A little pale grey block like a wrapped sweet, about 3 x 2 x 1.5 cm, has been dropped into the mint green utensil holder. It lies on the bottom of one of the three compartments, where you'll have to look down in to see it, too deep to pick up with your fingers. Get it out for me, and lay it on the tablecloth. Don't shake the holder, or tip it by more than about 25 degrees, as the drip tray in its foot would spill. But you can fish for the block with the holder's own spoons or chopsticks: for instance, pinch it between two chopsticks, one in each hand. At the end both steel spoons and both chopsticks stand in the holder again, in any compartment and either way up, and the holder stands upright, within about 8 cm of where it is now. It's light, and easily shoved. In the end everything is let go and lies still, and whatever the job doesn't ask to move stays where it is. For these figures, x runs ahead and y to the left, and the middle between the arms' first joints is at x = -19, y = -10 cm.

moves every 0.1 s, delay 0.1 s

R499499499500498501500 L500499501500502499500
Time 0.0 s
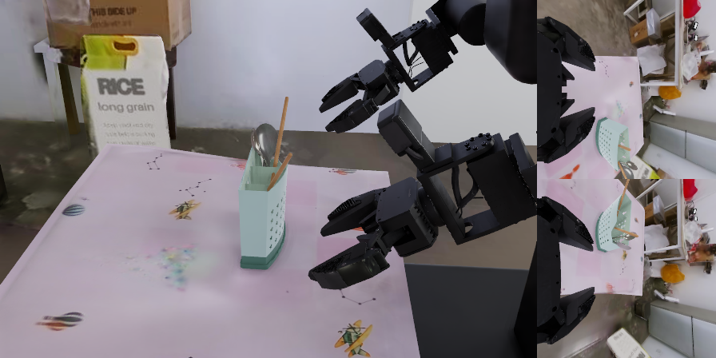C528 R525617512418558497495499600083e656545511 L514613400420556520524499597082e643545370

R499499498499496501500 L500497502499504499500
R498498498498493502500e497495533 L499493504498508498500e489496469
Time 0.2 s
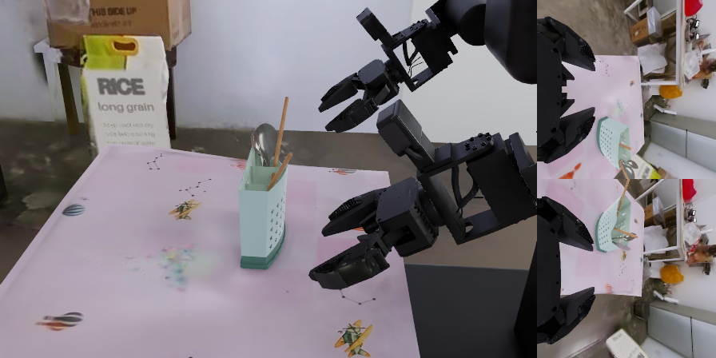C528 R525617511418557495493499600083e656545513 L514613401421557522525499597082e642545369

R496497498498490504500e495493543 L500491507497511497500e485496462
R496496498499486505500 L499487508496515497500
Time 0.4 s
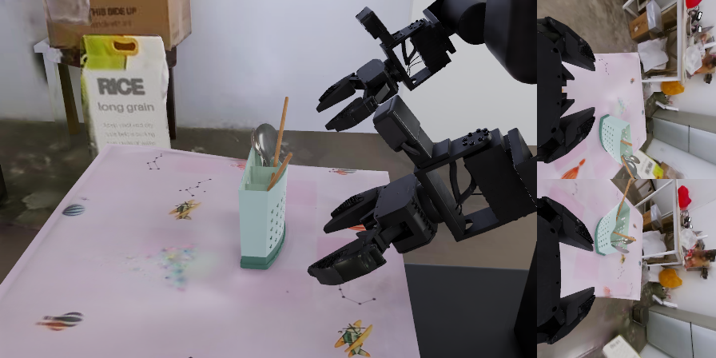C528 R524616510417555489488502599083e655544519 L514612402424559525531500595082e640545363

R496496495497484505500 L500485510496517496500
R495495496497484505500 L499484509496518496495
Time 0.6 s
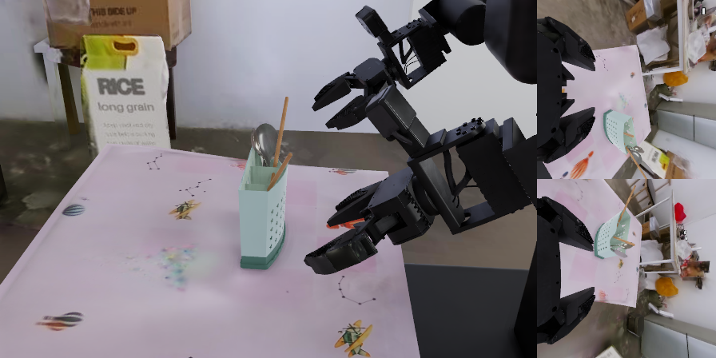C528 R523615509417551479477503597083e654543526 L515610404429562532542501591082e637544356

R493495497498484505500 L498484509496518496495
R493495497497484506494 L498484508495517496493
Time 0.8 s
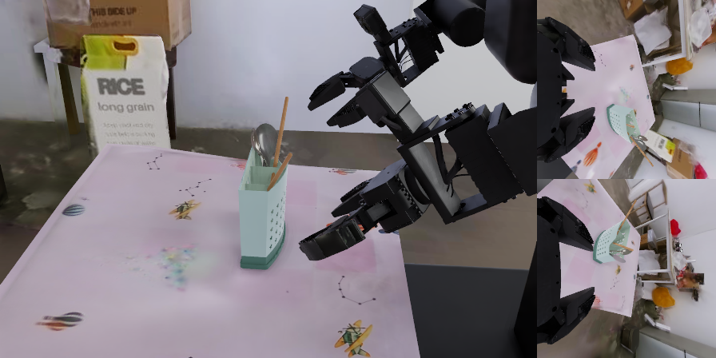C528 R522613507418548468465504594083e652543531 L516608406436566540553501585081e632545350

R493495497497484506494 L497483509495517497495
R493496498497485506493 L497483510496518497495
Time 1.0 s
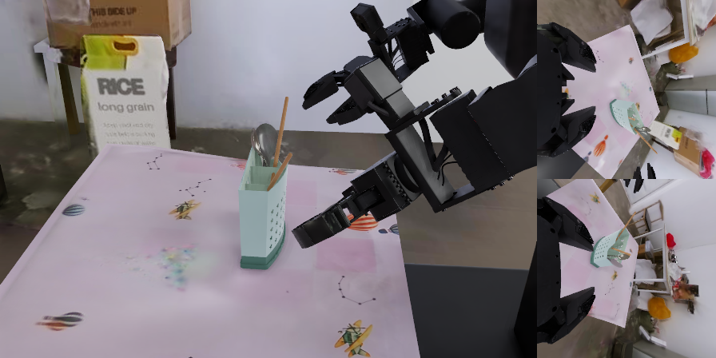C528 R521612506421543457454505589081e649544535 L516605408444569545563501577077e625546344

R492494497497485506495 L498484509496518496500
R493494497497484506495 L497485509496517497500
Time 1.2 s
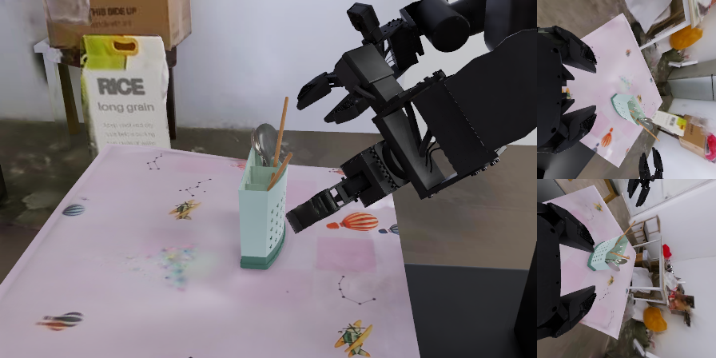C528 R520611505424538447444505583077e645546539 L517602410452572550573501569075e617546339

R493494497497484506500 L496485511496516499500
R493495496497484506493 L496487515498514501493
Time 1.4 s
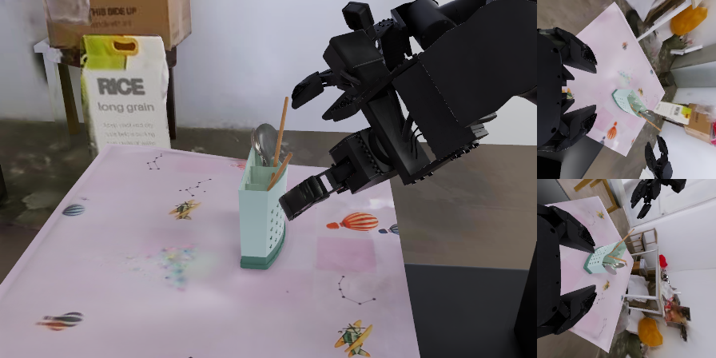C528 R518609504430534437435504576075e640548543 L516600412460575553580500560074e608546335

R492495495497484506494 L496488519500513503493e467490483
R492495495497483506490 L496491522502512504489e474489486
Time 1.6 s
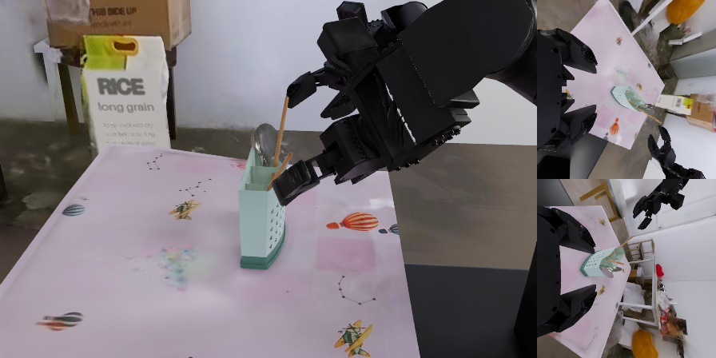C528 R517608502436529429426503567072e635550546 L516597416465575556586502551072e601545331

R492495495497483506492 L496493522502511505491
R492495495496483506489 L496494523503510506489
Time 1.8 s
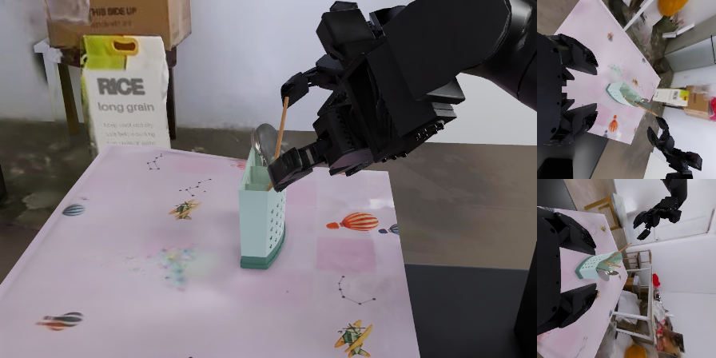C528 R516606501445525420418501557067e629553548 L515595420467573560590504544066e597543329

R492494495496483506492 L496494523503510506492
R494497498498491504494 L498497514502506504495
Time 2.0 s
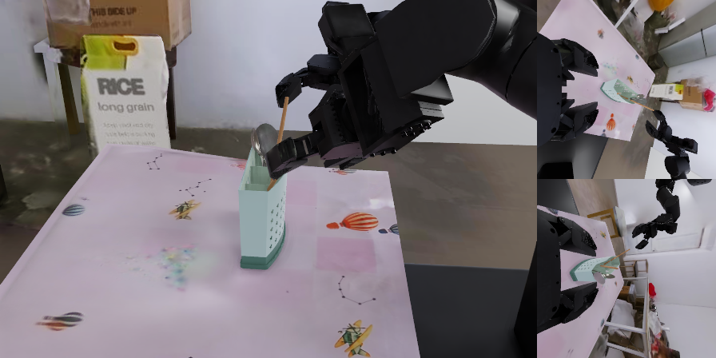C528 R515605499454520413411499547061e622556550 L514594425468570564592507538060e594543328

R494497498499492504492 L498497512501505503492
R497497496498490503493 L498497514502505504493
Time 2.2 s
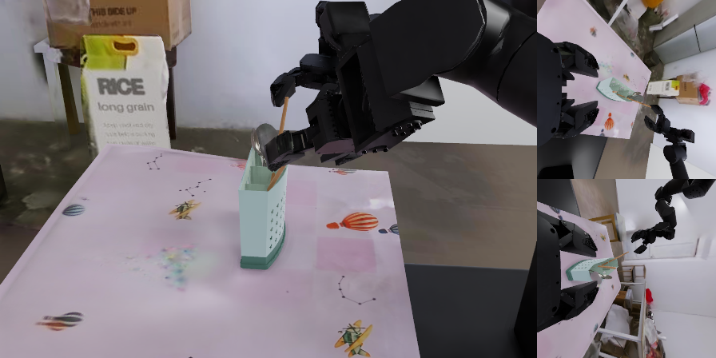C528 R514604499460518410409497541058e617558550 L514593428469568566593509534056e591543327

R493496497498490504495 L497496515502506504494
R496499498499494502500 L499499508501504502500e491496497
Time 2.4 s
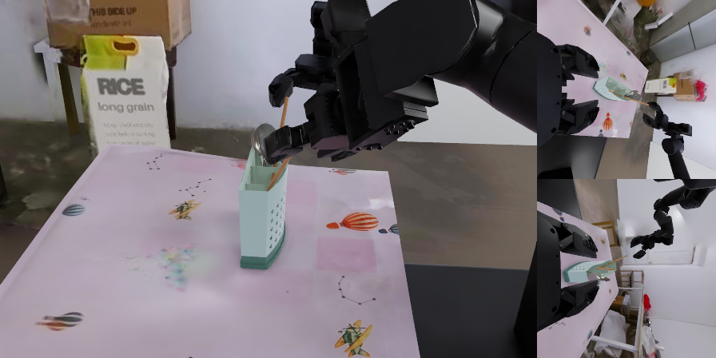C528 R513603498466516407406495534053e613559550 L514592431470567568594511531052e590543327

R496498498498496502493 L498498506501503502494
R499498497498495502494 L499499507501503502494
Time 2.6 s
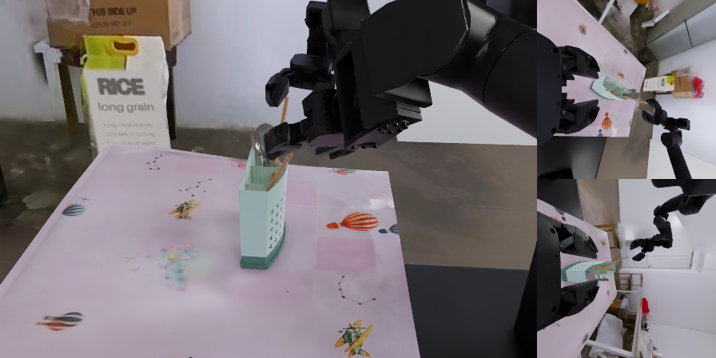C528 R512603498469514406405494530052e610560550 L513592432471566570595512529050e588542327

R497498498499495502495 L499498508501503502495
R497498498499495502500 L499498507501503502500
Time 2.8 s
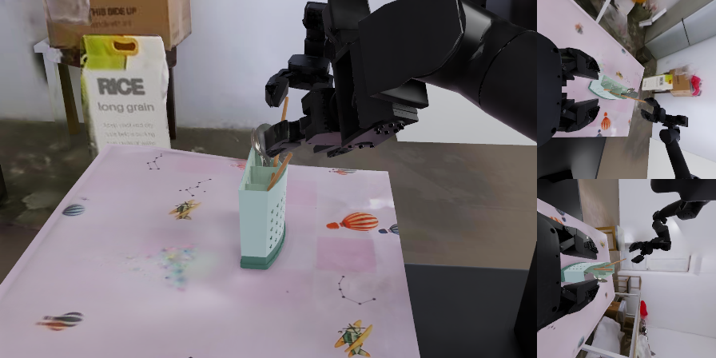C528 R512602497473513405404493527048e607561550 L513591434471565571595513527047e587542327

R498498498499496501500 L498499505
R498499498499496501500 L498500504500502501500
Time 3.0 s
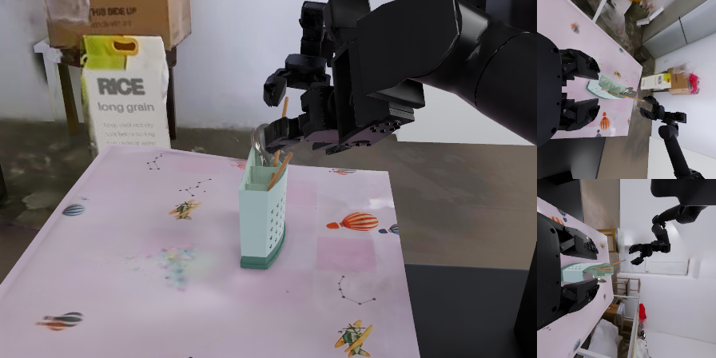C528 R512602497476512404403492523047e605562550 L513591435472564572596514525045e586543327

R498499498499496502500 L499499505500502502500
R498499498499497501500 L499499504
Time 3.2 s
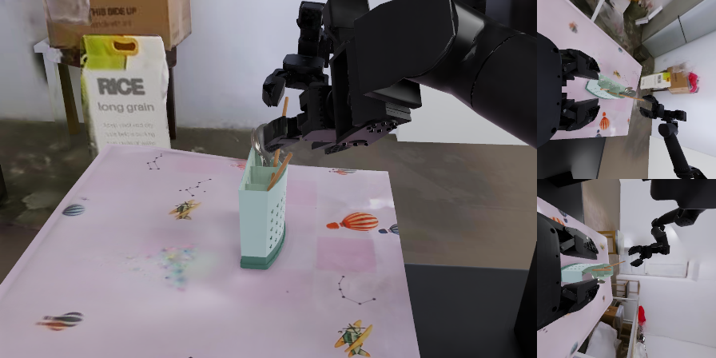C528 R512602497478512403403492521047e604562549 L513591436472564572596514524045e585543327

hold
hold
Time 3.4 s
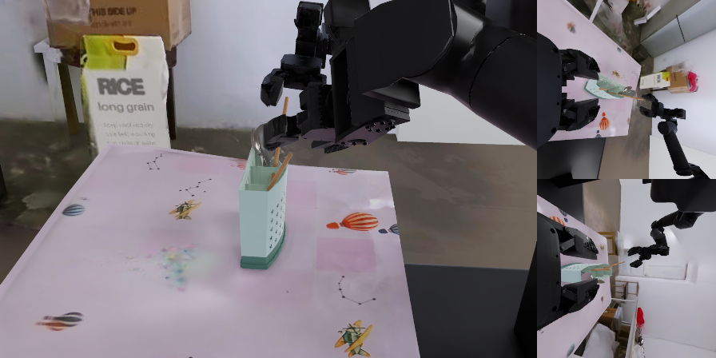C528 R511601496480511403402491519047e602563549 L513591436472563572596516523045e585543327

hold
hold
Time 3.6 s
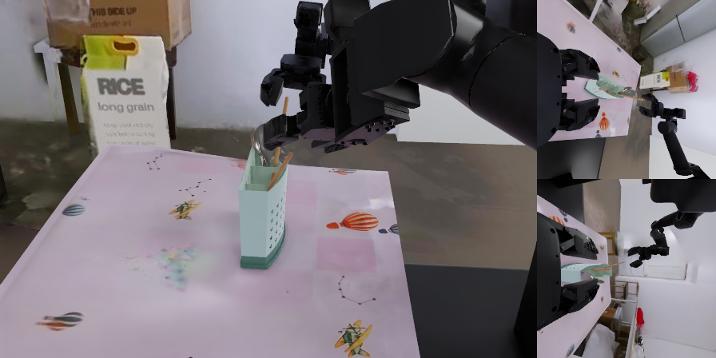C528 R511601496480511403402491519047e602563549 L513591437472563572596516523045e585543327

R499501496 L498503502
R498501493 L497506504501501499500
R497502487499501500486 L495513509501501499487
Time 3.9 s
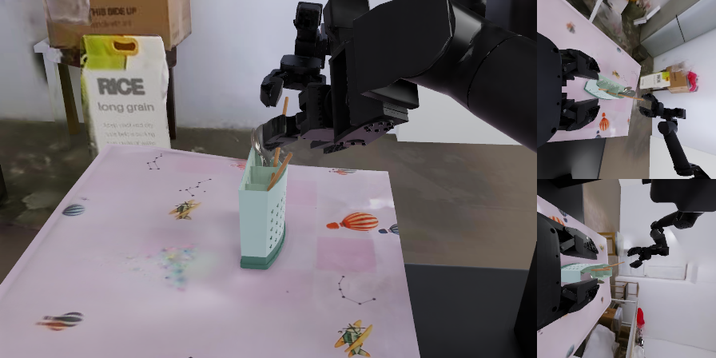C528 R511602496480511403402491519047e601563549 L513591437472563573596516523045e584544328

R496501482499501500486 L493518512501500499487
R496501480499500500485 L494518514501500499485
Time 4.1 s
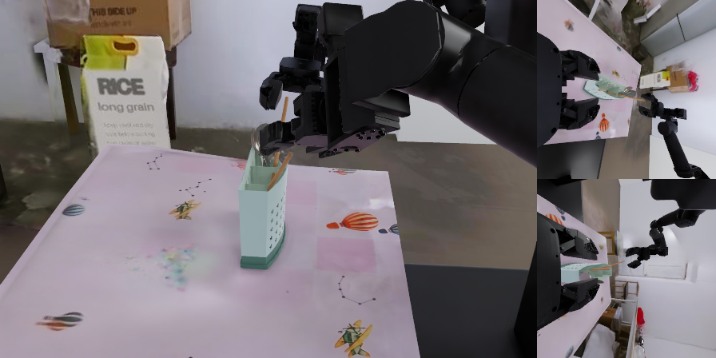C528 R510602493480510403402491520041e601564548 L511594439473563573596515523040e583546329

R497500483499499501491 L495515512501500500491
R497500488500500501495 L497511509501500500495
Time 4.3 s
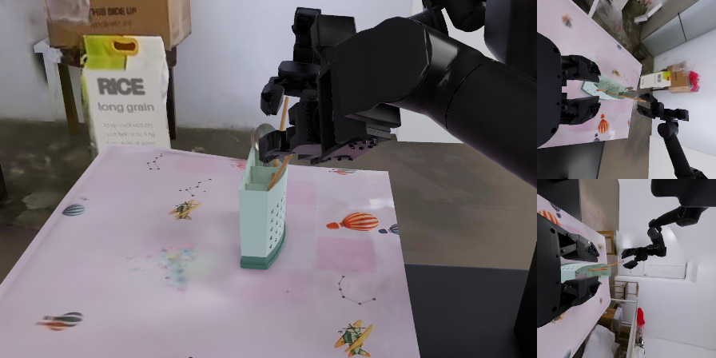C528 R510603489480510403402492519033e601565546 L510598441473563573596515523032e582549331

R497500491500500500494 L497509507500500500494
R498500492500500500495 L497508506500500500495
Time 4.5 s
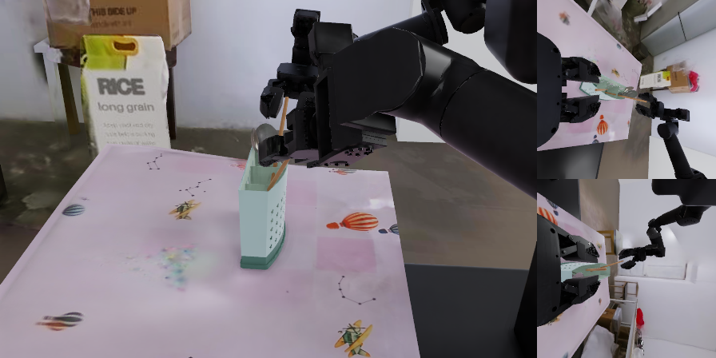C528 R509603488480510403402491519030e601566546 L510600442473562573596514523029e582551333

R499501492 L498507506
R499500493 L498507505
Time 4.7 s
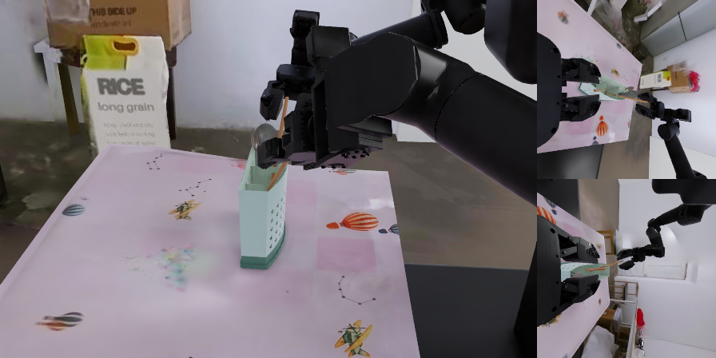C528 R509603486480510403402491519027e601566545 L509601444473562573596515523026e581552334

R499500494 L498505504
R498499494 L499505504
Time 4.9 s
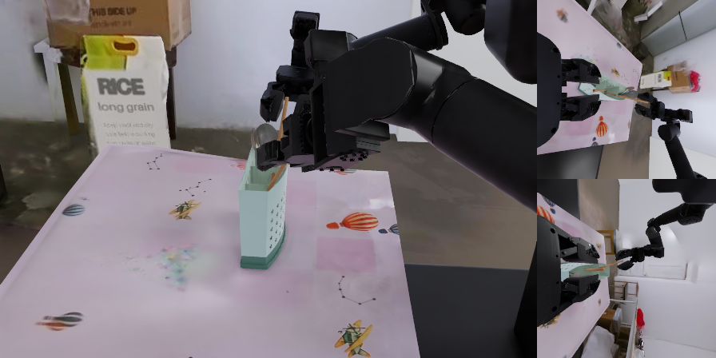C528 R509603485480510403402491519026e601566545 L508603445473562573596515523025e580553335

R498499494 L499505505
R498499495 L499504504
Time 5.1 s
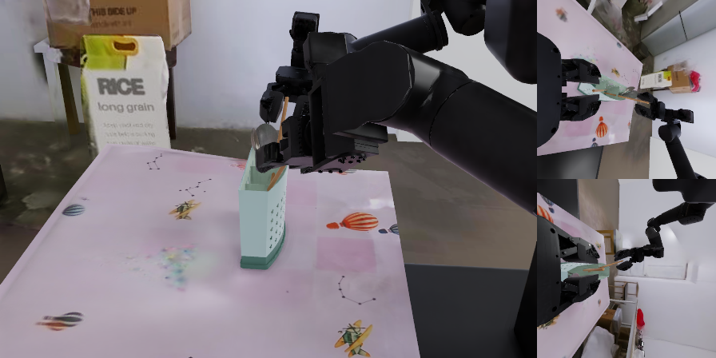C528 R509603484480510403402491519026e601566544 L508604445473562573596515523025e580554336

R499500497500500500475 L499502502500500500475
R499500498500500500475 L500500501500500500475
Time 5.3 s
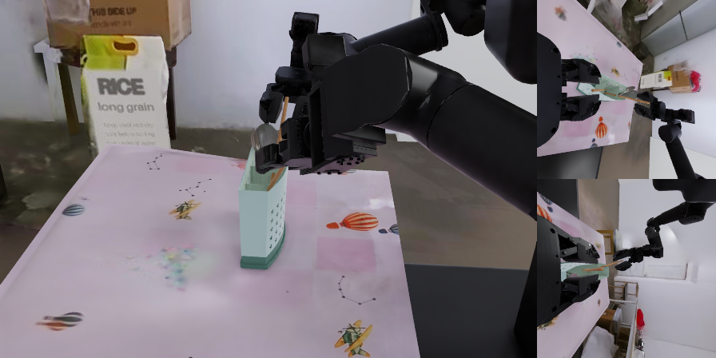C528 R508603483480510403402491519023e600567544 L508604446473562573596515523021e580555336

R500499499500500500482 L500500500500500500482
R500499499500500500495 L500500500500500500495
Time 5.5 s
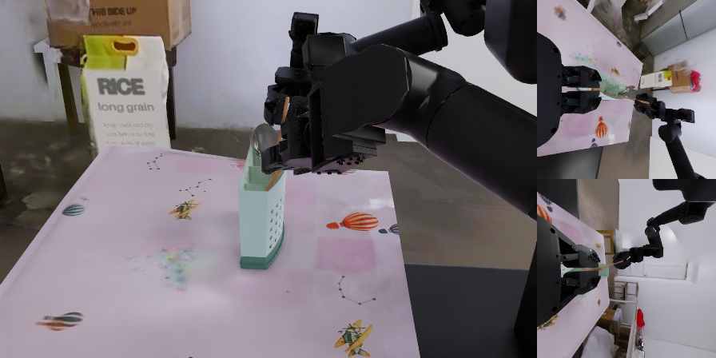C528 R508603483480510403402491519006e600567544 L508604446473562573596515523006e580555336

R500500499500500501495 L500500500500500500495
R500500500500500500495 L500500500500500500495
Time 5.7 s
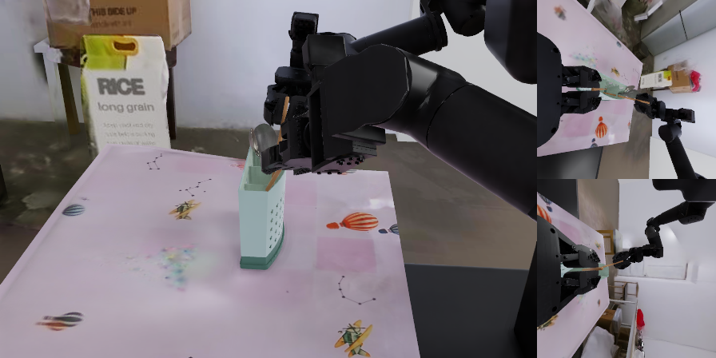C528 R508603483480510403402491519006e600567544 L508604446473562573596515523006e580555336

hold
hold
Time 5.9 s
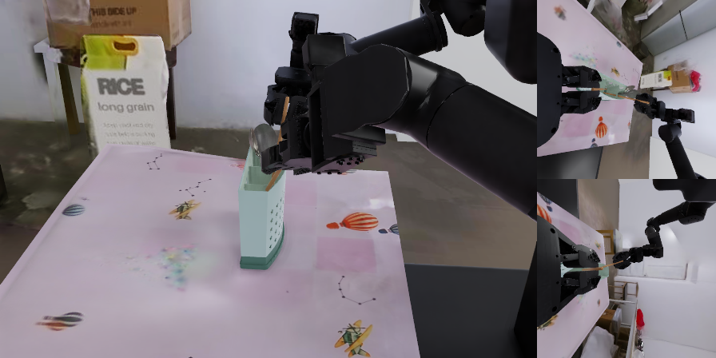C528 R508603483480510403402491519006e600567544 L508604446473562573596515523006e580555336

hold
hold
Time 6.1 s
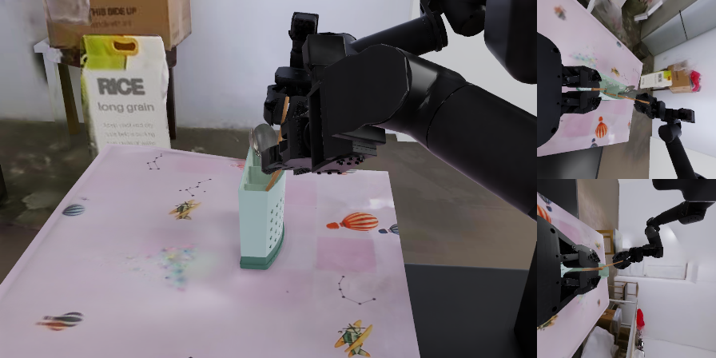C528 R508603483480510403402491519006e600567544 L508604446473562573596515523006e580555336

R500497499 L499497500499501499495
R500495498502500500495 L498494501497502499495
R500489496504501499495 L496486503494503499495
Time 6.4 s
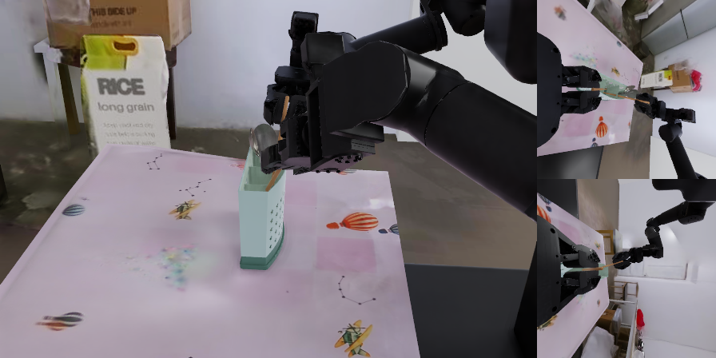C528 R508603482480510403402491519006e601566545 L508604446474564573597514522006e578555337

R500483495506501498495 L496479505492505499495
R500474492507500498495 L492468507491507499495
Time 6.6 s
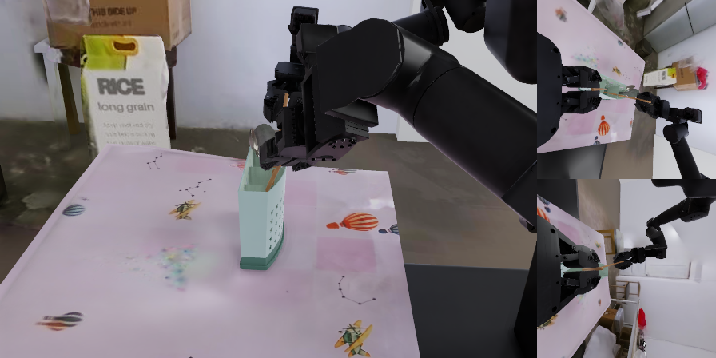C528 R508601482479514403402492520006e602564547 L508602446477568570597513519006e574555338

R500468490508500498495 L490461507490508499495
R500462488508501498495 L488455508489509499495
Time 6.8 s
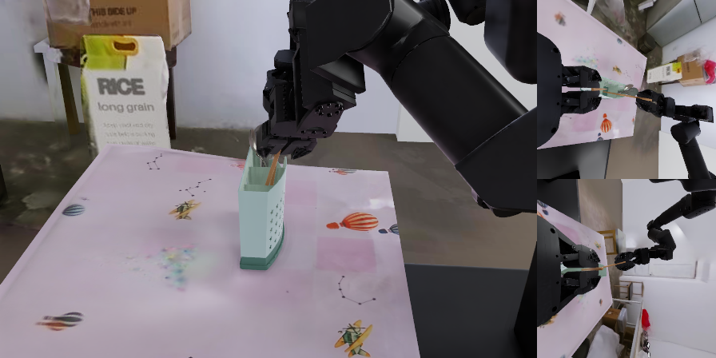C528 R508597481479518404402493520006e604562550 L507598447481572567598513515006e567556340

R500459487508501498495 L488453509489510499495
R500457486508500498495 L487451510489510499495
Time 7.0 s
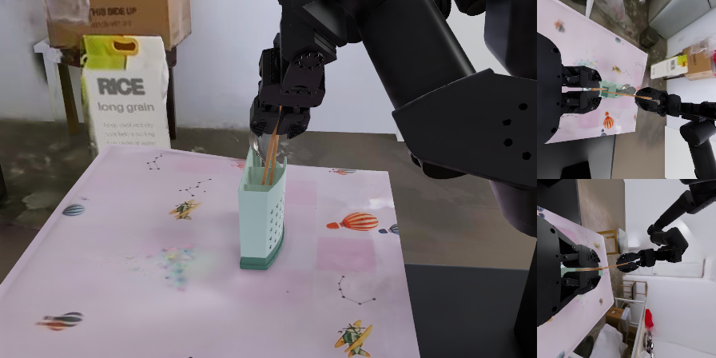C528 R507588478479526406402495521006e605557555 L505588448488579561599511506006e551552345

R500456486508500498495 L487452509488509499495
R498458484508501499495 L487455509488509500495
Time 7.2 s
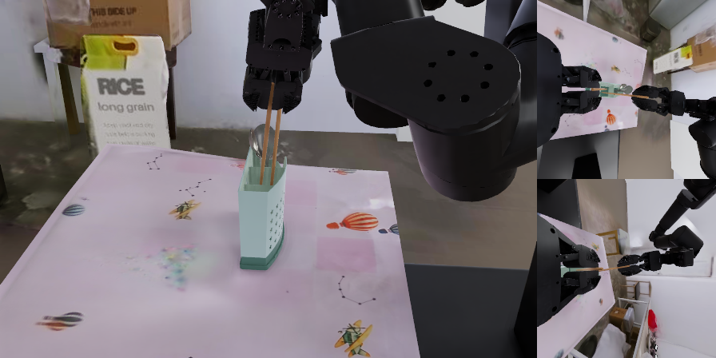C528 R508583476479530407402496521006e604554558 L504581450492582556600509500006e540548349

R497460482509501499495 L488459507488509500495
R496467476508500499495 L487468501488508499495
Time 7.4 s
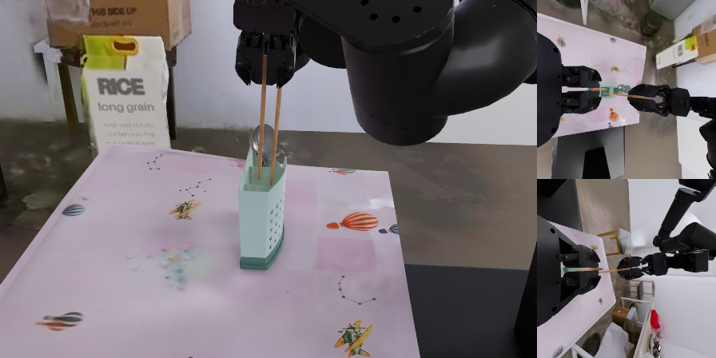C528 R507573472478537410403498522006e600551562 L502571452498588548599507491006e526535356

R495472471507500499495 L485472496489507499495
R497483473505500499495 L489484494492505499495
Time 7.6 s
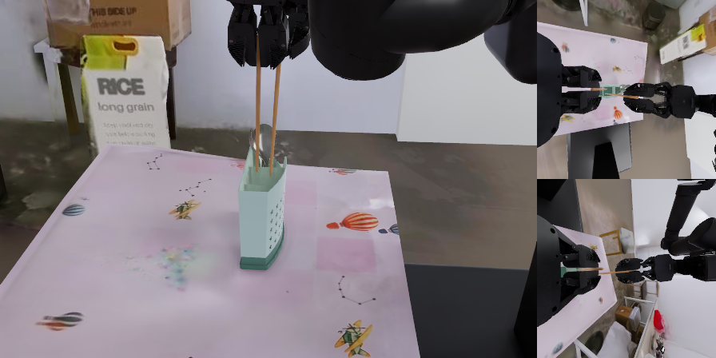C528 R506567468478543412403498523006e593550563 L499564452501591541599505485006e519523359

R497488480503499501495 L492492494495503500495
R498494486 L496497495496502500495e497479498
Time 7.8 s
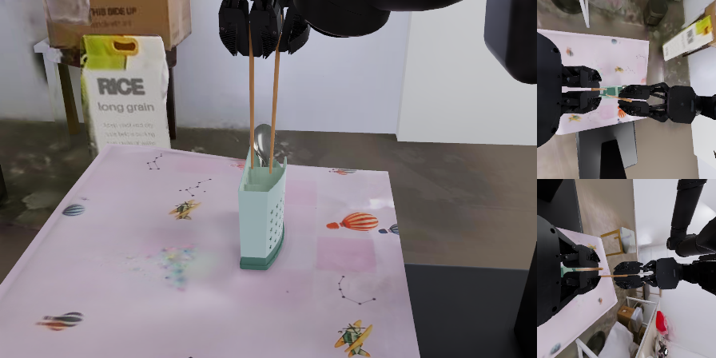C528 R506565463479546414403498523006e586551562 L497562451503593537598504481006e517516360

R498495489501500500495 L496498496497501500495e498481498
R499497490 L496498496
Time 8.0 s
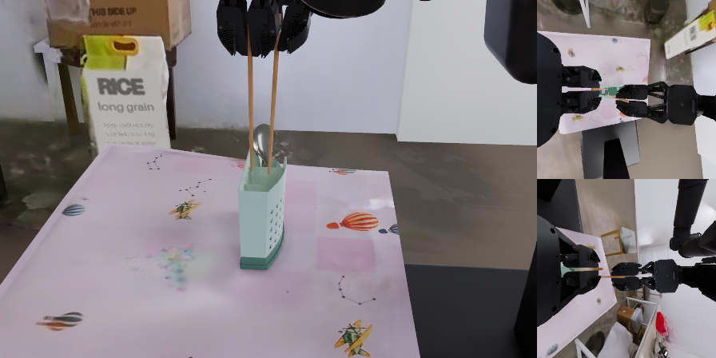C528 R505564460479547414403498523006e583552561 L497561451503594534598504480006e516512360

R499496492501500500495 L497499496499501499495
R499497493 L498499497
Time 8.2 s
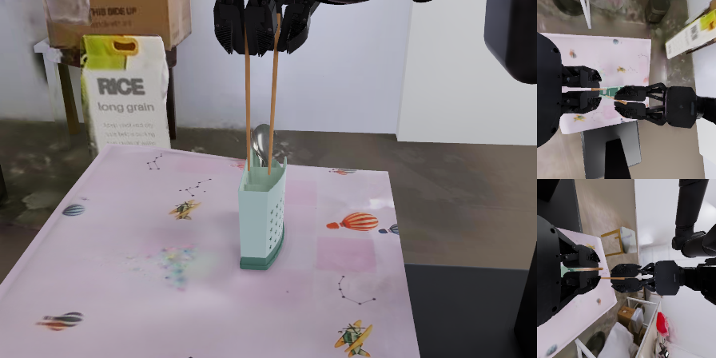C528 R505563459479548415403498523006e581552560 L496561450504594534598503479006e516510359

R498497493 L498499497498501499495
R499497492501500500495 L498499497e499486500
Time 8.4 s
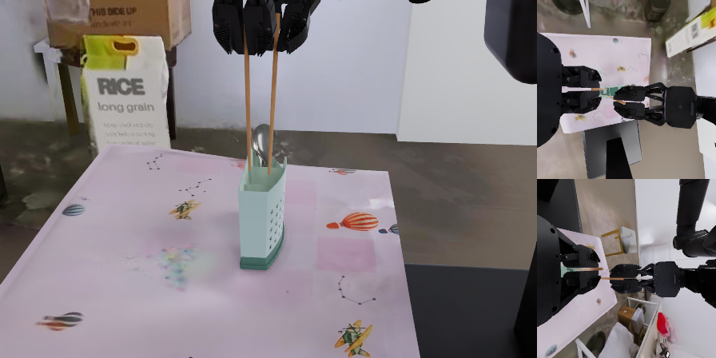C528 R505563458479548415403498523006e579553559 L496561449505594533598502479006e516509359

R499498494 L498499498e500486499
R499497496 L498499497
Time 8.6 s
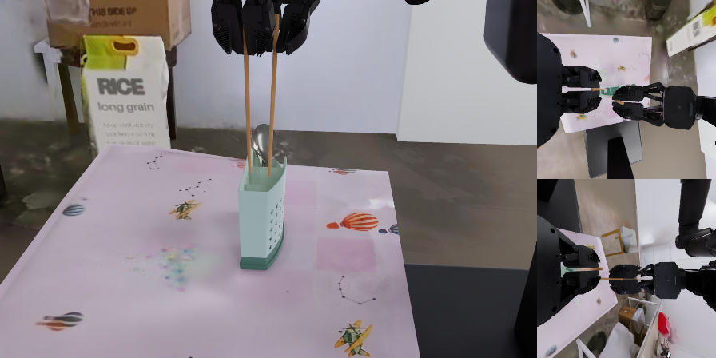C528 R505563456479549415403498523006e578553558 L496560449505595532598502478006e516507359

L499500498
hold
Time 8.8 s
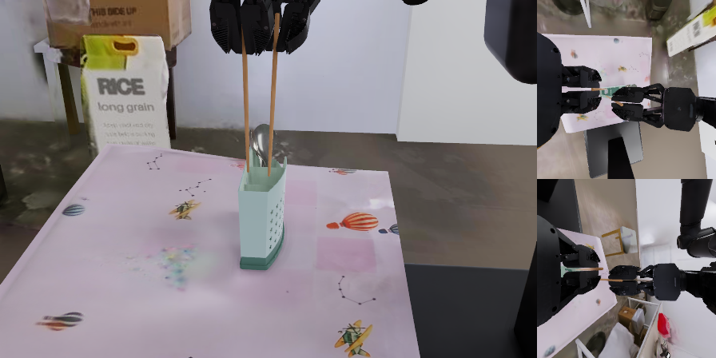C528 R505562456479549415403498523006e577553558 L495560449505595532598502478006e516505358

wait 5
R500505500 L500505500499500500495
R500511500 L500510500
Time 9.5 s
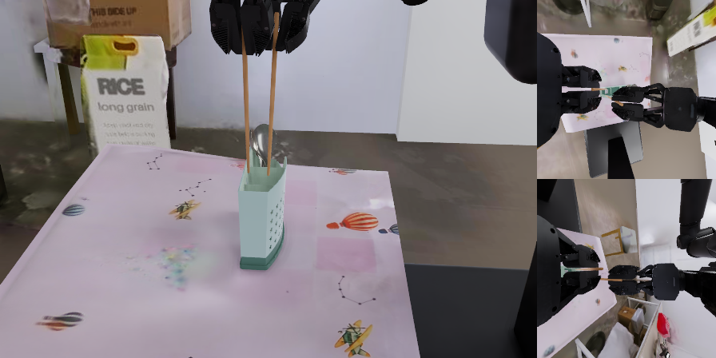C528 R504562456479549415403497523006e577553558 L495561449505595532598502478006e516505358

R501523500500499499495 L500521500499500501495
R501532501 L501530500
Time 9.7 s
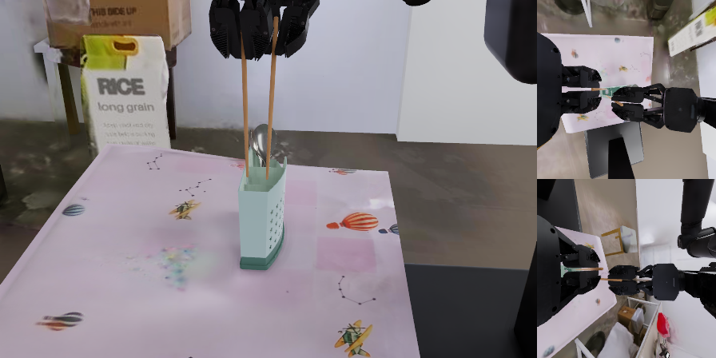C528 R504565455479548415403497523006e578554558 L495563449504595531598503479006e516506358

R503538501 L503536499499500500495
R503537500501499498495 L502535499e501512500
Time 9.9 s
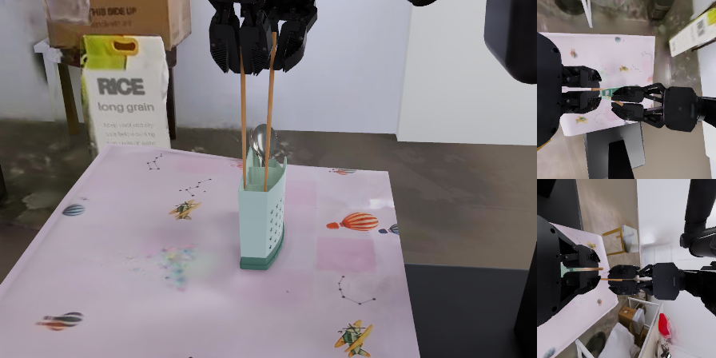C528 R503571456479548415403497522006e581554558 L494569449503595531598503479006e516509358

R503526500 L503525500499499500495e500505500
R503521500 L502520499
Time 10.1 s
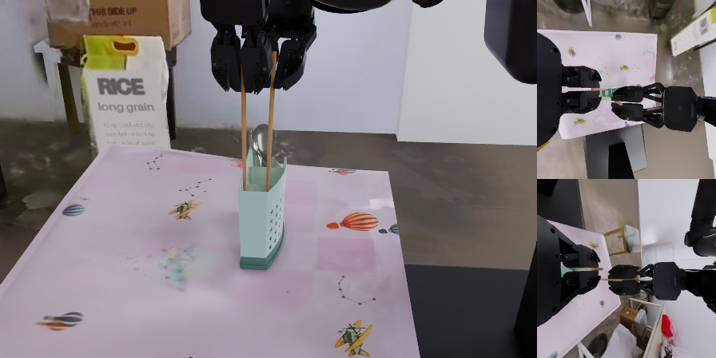C528 R504576456479549415403497522006e583555558 L495574449503595531598504479006e517511358

R502520501 L501519499
R503521501 L501519500
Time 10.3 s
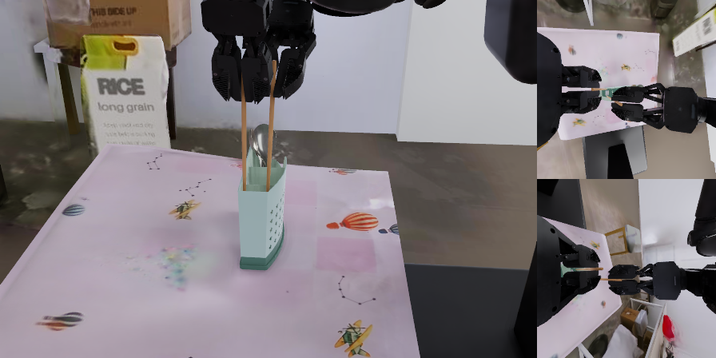C528 R504581455480549415402497522006e584555558 L495579449502595530598504480006e517512358

R502515501 L501514499
R502512500 L501511500
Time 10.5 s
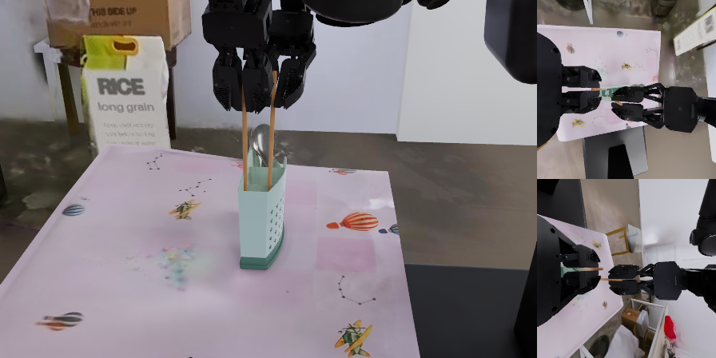C528 R504584456480549415402498522006e585555558 L495582449503595530598504480006e517514358

R501511500 L501510500
R502510500 L501510500
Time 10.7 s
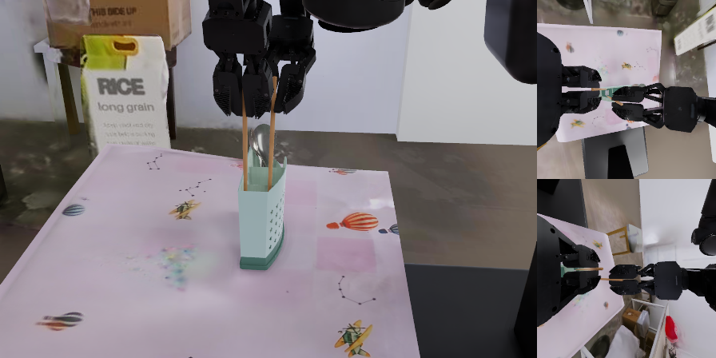C528 R504587456480550416402498522006e586556557 L495584449503595530598504480006e517515358

R502508500 L500509500e499497501
R502507500 L500508500e499496501
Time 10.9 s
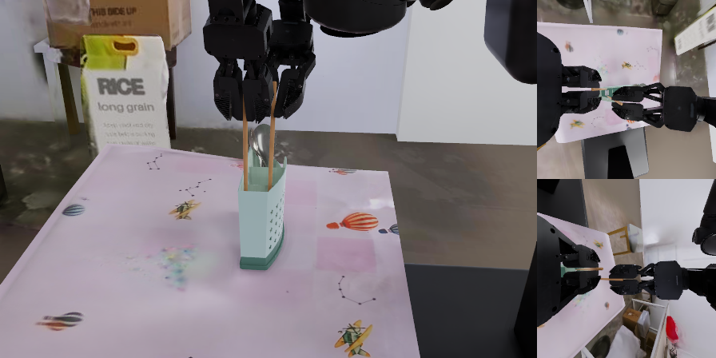C528 R504588456480550416402498522006e586556557 L495586449503595530598504480006e517516358

R502507499 L500506499
R502508499 L500507499
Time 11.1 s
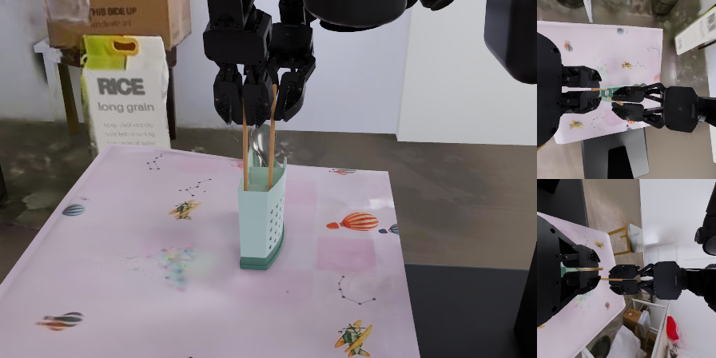C528 R504590456480550416402498522006e586556557 L495587449503595530598504480006e517515358

R502505499 L501505499
R501502500 L500503499
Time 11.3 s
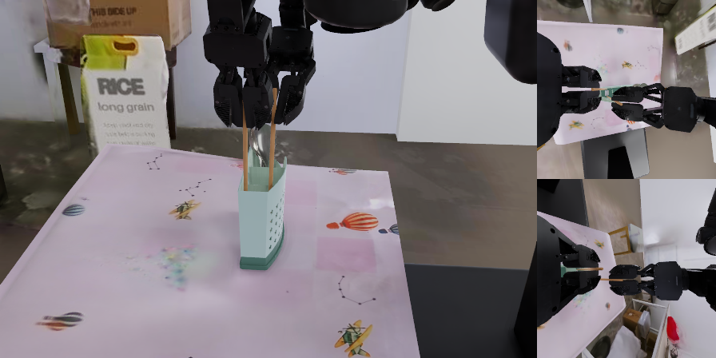C528 R504591456480550416402498522006e587556557 L495588449503595530598503480006e517515358

L500501500
hold
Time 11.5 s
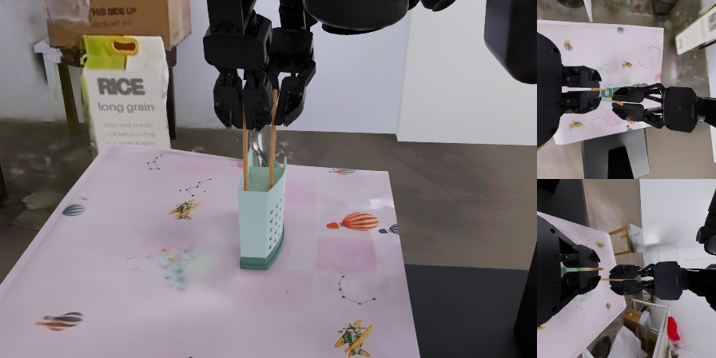C528 R504591456480550416402498522006e587556557 L495588448503595530598503480006e517515358

R501501499500499499495
R501502499 L500502500
R500505499 L500506499
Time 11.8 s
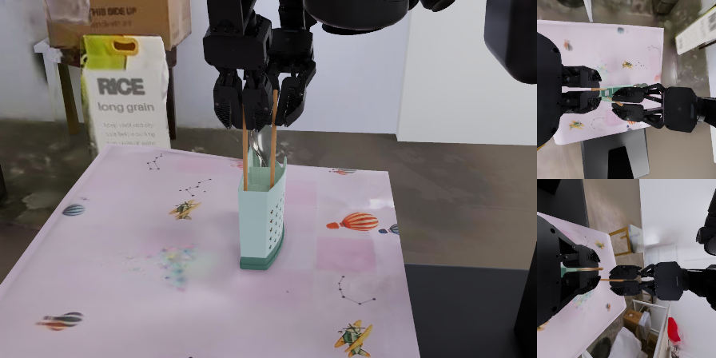C528 R504591456481550415402499521006e586557557 L495589448503595530598503480006e517515358

R500508498 L500509498
R500509498 L500510498
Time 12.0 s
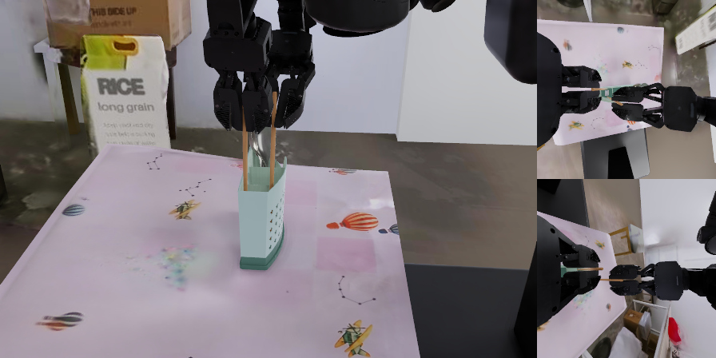C528 R504592455481550415402499521006e586557556 L495590448503595530598503479006e518516358

R501510499 L500510499
R501508500 L500507500
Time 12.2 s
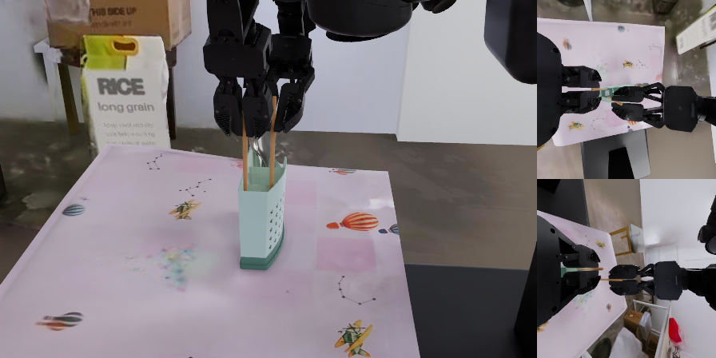C528 R504594455481550415402499521006e586557556 L495592448503595530598503480006e518517357

R502505500501500501495 L500505500500500499495
R501502500 L500502500500500498495
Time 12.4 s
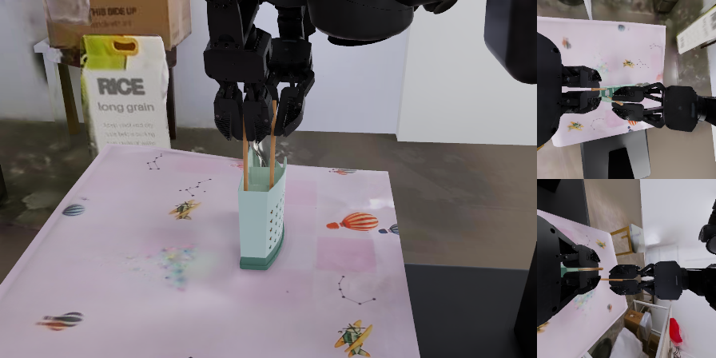C528 R504596455481550416402498521006e587558556 L495593448503595530598503480006e518517357

R501501499500500502495
R501501500501500503495 L500500501500501498495
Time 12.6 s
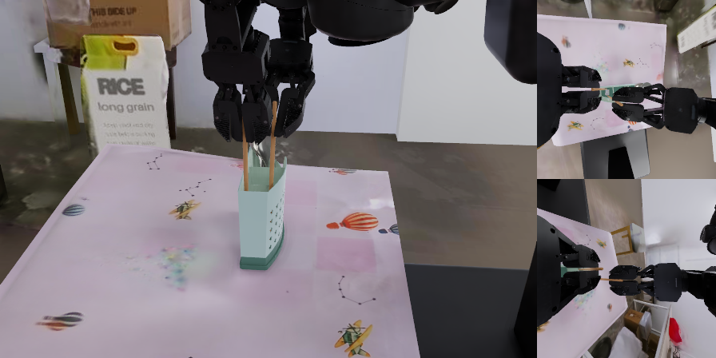C528 R504596455480550416402497521006e587558556 L495593448504595530598502480006e518517357

R501501501501500503495
hold
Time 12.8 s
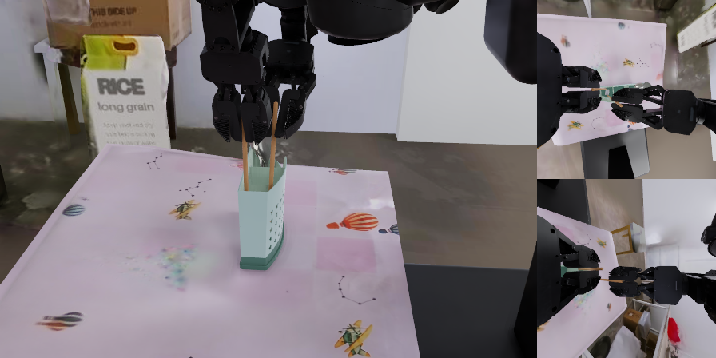C528 R504596455479550416402496521006e588558556 L494593448505595530598501479006e518517358

L502500500499500499495
hold
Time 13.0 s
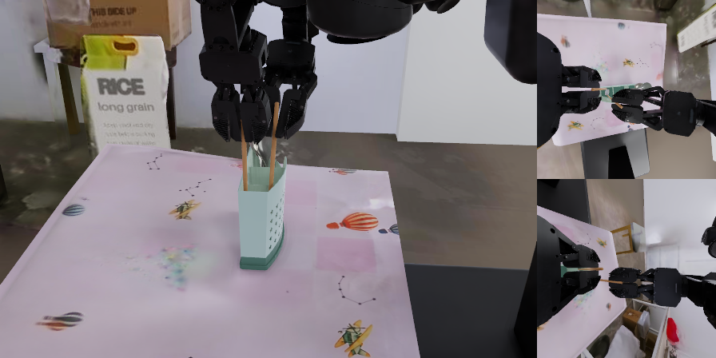C528 R504596455479550416402495521006e588557556 L494593448505595530598501479006e518517358

R499499501
R499497501 L501497499
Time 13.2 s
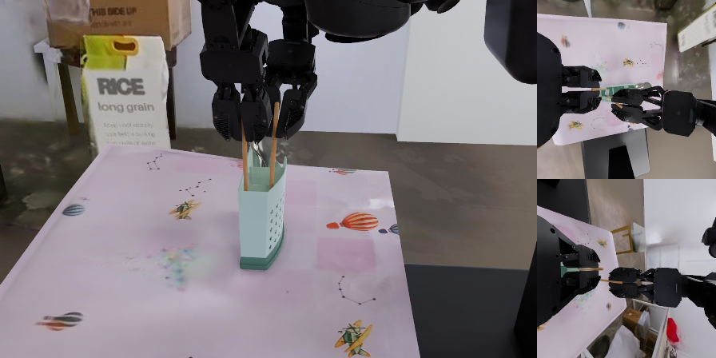C528 R504596455479550416402495521006e588557556 L494593448505595529598501479006e517517358

R499495501 L501495500
R498489501 L501489500
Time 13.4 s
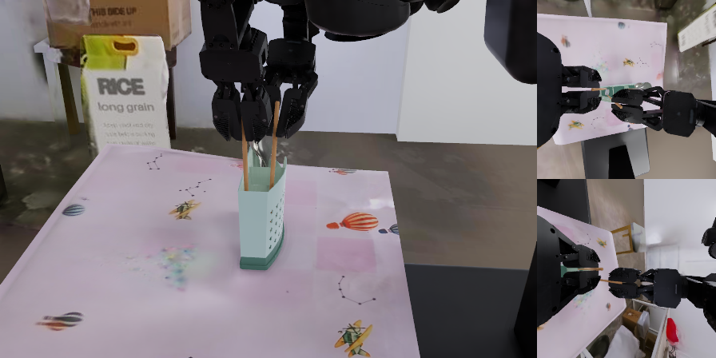C528 R504595455479550416402494521006e588557556 L494593448506595529598500479006e517516358

R498484501 L501484500
R497477501 L500478501
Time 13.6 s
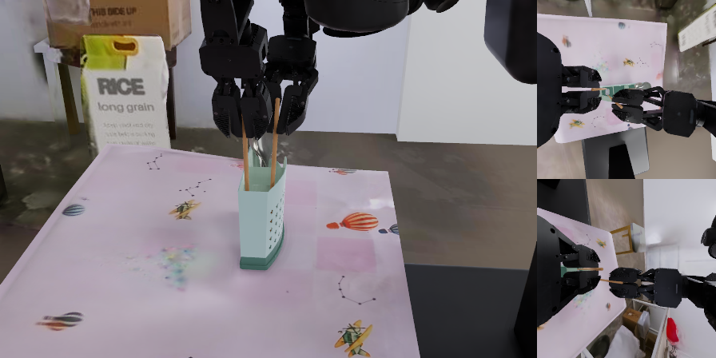C528 R505593455479550416402495521006e588557556 L495591448506596529598500480006e517515358

R498474502 L500474501
R498471502 L500472501e497481500
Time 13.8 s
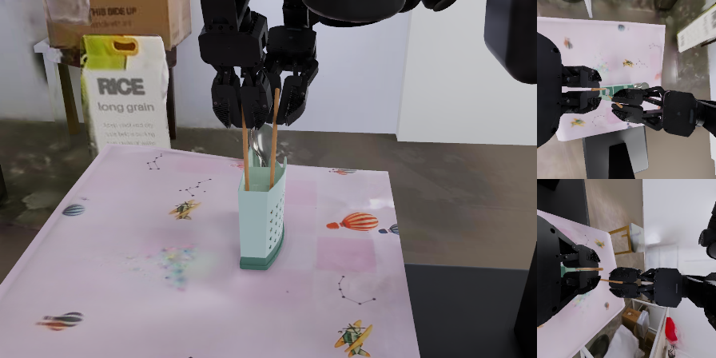C528 R504589455479550416402495521006e587556557 L495586448506596529598500480006e517513358

R498470501 L500471501
R498470501 L500471501
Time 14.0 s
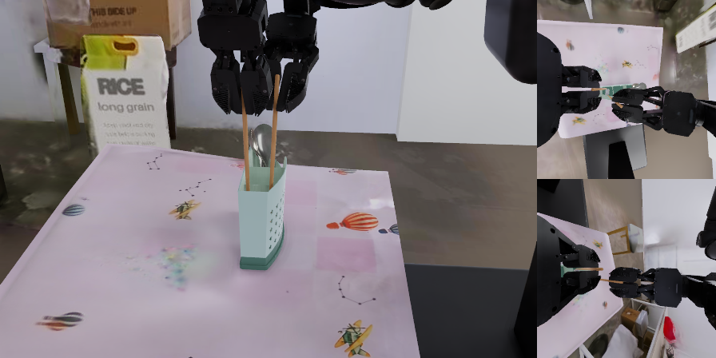C528 R505585455479550416402495521006e586556557 L495582448506595529598500480006e517511358

R498470501 L500471501
R498470500 L500471501
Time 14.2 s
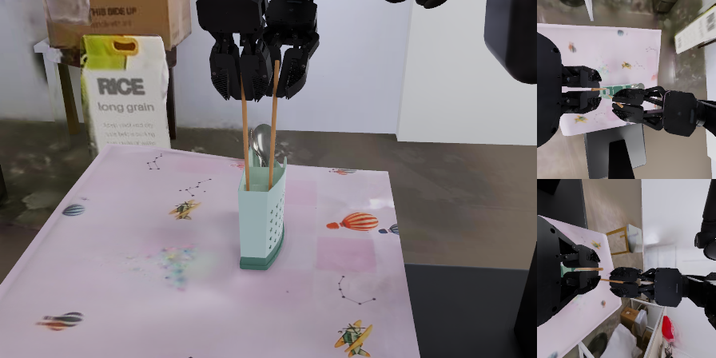C528 R505578455479550416402495521006e584555558 L495575448506596529598500480006e516507358

R498470500 L500471501
R498471500 L500472501
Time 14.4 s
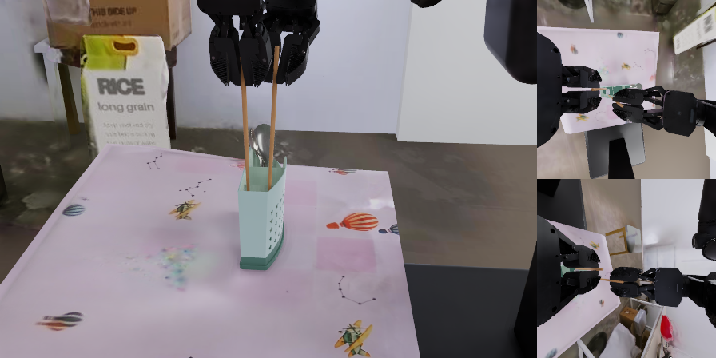C528 R504573455479550416402495521006e581554558 L495570448506596529598500480006e516504358

R498472500 L500473501
R498478499 L500480501e501481500
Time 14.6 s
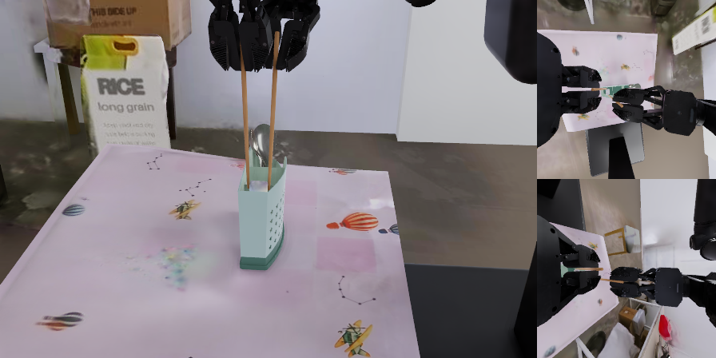C528 R504568455479550416402495521006e579554558 L495565448506596529598500479006e516501359

R498484500 L500486501e501483500
R498492500 L500494500
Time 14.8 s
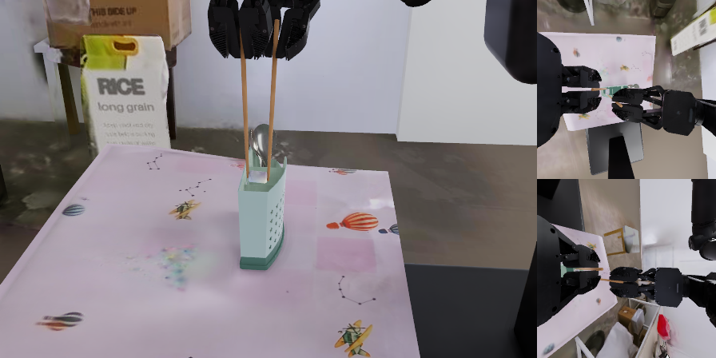C528 R504564455479550416402495521006e577554557 L495561448506595529598500479006e516497359

R498496500 L500498500
hold
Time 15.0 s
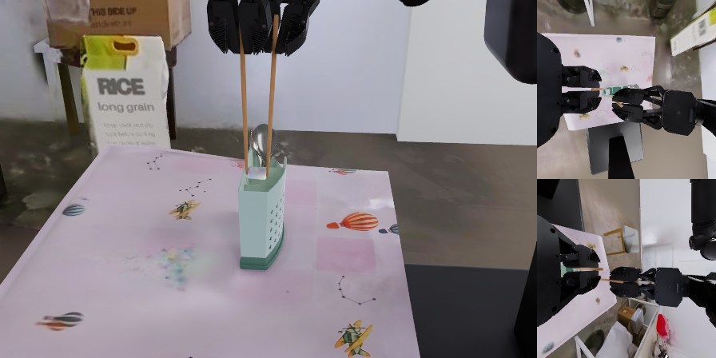C528 R504563455479550416402494521006e576554557 L494560448506596529598500480006e516496359

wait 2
R500497498 L501499498
R500496496 L502498496
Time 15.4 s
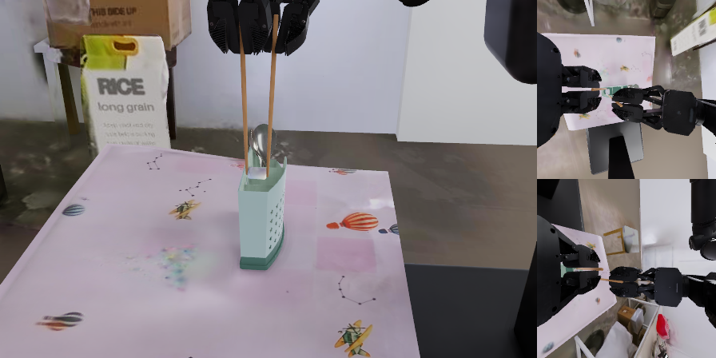C528 R504563455479550416402494521006e576554557 L495560448506596529598500479006e516496359

R501495492 L502496492
R502494488 L503494489
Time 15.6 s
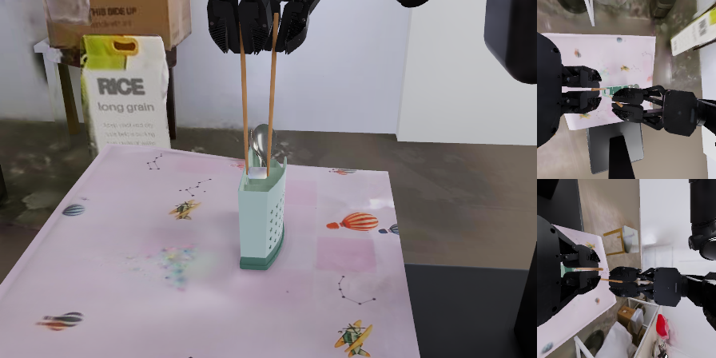C528 R504562454479550416402494521006e575554556 L495559447506596529598500480006e517495358

R503494484 L503494484500500499495
R503494480 L504495480e513489480
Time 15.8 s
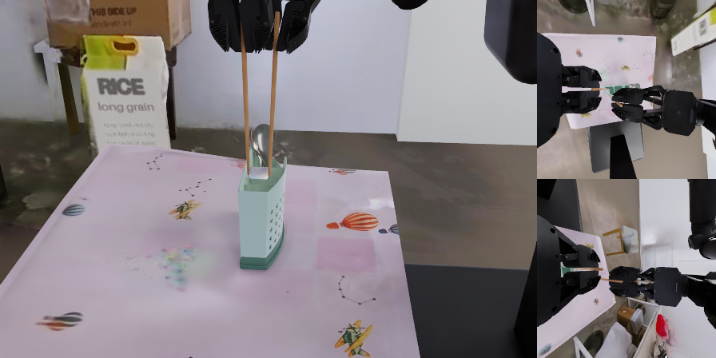C528 R505561452479550416402495521006e573555554 L495558445506595529598500479006e518494356

R503496478 L504497477e515491478
R504498477 L504499476
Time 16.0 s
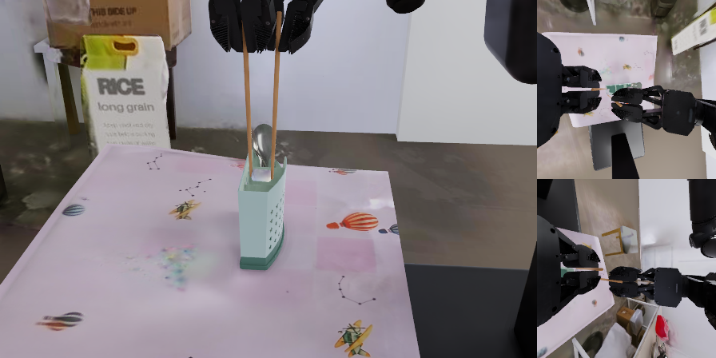C528 R505560448479550416402495521006e570557551 L496557441507595529598499479006e520493352

R504503478 L505504477
R504506479 L504507479
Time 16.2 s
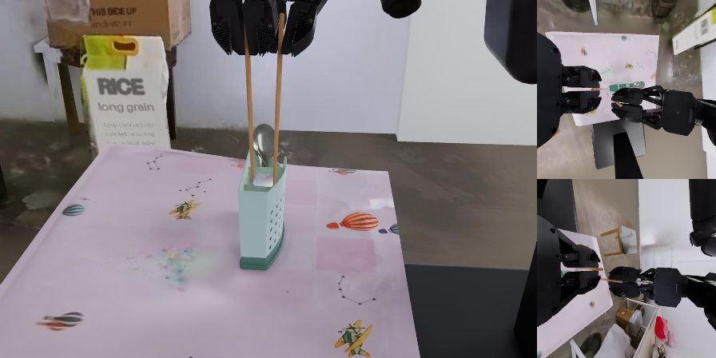C528 R506560444479550416402495521006e567558549 L497557437507595529598499479006e522492349

R503512483 L504512482
R503516486 L503516485
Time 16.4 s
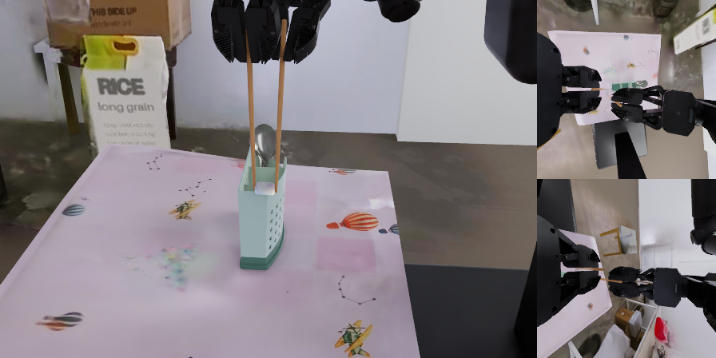C528 R507561439479550416402494521006e566559546 L497559432507595529598499479006e526493344

R502522491e508501504 L503522489
R502525493e511500507 L503525492
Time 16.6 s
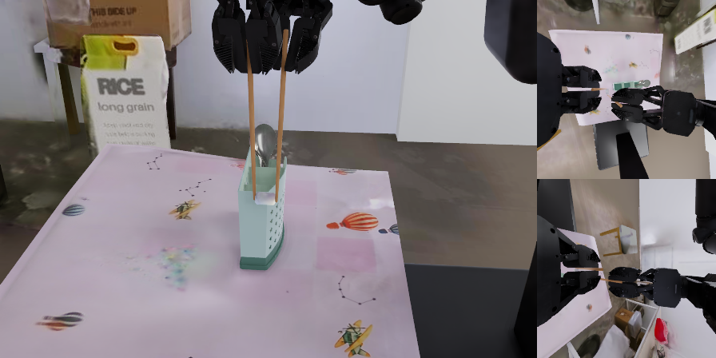C528 R507564437478550416402493521006e567560545 L498562430506595529598500479006e527494342

R501529498 L503527496
R501530499 L502528498
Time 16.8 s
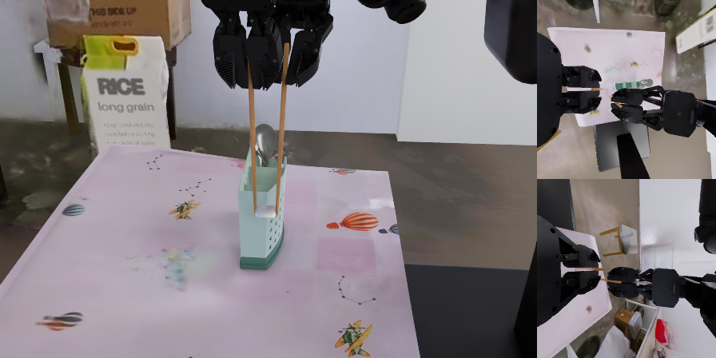C528 R507568436479549416402493521006e568560546 L498566429506595529598500479006e528496341

R501531501 L502528499
R501531501 L502529498
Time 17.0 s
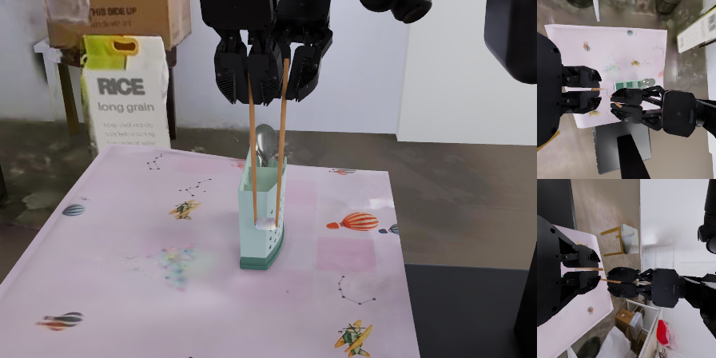C528 R507574435479549416402493521006e571560548 L498572429506595529598500479006e528499341

R500531502 L501529498
R501531502 L501529498
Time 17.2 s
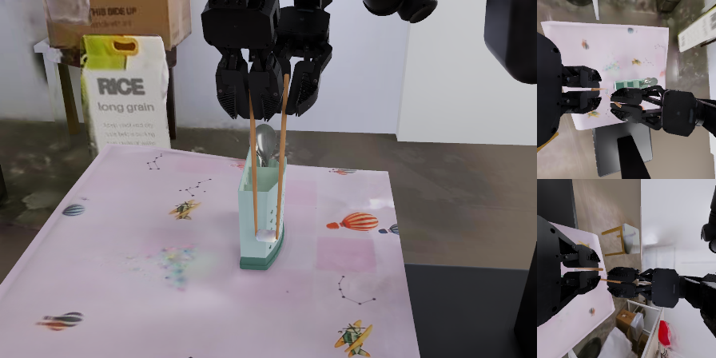C528 R507580435479549416402493521006e574560549 L498578429506595529598500479006e528501341

R501531502 L501528498
R501530501 L502528499e501519500
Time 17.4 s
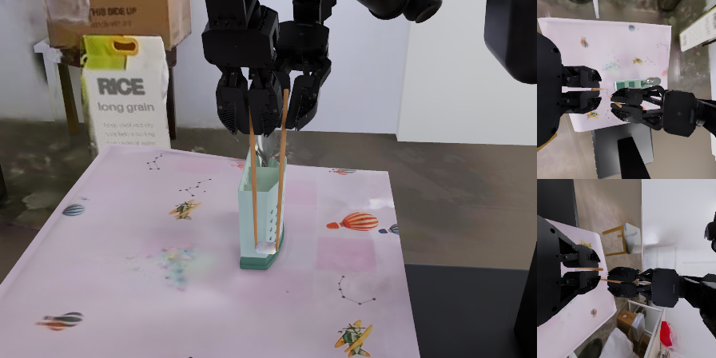C528 R507585435479549416402493521006e576561549 L498583429506595529598500479006e528504341

R500520501 L501518499e501514500
R501518501 L502515500
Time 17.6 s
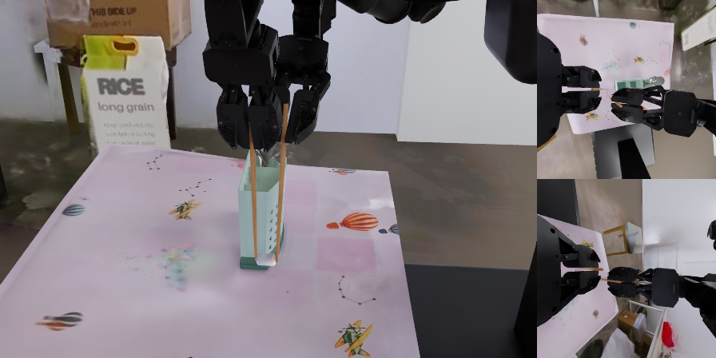C528 R507589435478549416402493521006e577561549 L498587428506596529598500479006e528506341

R500517502 L500515500
R501518502 L501516500
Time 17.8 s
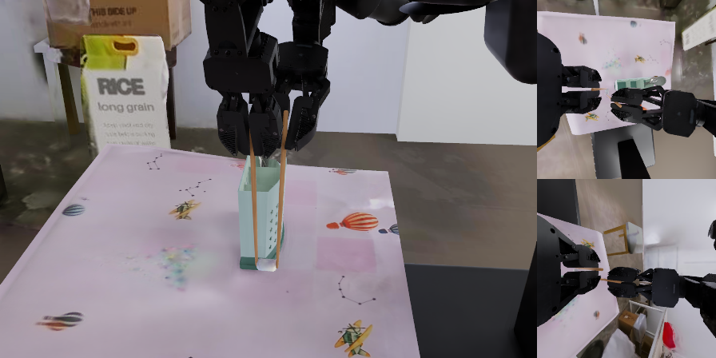C528 R507592435479549416402494521006e578561549 L498590428507595529598500480006e528508341

R500515502 L501514499
R500513501 L500511499
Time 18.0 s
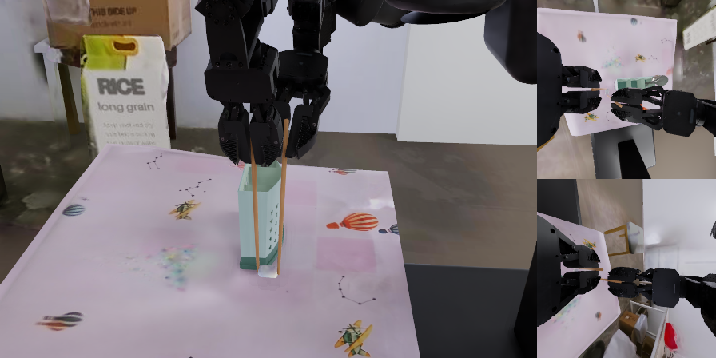C528 R508595435479550416402494521006e579562549 L498593428507595529598499479006e528510341

R500511501 L501510499
R500510501 L500509500
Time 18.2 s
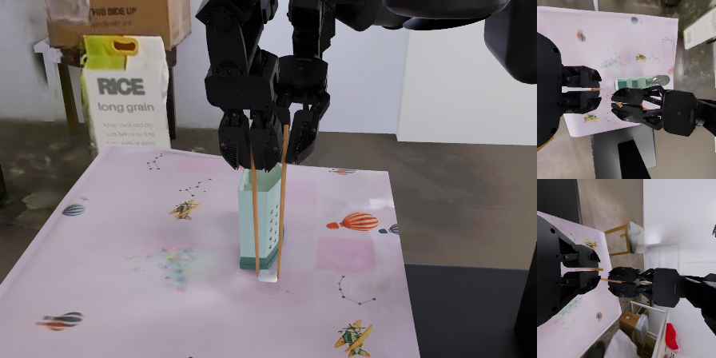C528 R507597435479550416402494521006e579562549 L498595428507595529598499480006e528511341

R500509501 L500508500
R500509501 L501508500
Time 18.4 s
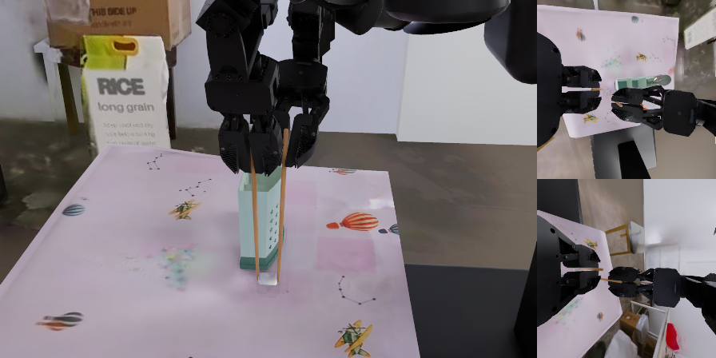C528 R507599435479550416402494521006e580562549 L498596428507595529598499480006e528511341

R500507500 L501506500
R500505500 L500505499500500501494
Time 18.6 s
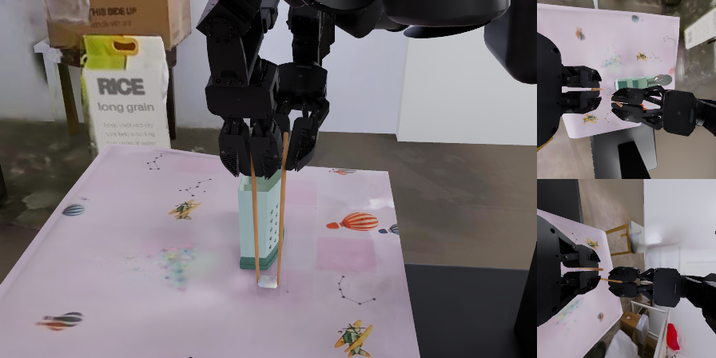C528 R507600435479550416402494521006e580562549 L498598428507595529598499480006e528512342

R500502500500500498495 L500503499
R501502500499500496495 L500502499501500502494
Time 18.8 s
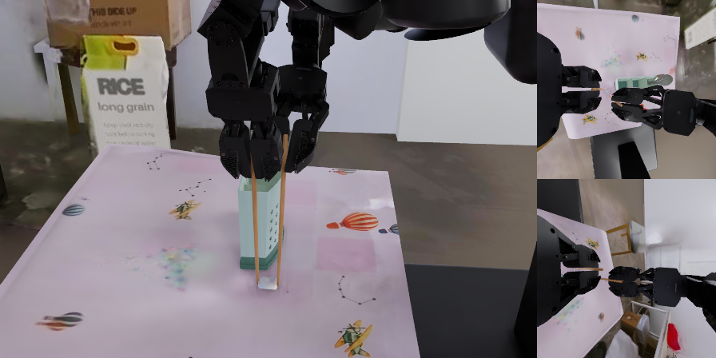C528 R507601435479550416402494521006e580562549 L498598428506595529598500480006e528512342

R501501500499499496495 L499500500501500503494
R501501500499499496495 L498500499501500503494
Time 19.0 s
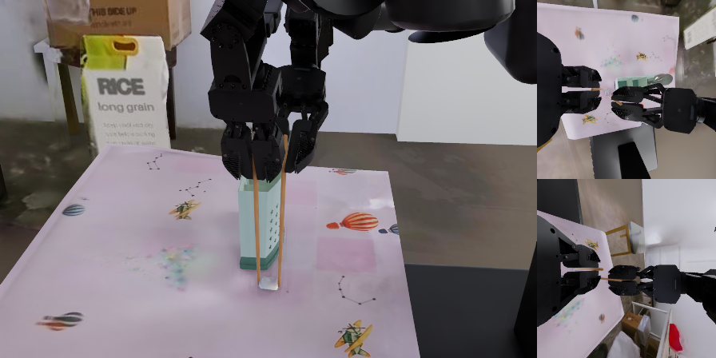C528 R507601435480550416402496521006e580562549 L499599428506595530598500479006e528512341

R501500500500500497495 L497500499
R501501500500500498495 L497500499500500503495
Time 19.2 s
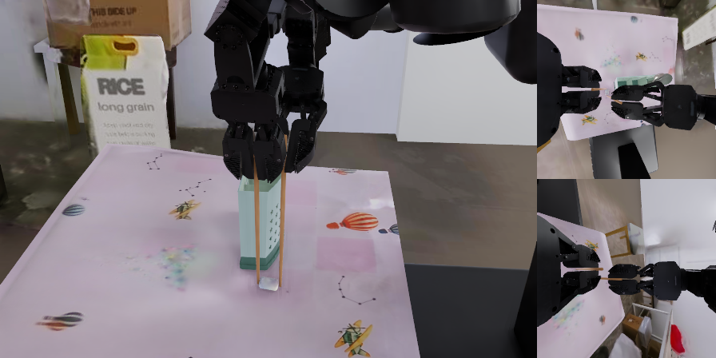C528 R507601436481550416402499521006e579562548 L499599428505595530598502479006e529512340

L497500500
L498500499
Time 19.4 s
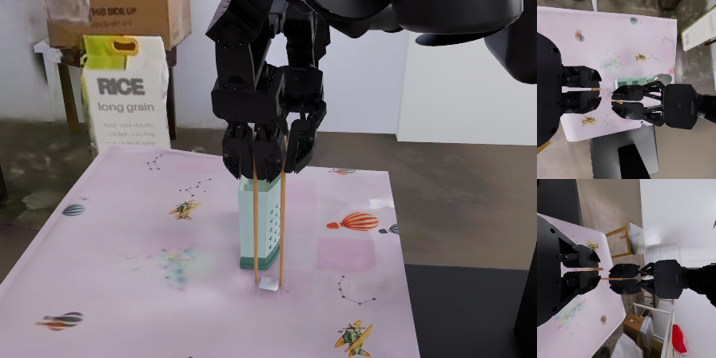C528 R507601436482550416402500521006e579562548 L499599429504595530598503479006e529512340

L498500499
hold
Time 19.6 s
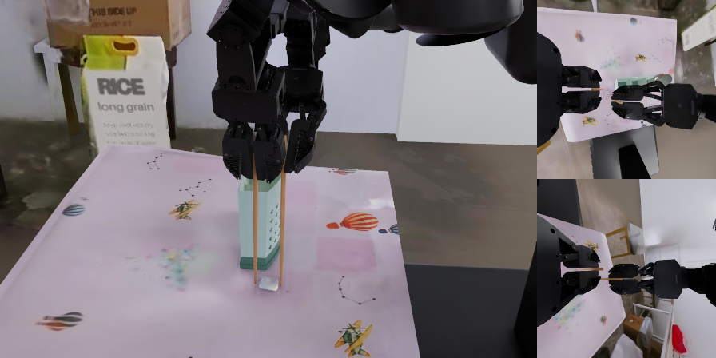C528 R507601436482550416402500521006e579562548 L499599428503595530598503479006e529513340

hold
hold
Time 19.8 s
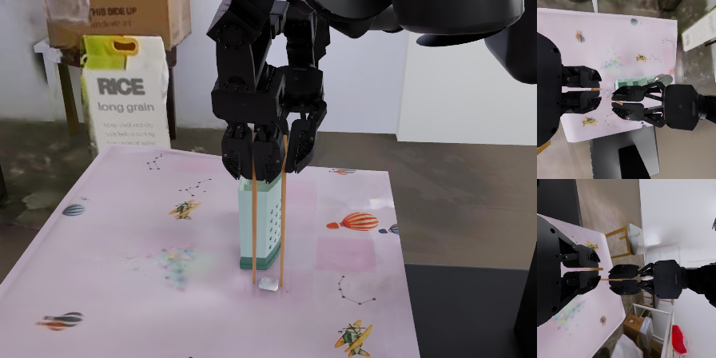C528 R507601435482550415402500521006e579562548 L499599428503595530598504479006e529513340

hold
R500498500 L499497500
R500495500 L499494500
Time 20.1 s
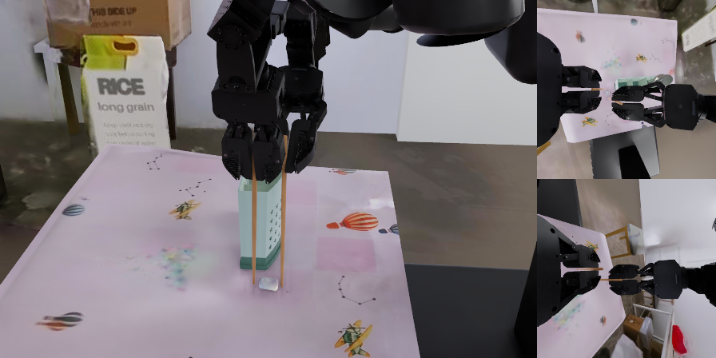C528 R508601435482550415402500521006e579562548 L499599428503595530598504479006e529512340

R500486500 L499486500
R499479500 L500479501
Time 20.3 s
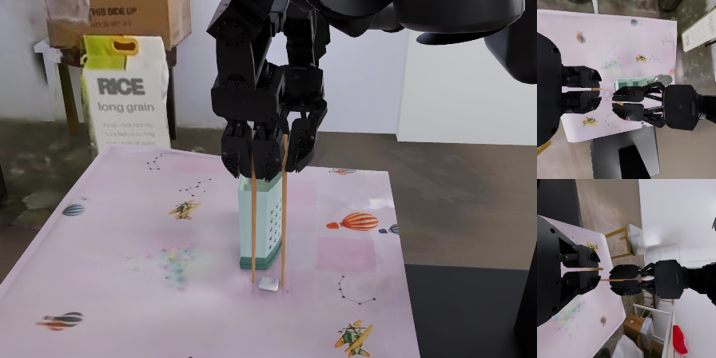C528 R508600435483550415402501521006e579562548 L498597428503595530598504479006e529512340

R498469500 L499469501
R498463501 L499462501
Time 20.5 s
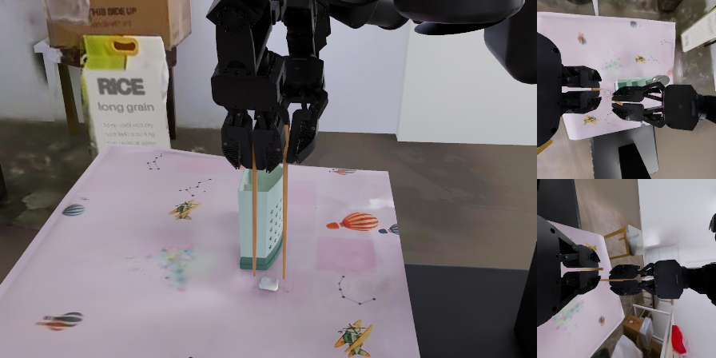C528 R508596435483551415402501521006e577562548 L499593428503595530598503479006e529510340

R498454501 L497455502
R497450501 L497451502
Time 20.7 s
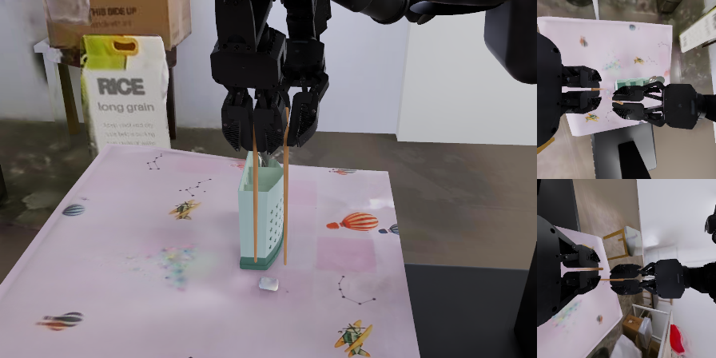C528 R508589436483551415402502520006e575561548 L499585428503595530598503479006e529507339

R495448503 L497450503
R494450505 L497450504501500501495e498486502
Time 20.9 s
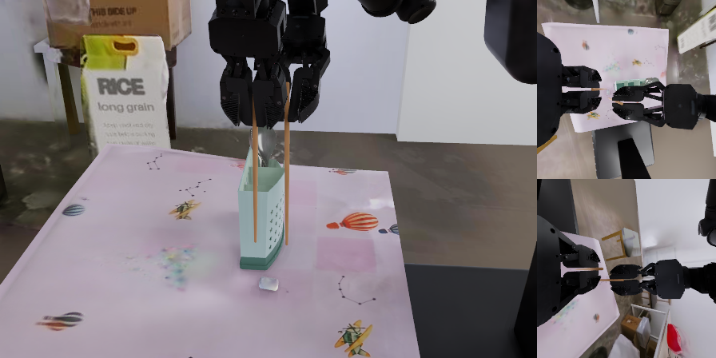C528 R508579436484551415402502520006e572560548 L499576428503595530598503479006e529503339

R491457513500500501495 L497458509502500501495e496491504
R488464520 L496465514504500501495
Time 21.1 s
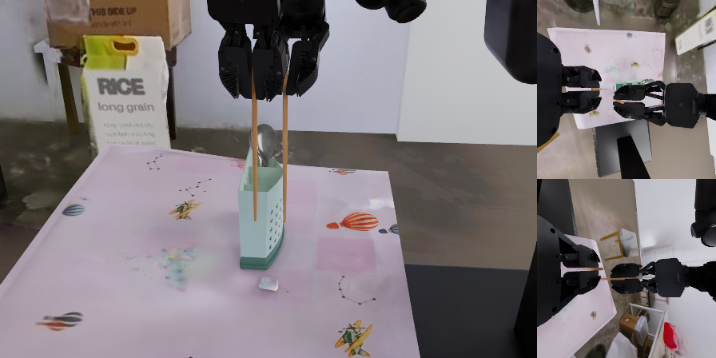C528 R508570437484551415402502520006e567559547 L498567429503595530598503480006e529500340

R483478529501501500495 L498479517504500500495
R482489534 L496489519504500500495
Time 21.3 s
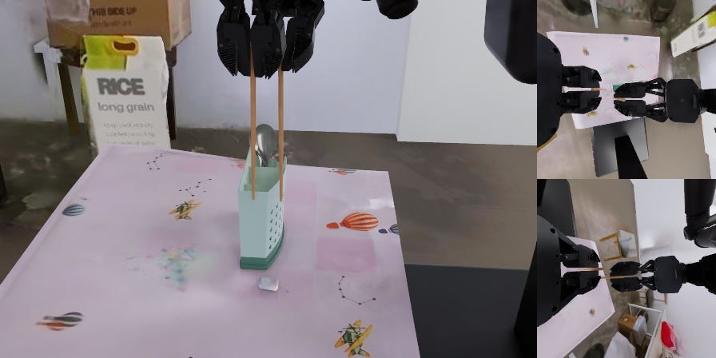C528 R506564441485550415402502519006e565557548 L498561432503594533598504480006e528499341

R486496526 L498496515503501499495
R487505524500501499495 L499505513503500499495
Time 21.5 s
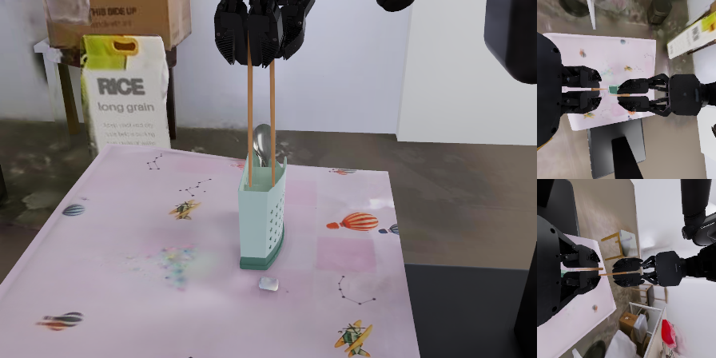C528 R502562447484551416402502520006e565554551 L497560435503594535598505480006e527499342

R488513526 L499512515504500499495
R488525524 L501523513503501499495
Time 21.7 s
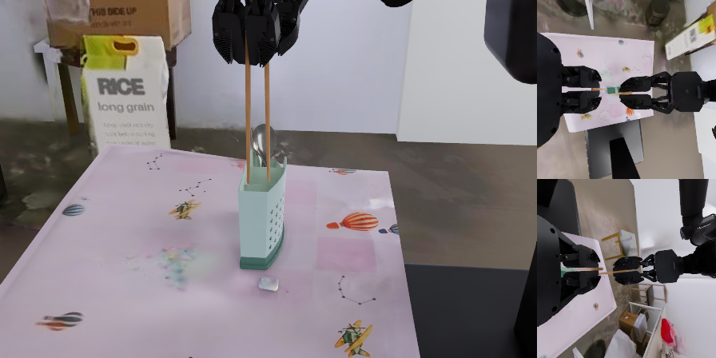C528 R501562450485550415402503519006e566553553 L497560437503593536598505480006e526500343

R494531515500501498495 L500530509503501499495
R500538507 L502536503
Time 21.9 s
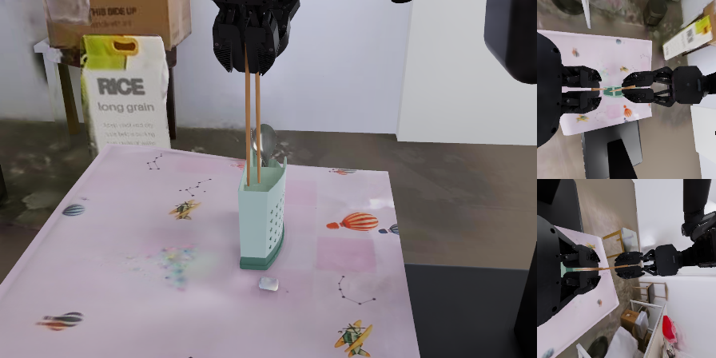C528 R498567456484551415402503520006e571552557 L496565440503592539598506480006e525504344

R501540504499500498495 L502539500501500499495
R503528501 L502527499
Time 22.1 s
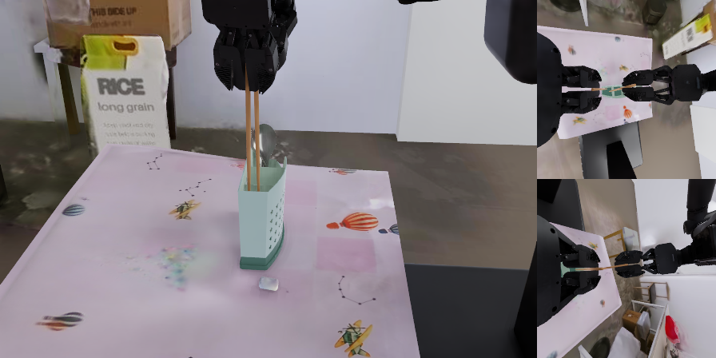C528 R497574457484550415402504520006e574553557 L496572441503591540598506479006e526507343

R502528502 L502525499501500499495
R500528502499500500495 L500526500
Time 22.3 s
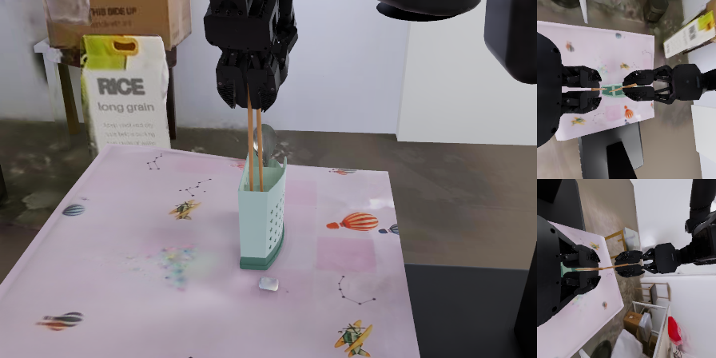C528 R498579457485550415402504520006e576554557 L497578440504591541598506479006e527510343

R503529501e512508496 L502527498
R503523501 L502522499501500499495
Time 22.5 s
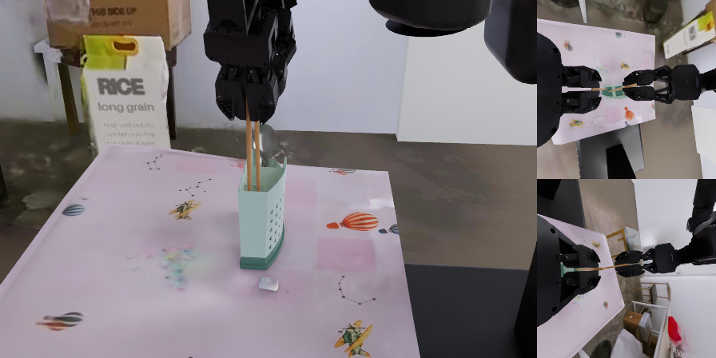C528 R497585457485549414402504520006e578555556 L497583440503591541598506479006e527512342

R502518499 L500518499e505513498
R501516500 L501516499
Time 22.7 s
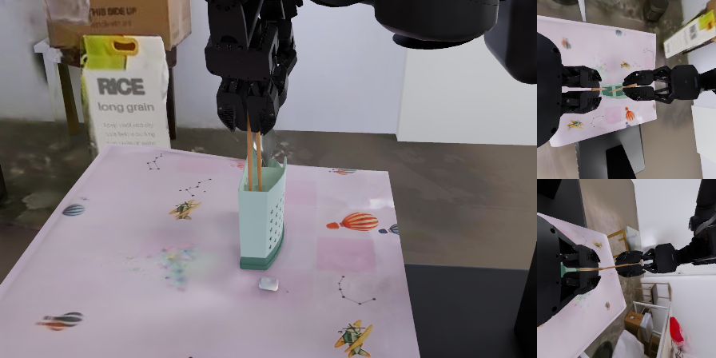C528 R498589458485549414402505520006e579556556 L497587440503591542598506479006e528514342

R502514500 L501512500
R502510500 L500508501
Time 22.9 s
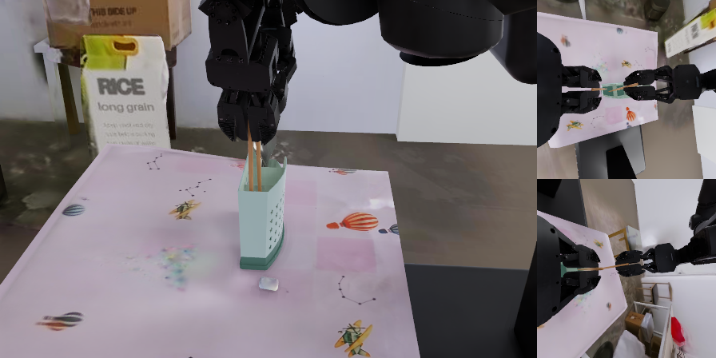C528 R498591458485549414402505520006e580557555 L497590440504591542598505479006e528516342

R502508500 L500507500
R501507500499500500495 L500507501
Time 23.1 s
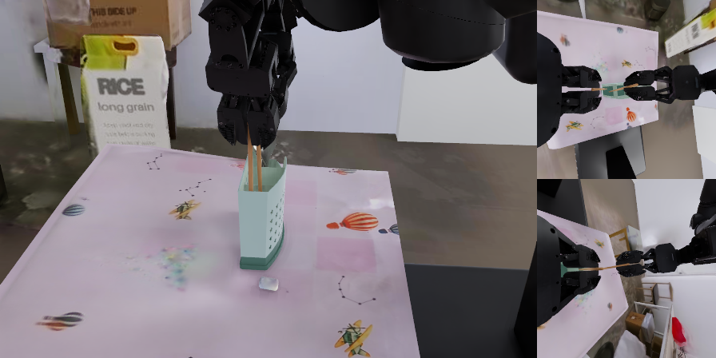C528 R498593458485549414402505520006e580557555 L497591440504591542598505480006e529517342

R501509500 L500508501
R501509500 L501508501501500500495
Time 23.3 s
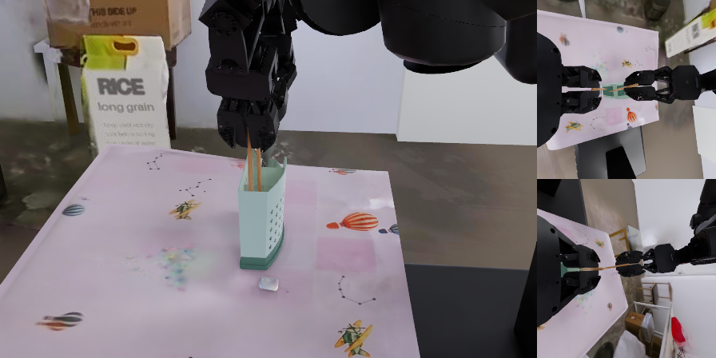C528 R498594458485548414402505520006e581557555 L497592440504591542598506480006e529517342

R501507499 L501506500
R501505499 L500505499
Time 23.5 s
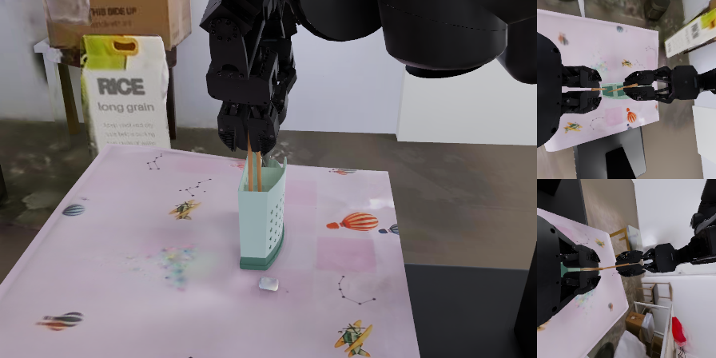C528 R498596458485548414402505520006e581558554 L497594440504590543598506480006e529518342

R502503500 L499503500
R502502500
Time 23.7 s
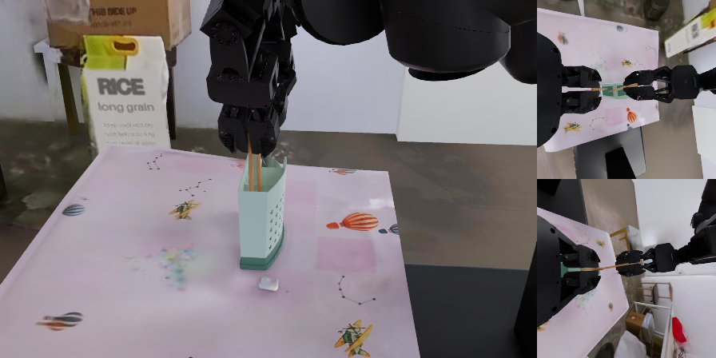C528 R498596458485548414402505520006e581558554 L497594440504590543598506480006e529518342

hold
hold
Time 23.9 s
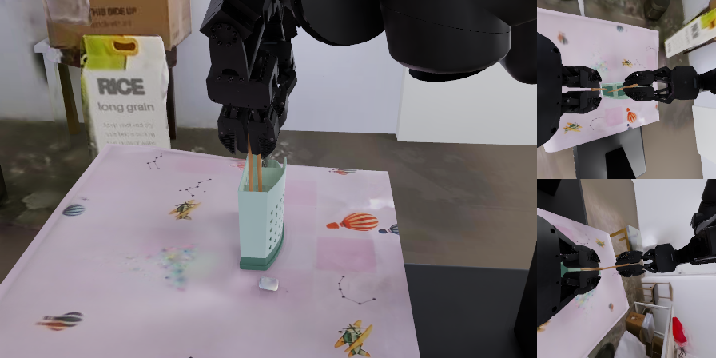C528 R498597458485548414402505520006e581558554 L497594440504590543598506480006e529518342

hold
R500501500500500500523 L500500500500500500522
R500501500500500500523 L500500500500500500522
R500501500500500500519 L500500500500500500518
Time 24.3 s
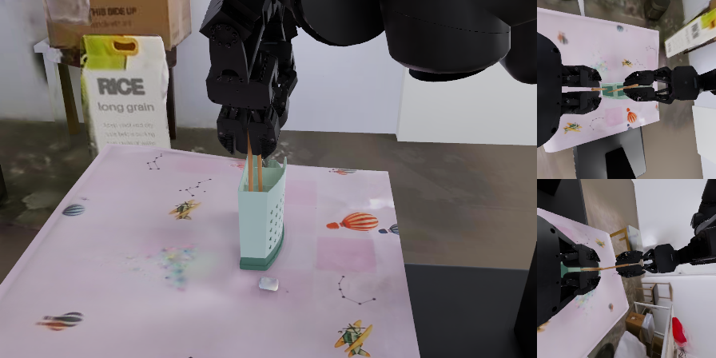C528 R498597458485548414402505520014e581558554 L497595440504590543598506480013e529518342

R500500500500500500508 L500500500500500500508
hold
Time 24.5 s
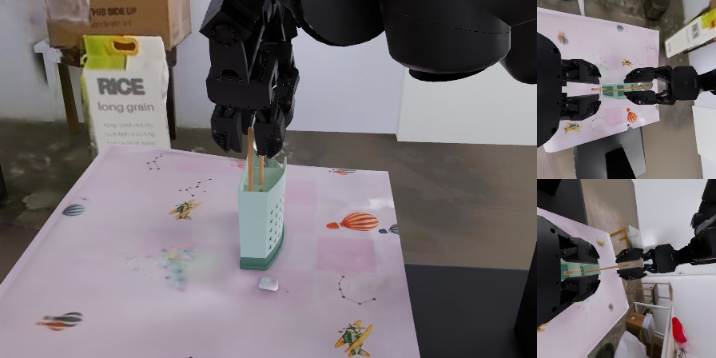C528 R498597457485548414402505520026e581558554 L497595440504590543598506480024e529518342

hold
hold
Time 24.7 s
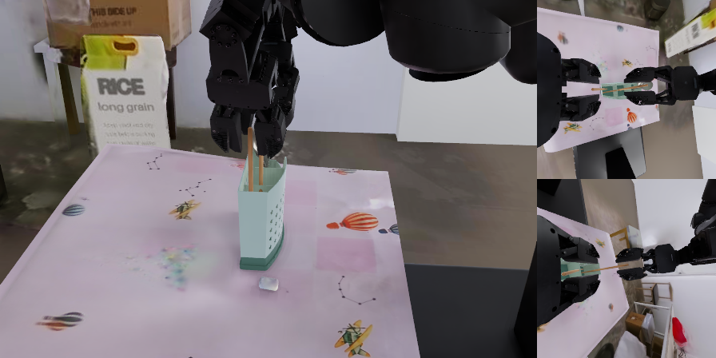C528 R498597457485548414402505520027e581558554 L497595440504590543598506480025e529518342

hold
R501498503 L501495499
R501496507 L501490498
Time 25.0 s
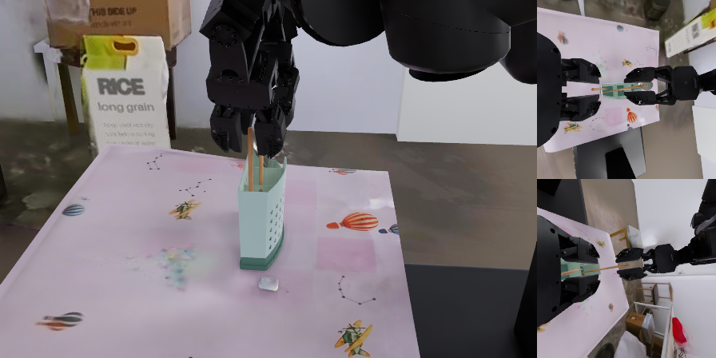C528 R498597458485548414402505520027e581558554 L497595440504590543598506480026e529518341

R502492514 L500479496
R502488519 L499472494
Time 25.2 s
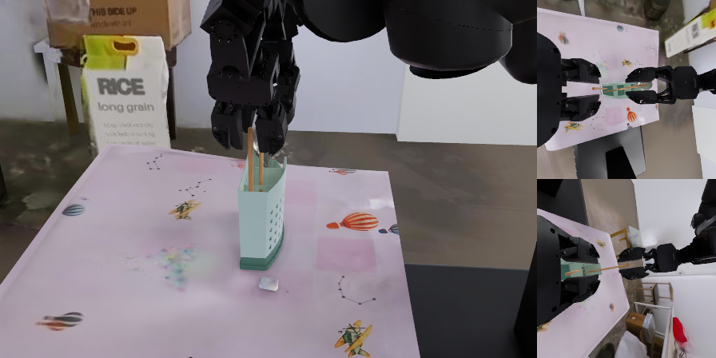C528 R498596459485548414402506520027e582557556 L497592439504590543598505480026e530517341

R503486522 L498467492
R503487522 L499469491
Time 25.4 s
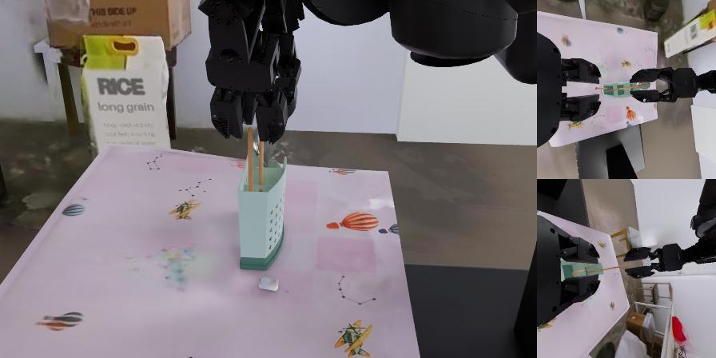C528 R499594463485548414402506520027e584555558 L497587438504590543598505480026e530515340

R502490516 L498477493
R502491514 L498484492
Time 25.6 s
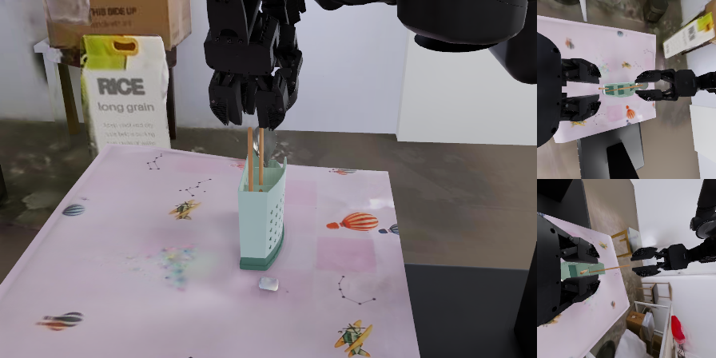C528 R500592467485548414402506520027e585553560 L497581436504590543598505480026e531512338

R503491513 L499487490
R502492513 L498488490
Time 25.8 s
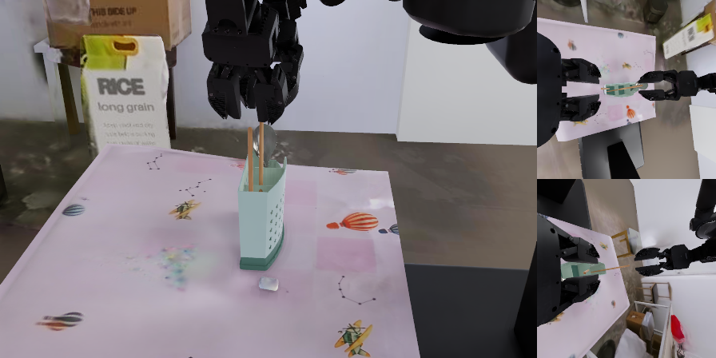C528 R500590469485548414402506520027e586551561 L497580435504590543598505480026e532511337

R501493510 L498489493
R501494508 L498491494
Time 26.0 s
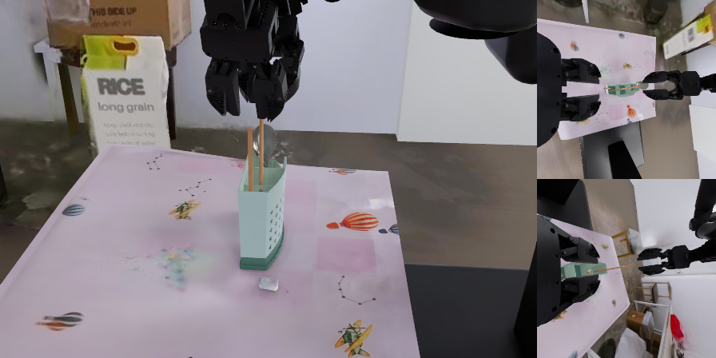C528 R501589472485548414402506520027e587549563 L497577432504590543598505480026e533510336

R501496505 L499494497
R501497505 L499495496
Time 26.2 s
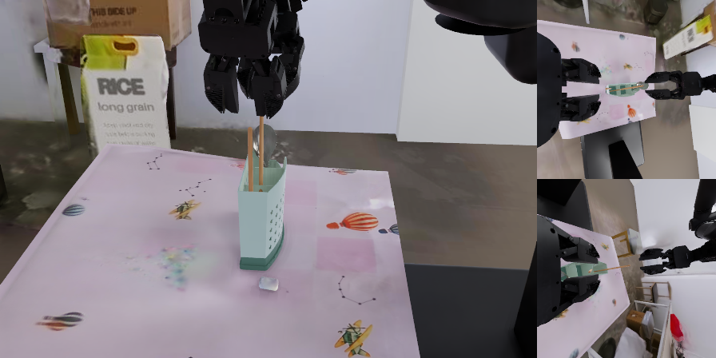C528 R501588474485548414402505520027e588549564 L496576431504590543598505480026e534509335

R501496505 L499495495
R501496507 L498495494
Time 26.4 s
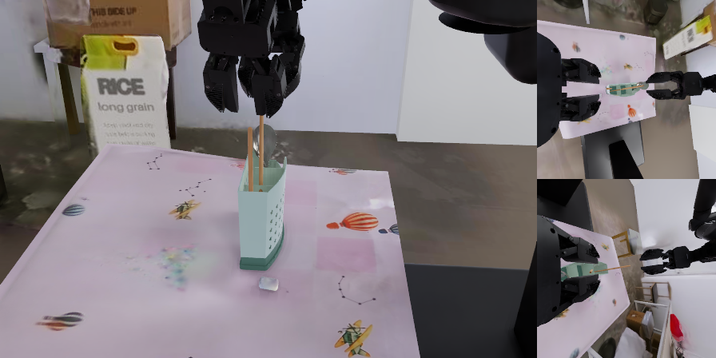C528 R501588474485548414402505520027e588548564 L496575431504590543598505480026e534509335

R501496507 L499495494
R501497504 L499497496
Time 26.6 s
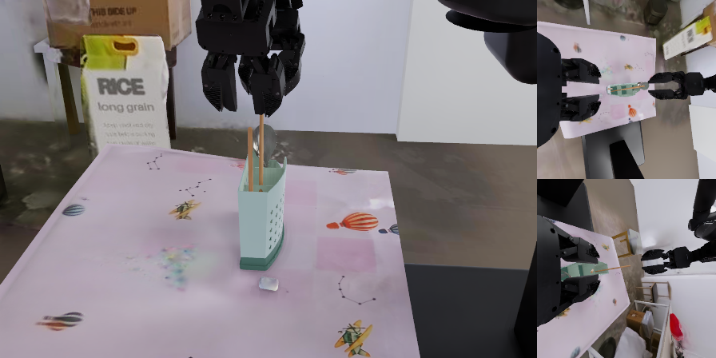C528 R501587476485548414402505520027e589547565 L496574429504590543598505480026e535509334

R500498501 L500498499
hold
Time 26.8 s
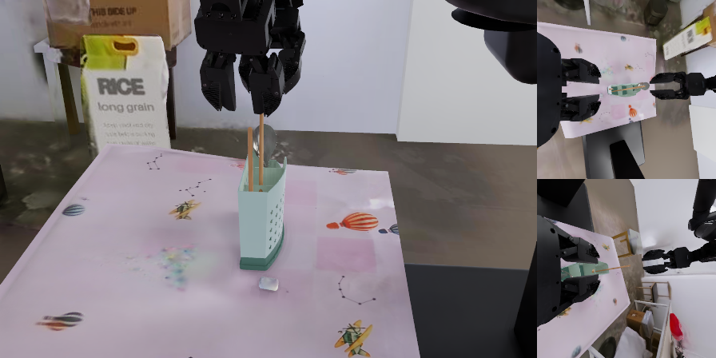C528 R501587477485548414402505520027e589547565 L496574429504590543598506480026e536508333

hold
hold
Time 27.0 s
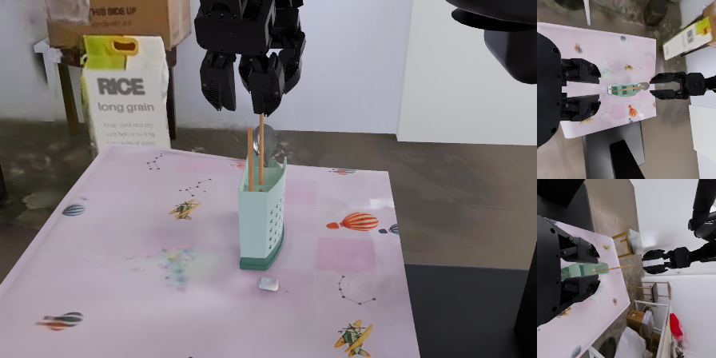C528 R501587477485548414402505520027e589547565 L496574429504590543598506480026e536508333

hold
hold
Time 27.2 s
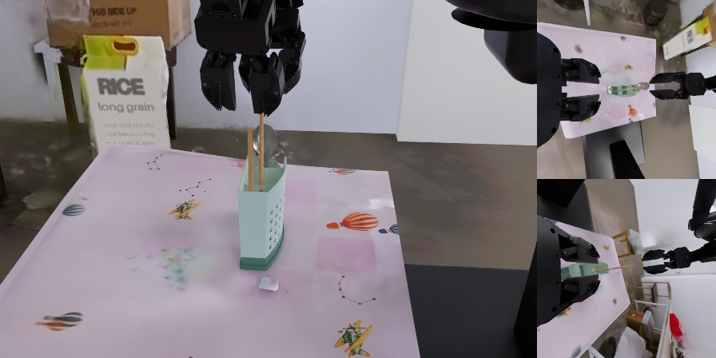C528 R501587477485548414402505520027e589547565 L496574429504590543598506480026e536508333

hold
hold
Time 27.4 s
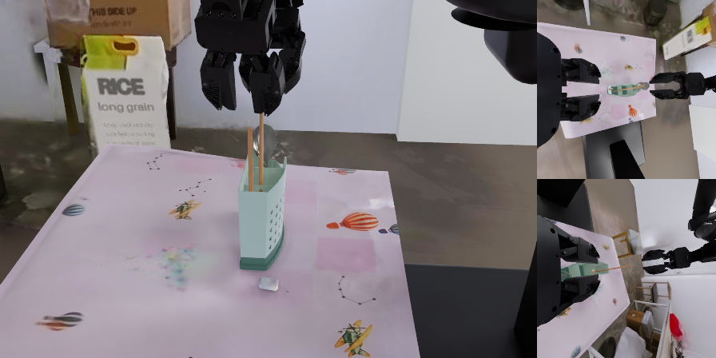C528 R501587477485548414402505520027e589547565 L496574429504590543598506480026e536508333

hold
hold
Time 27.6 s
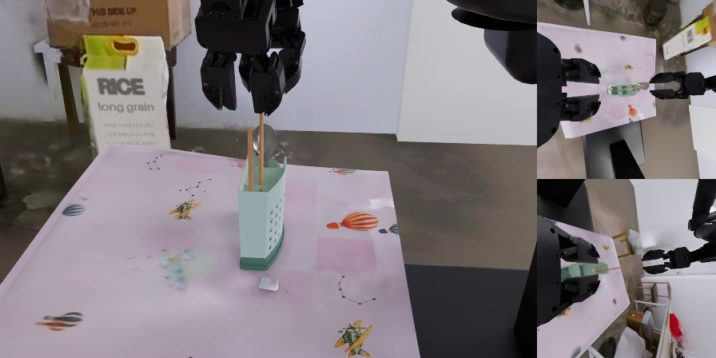C528 R501587477485548414402505520027e589547565 L496574429504590543598506480026e536508333

hold
hold
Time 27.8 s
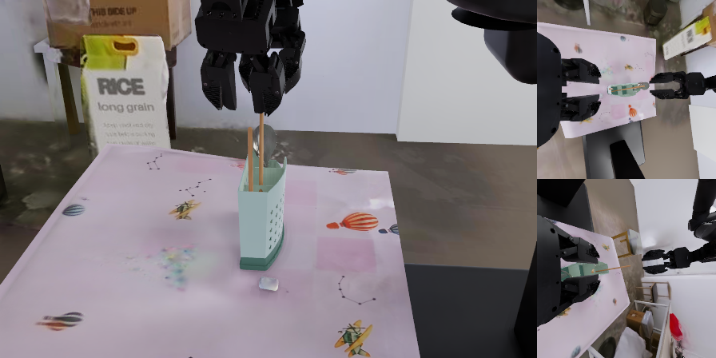C528 R501586477485548414402505520027e589547565 L496574429504590543598506480026e536508333

hold
hold
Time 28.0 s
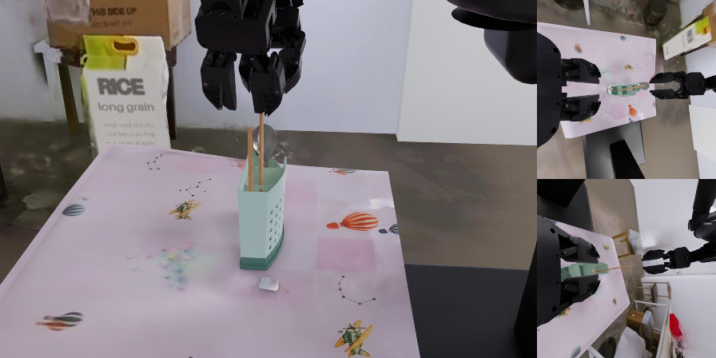C528 R501586477485548414402505520027e589547565 L496574429504590543598506480026e536508333

done
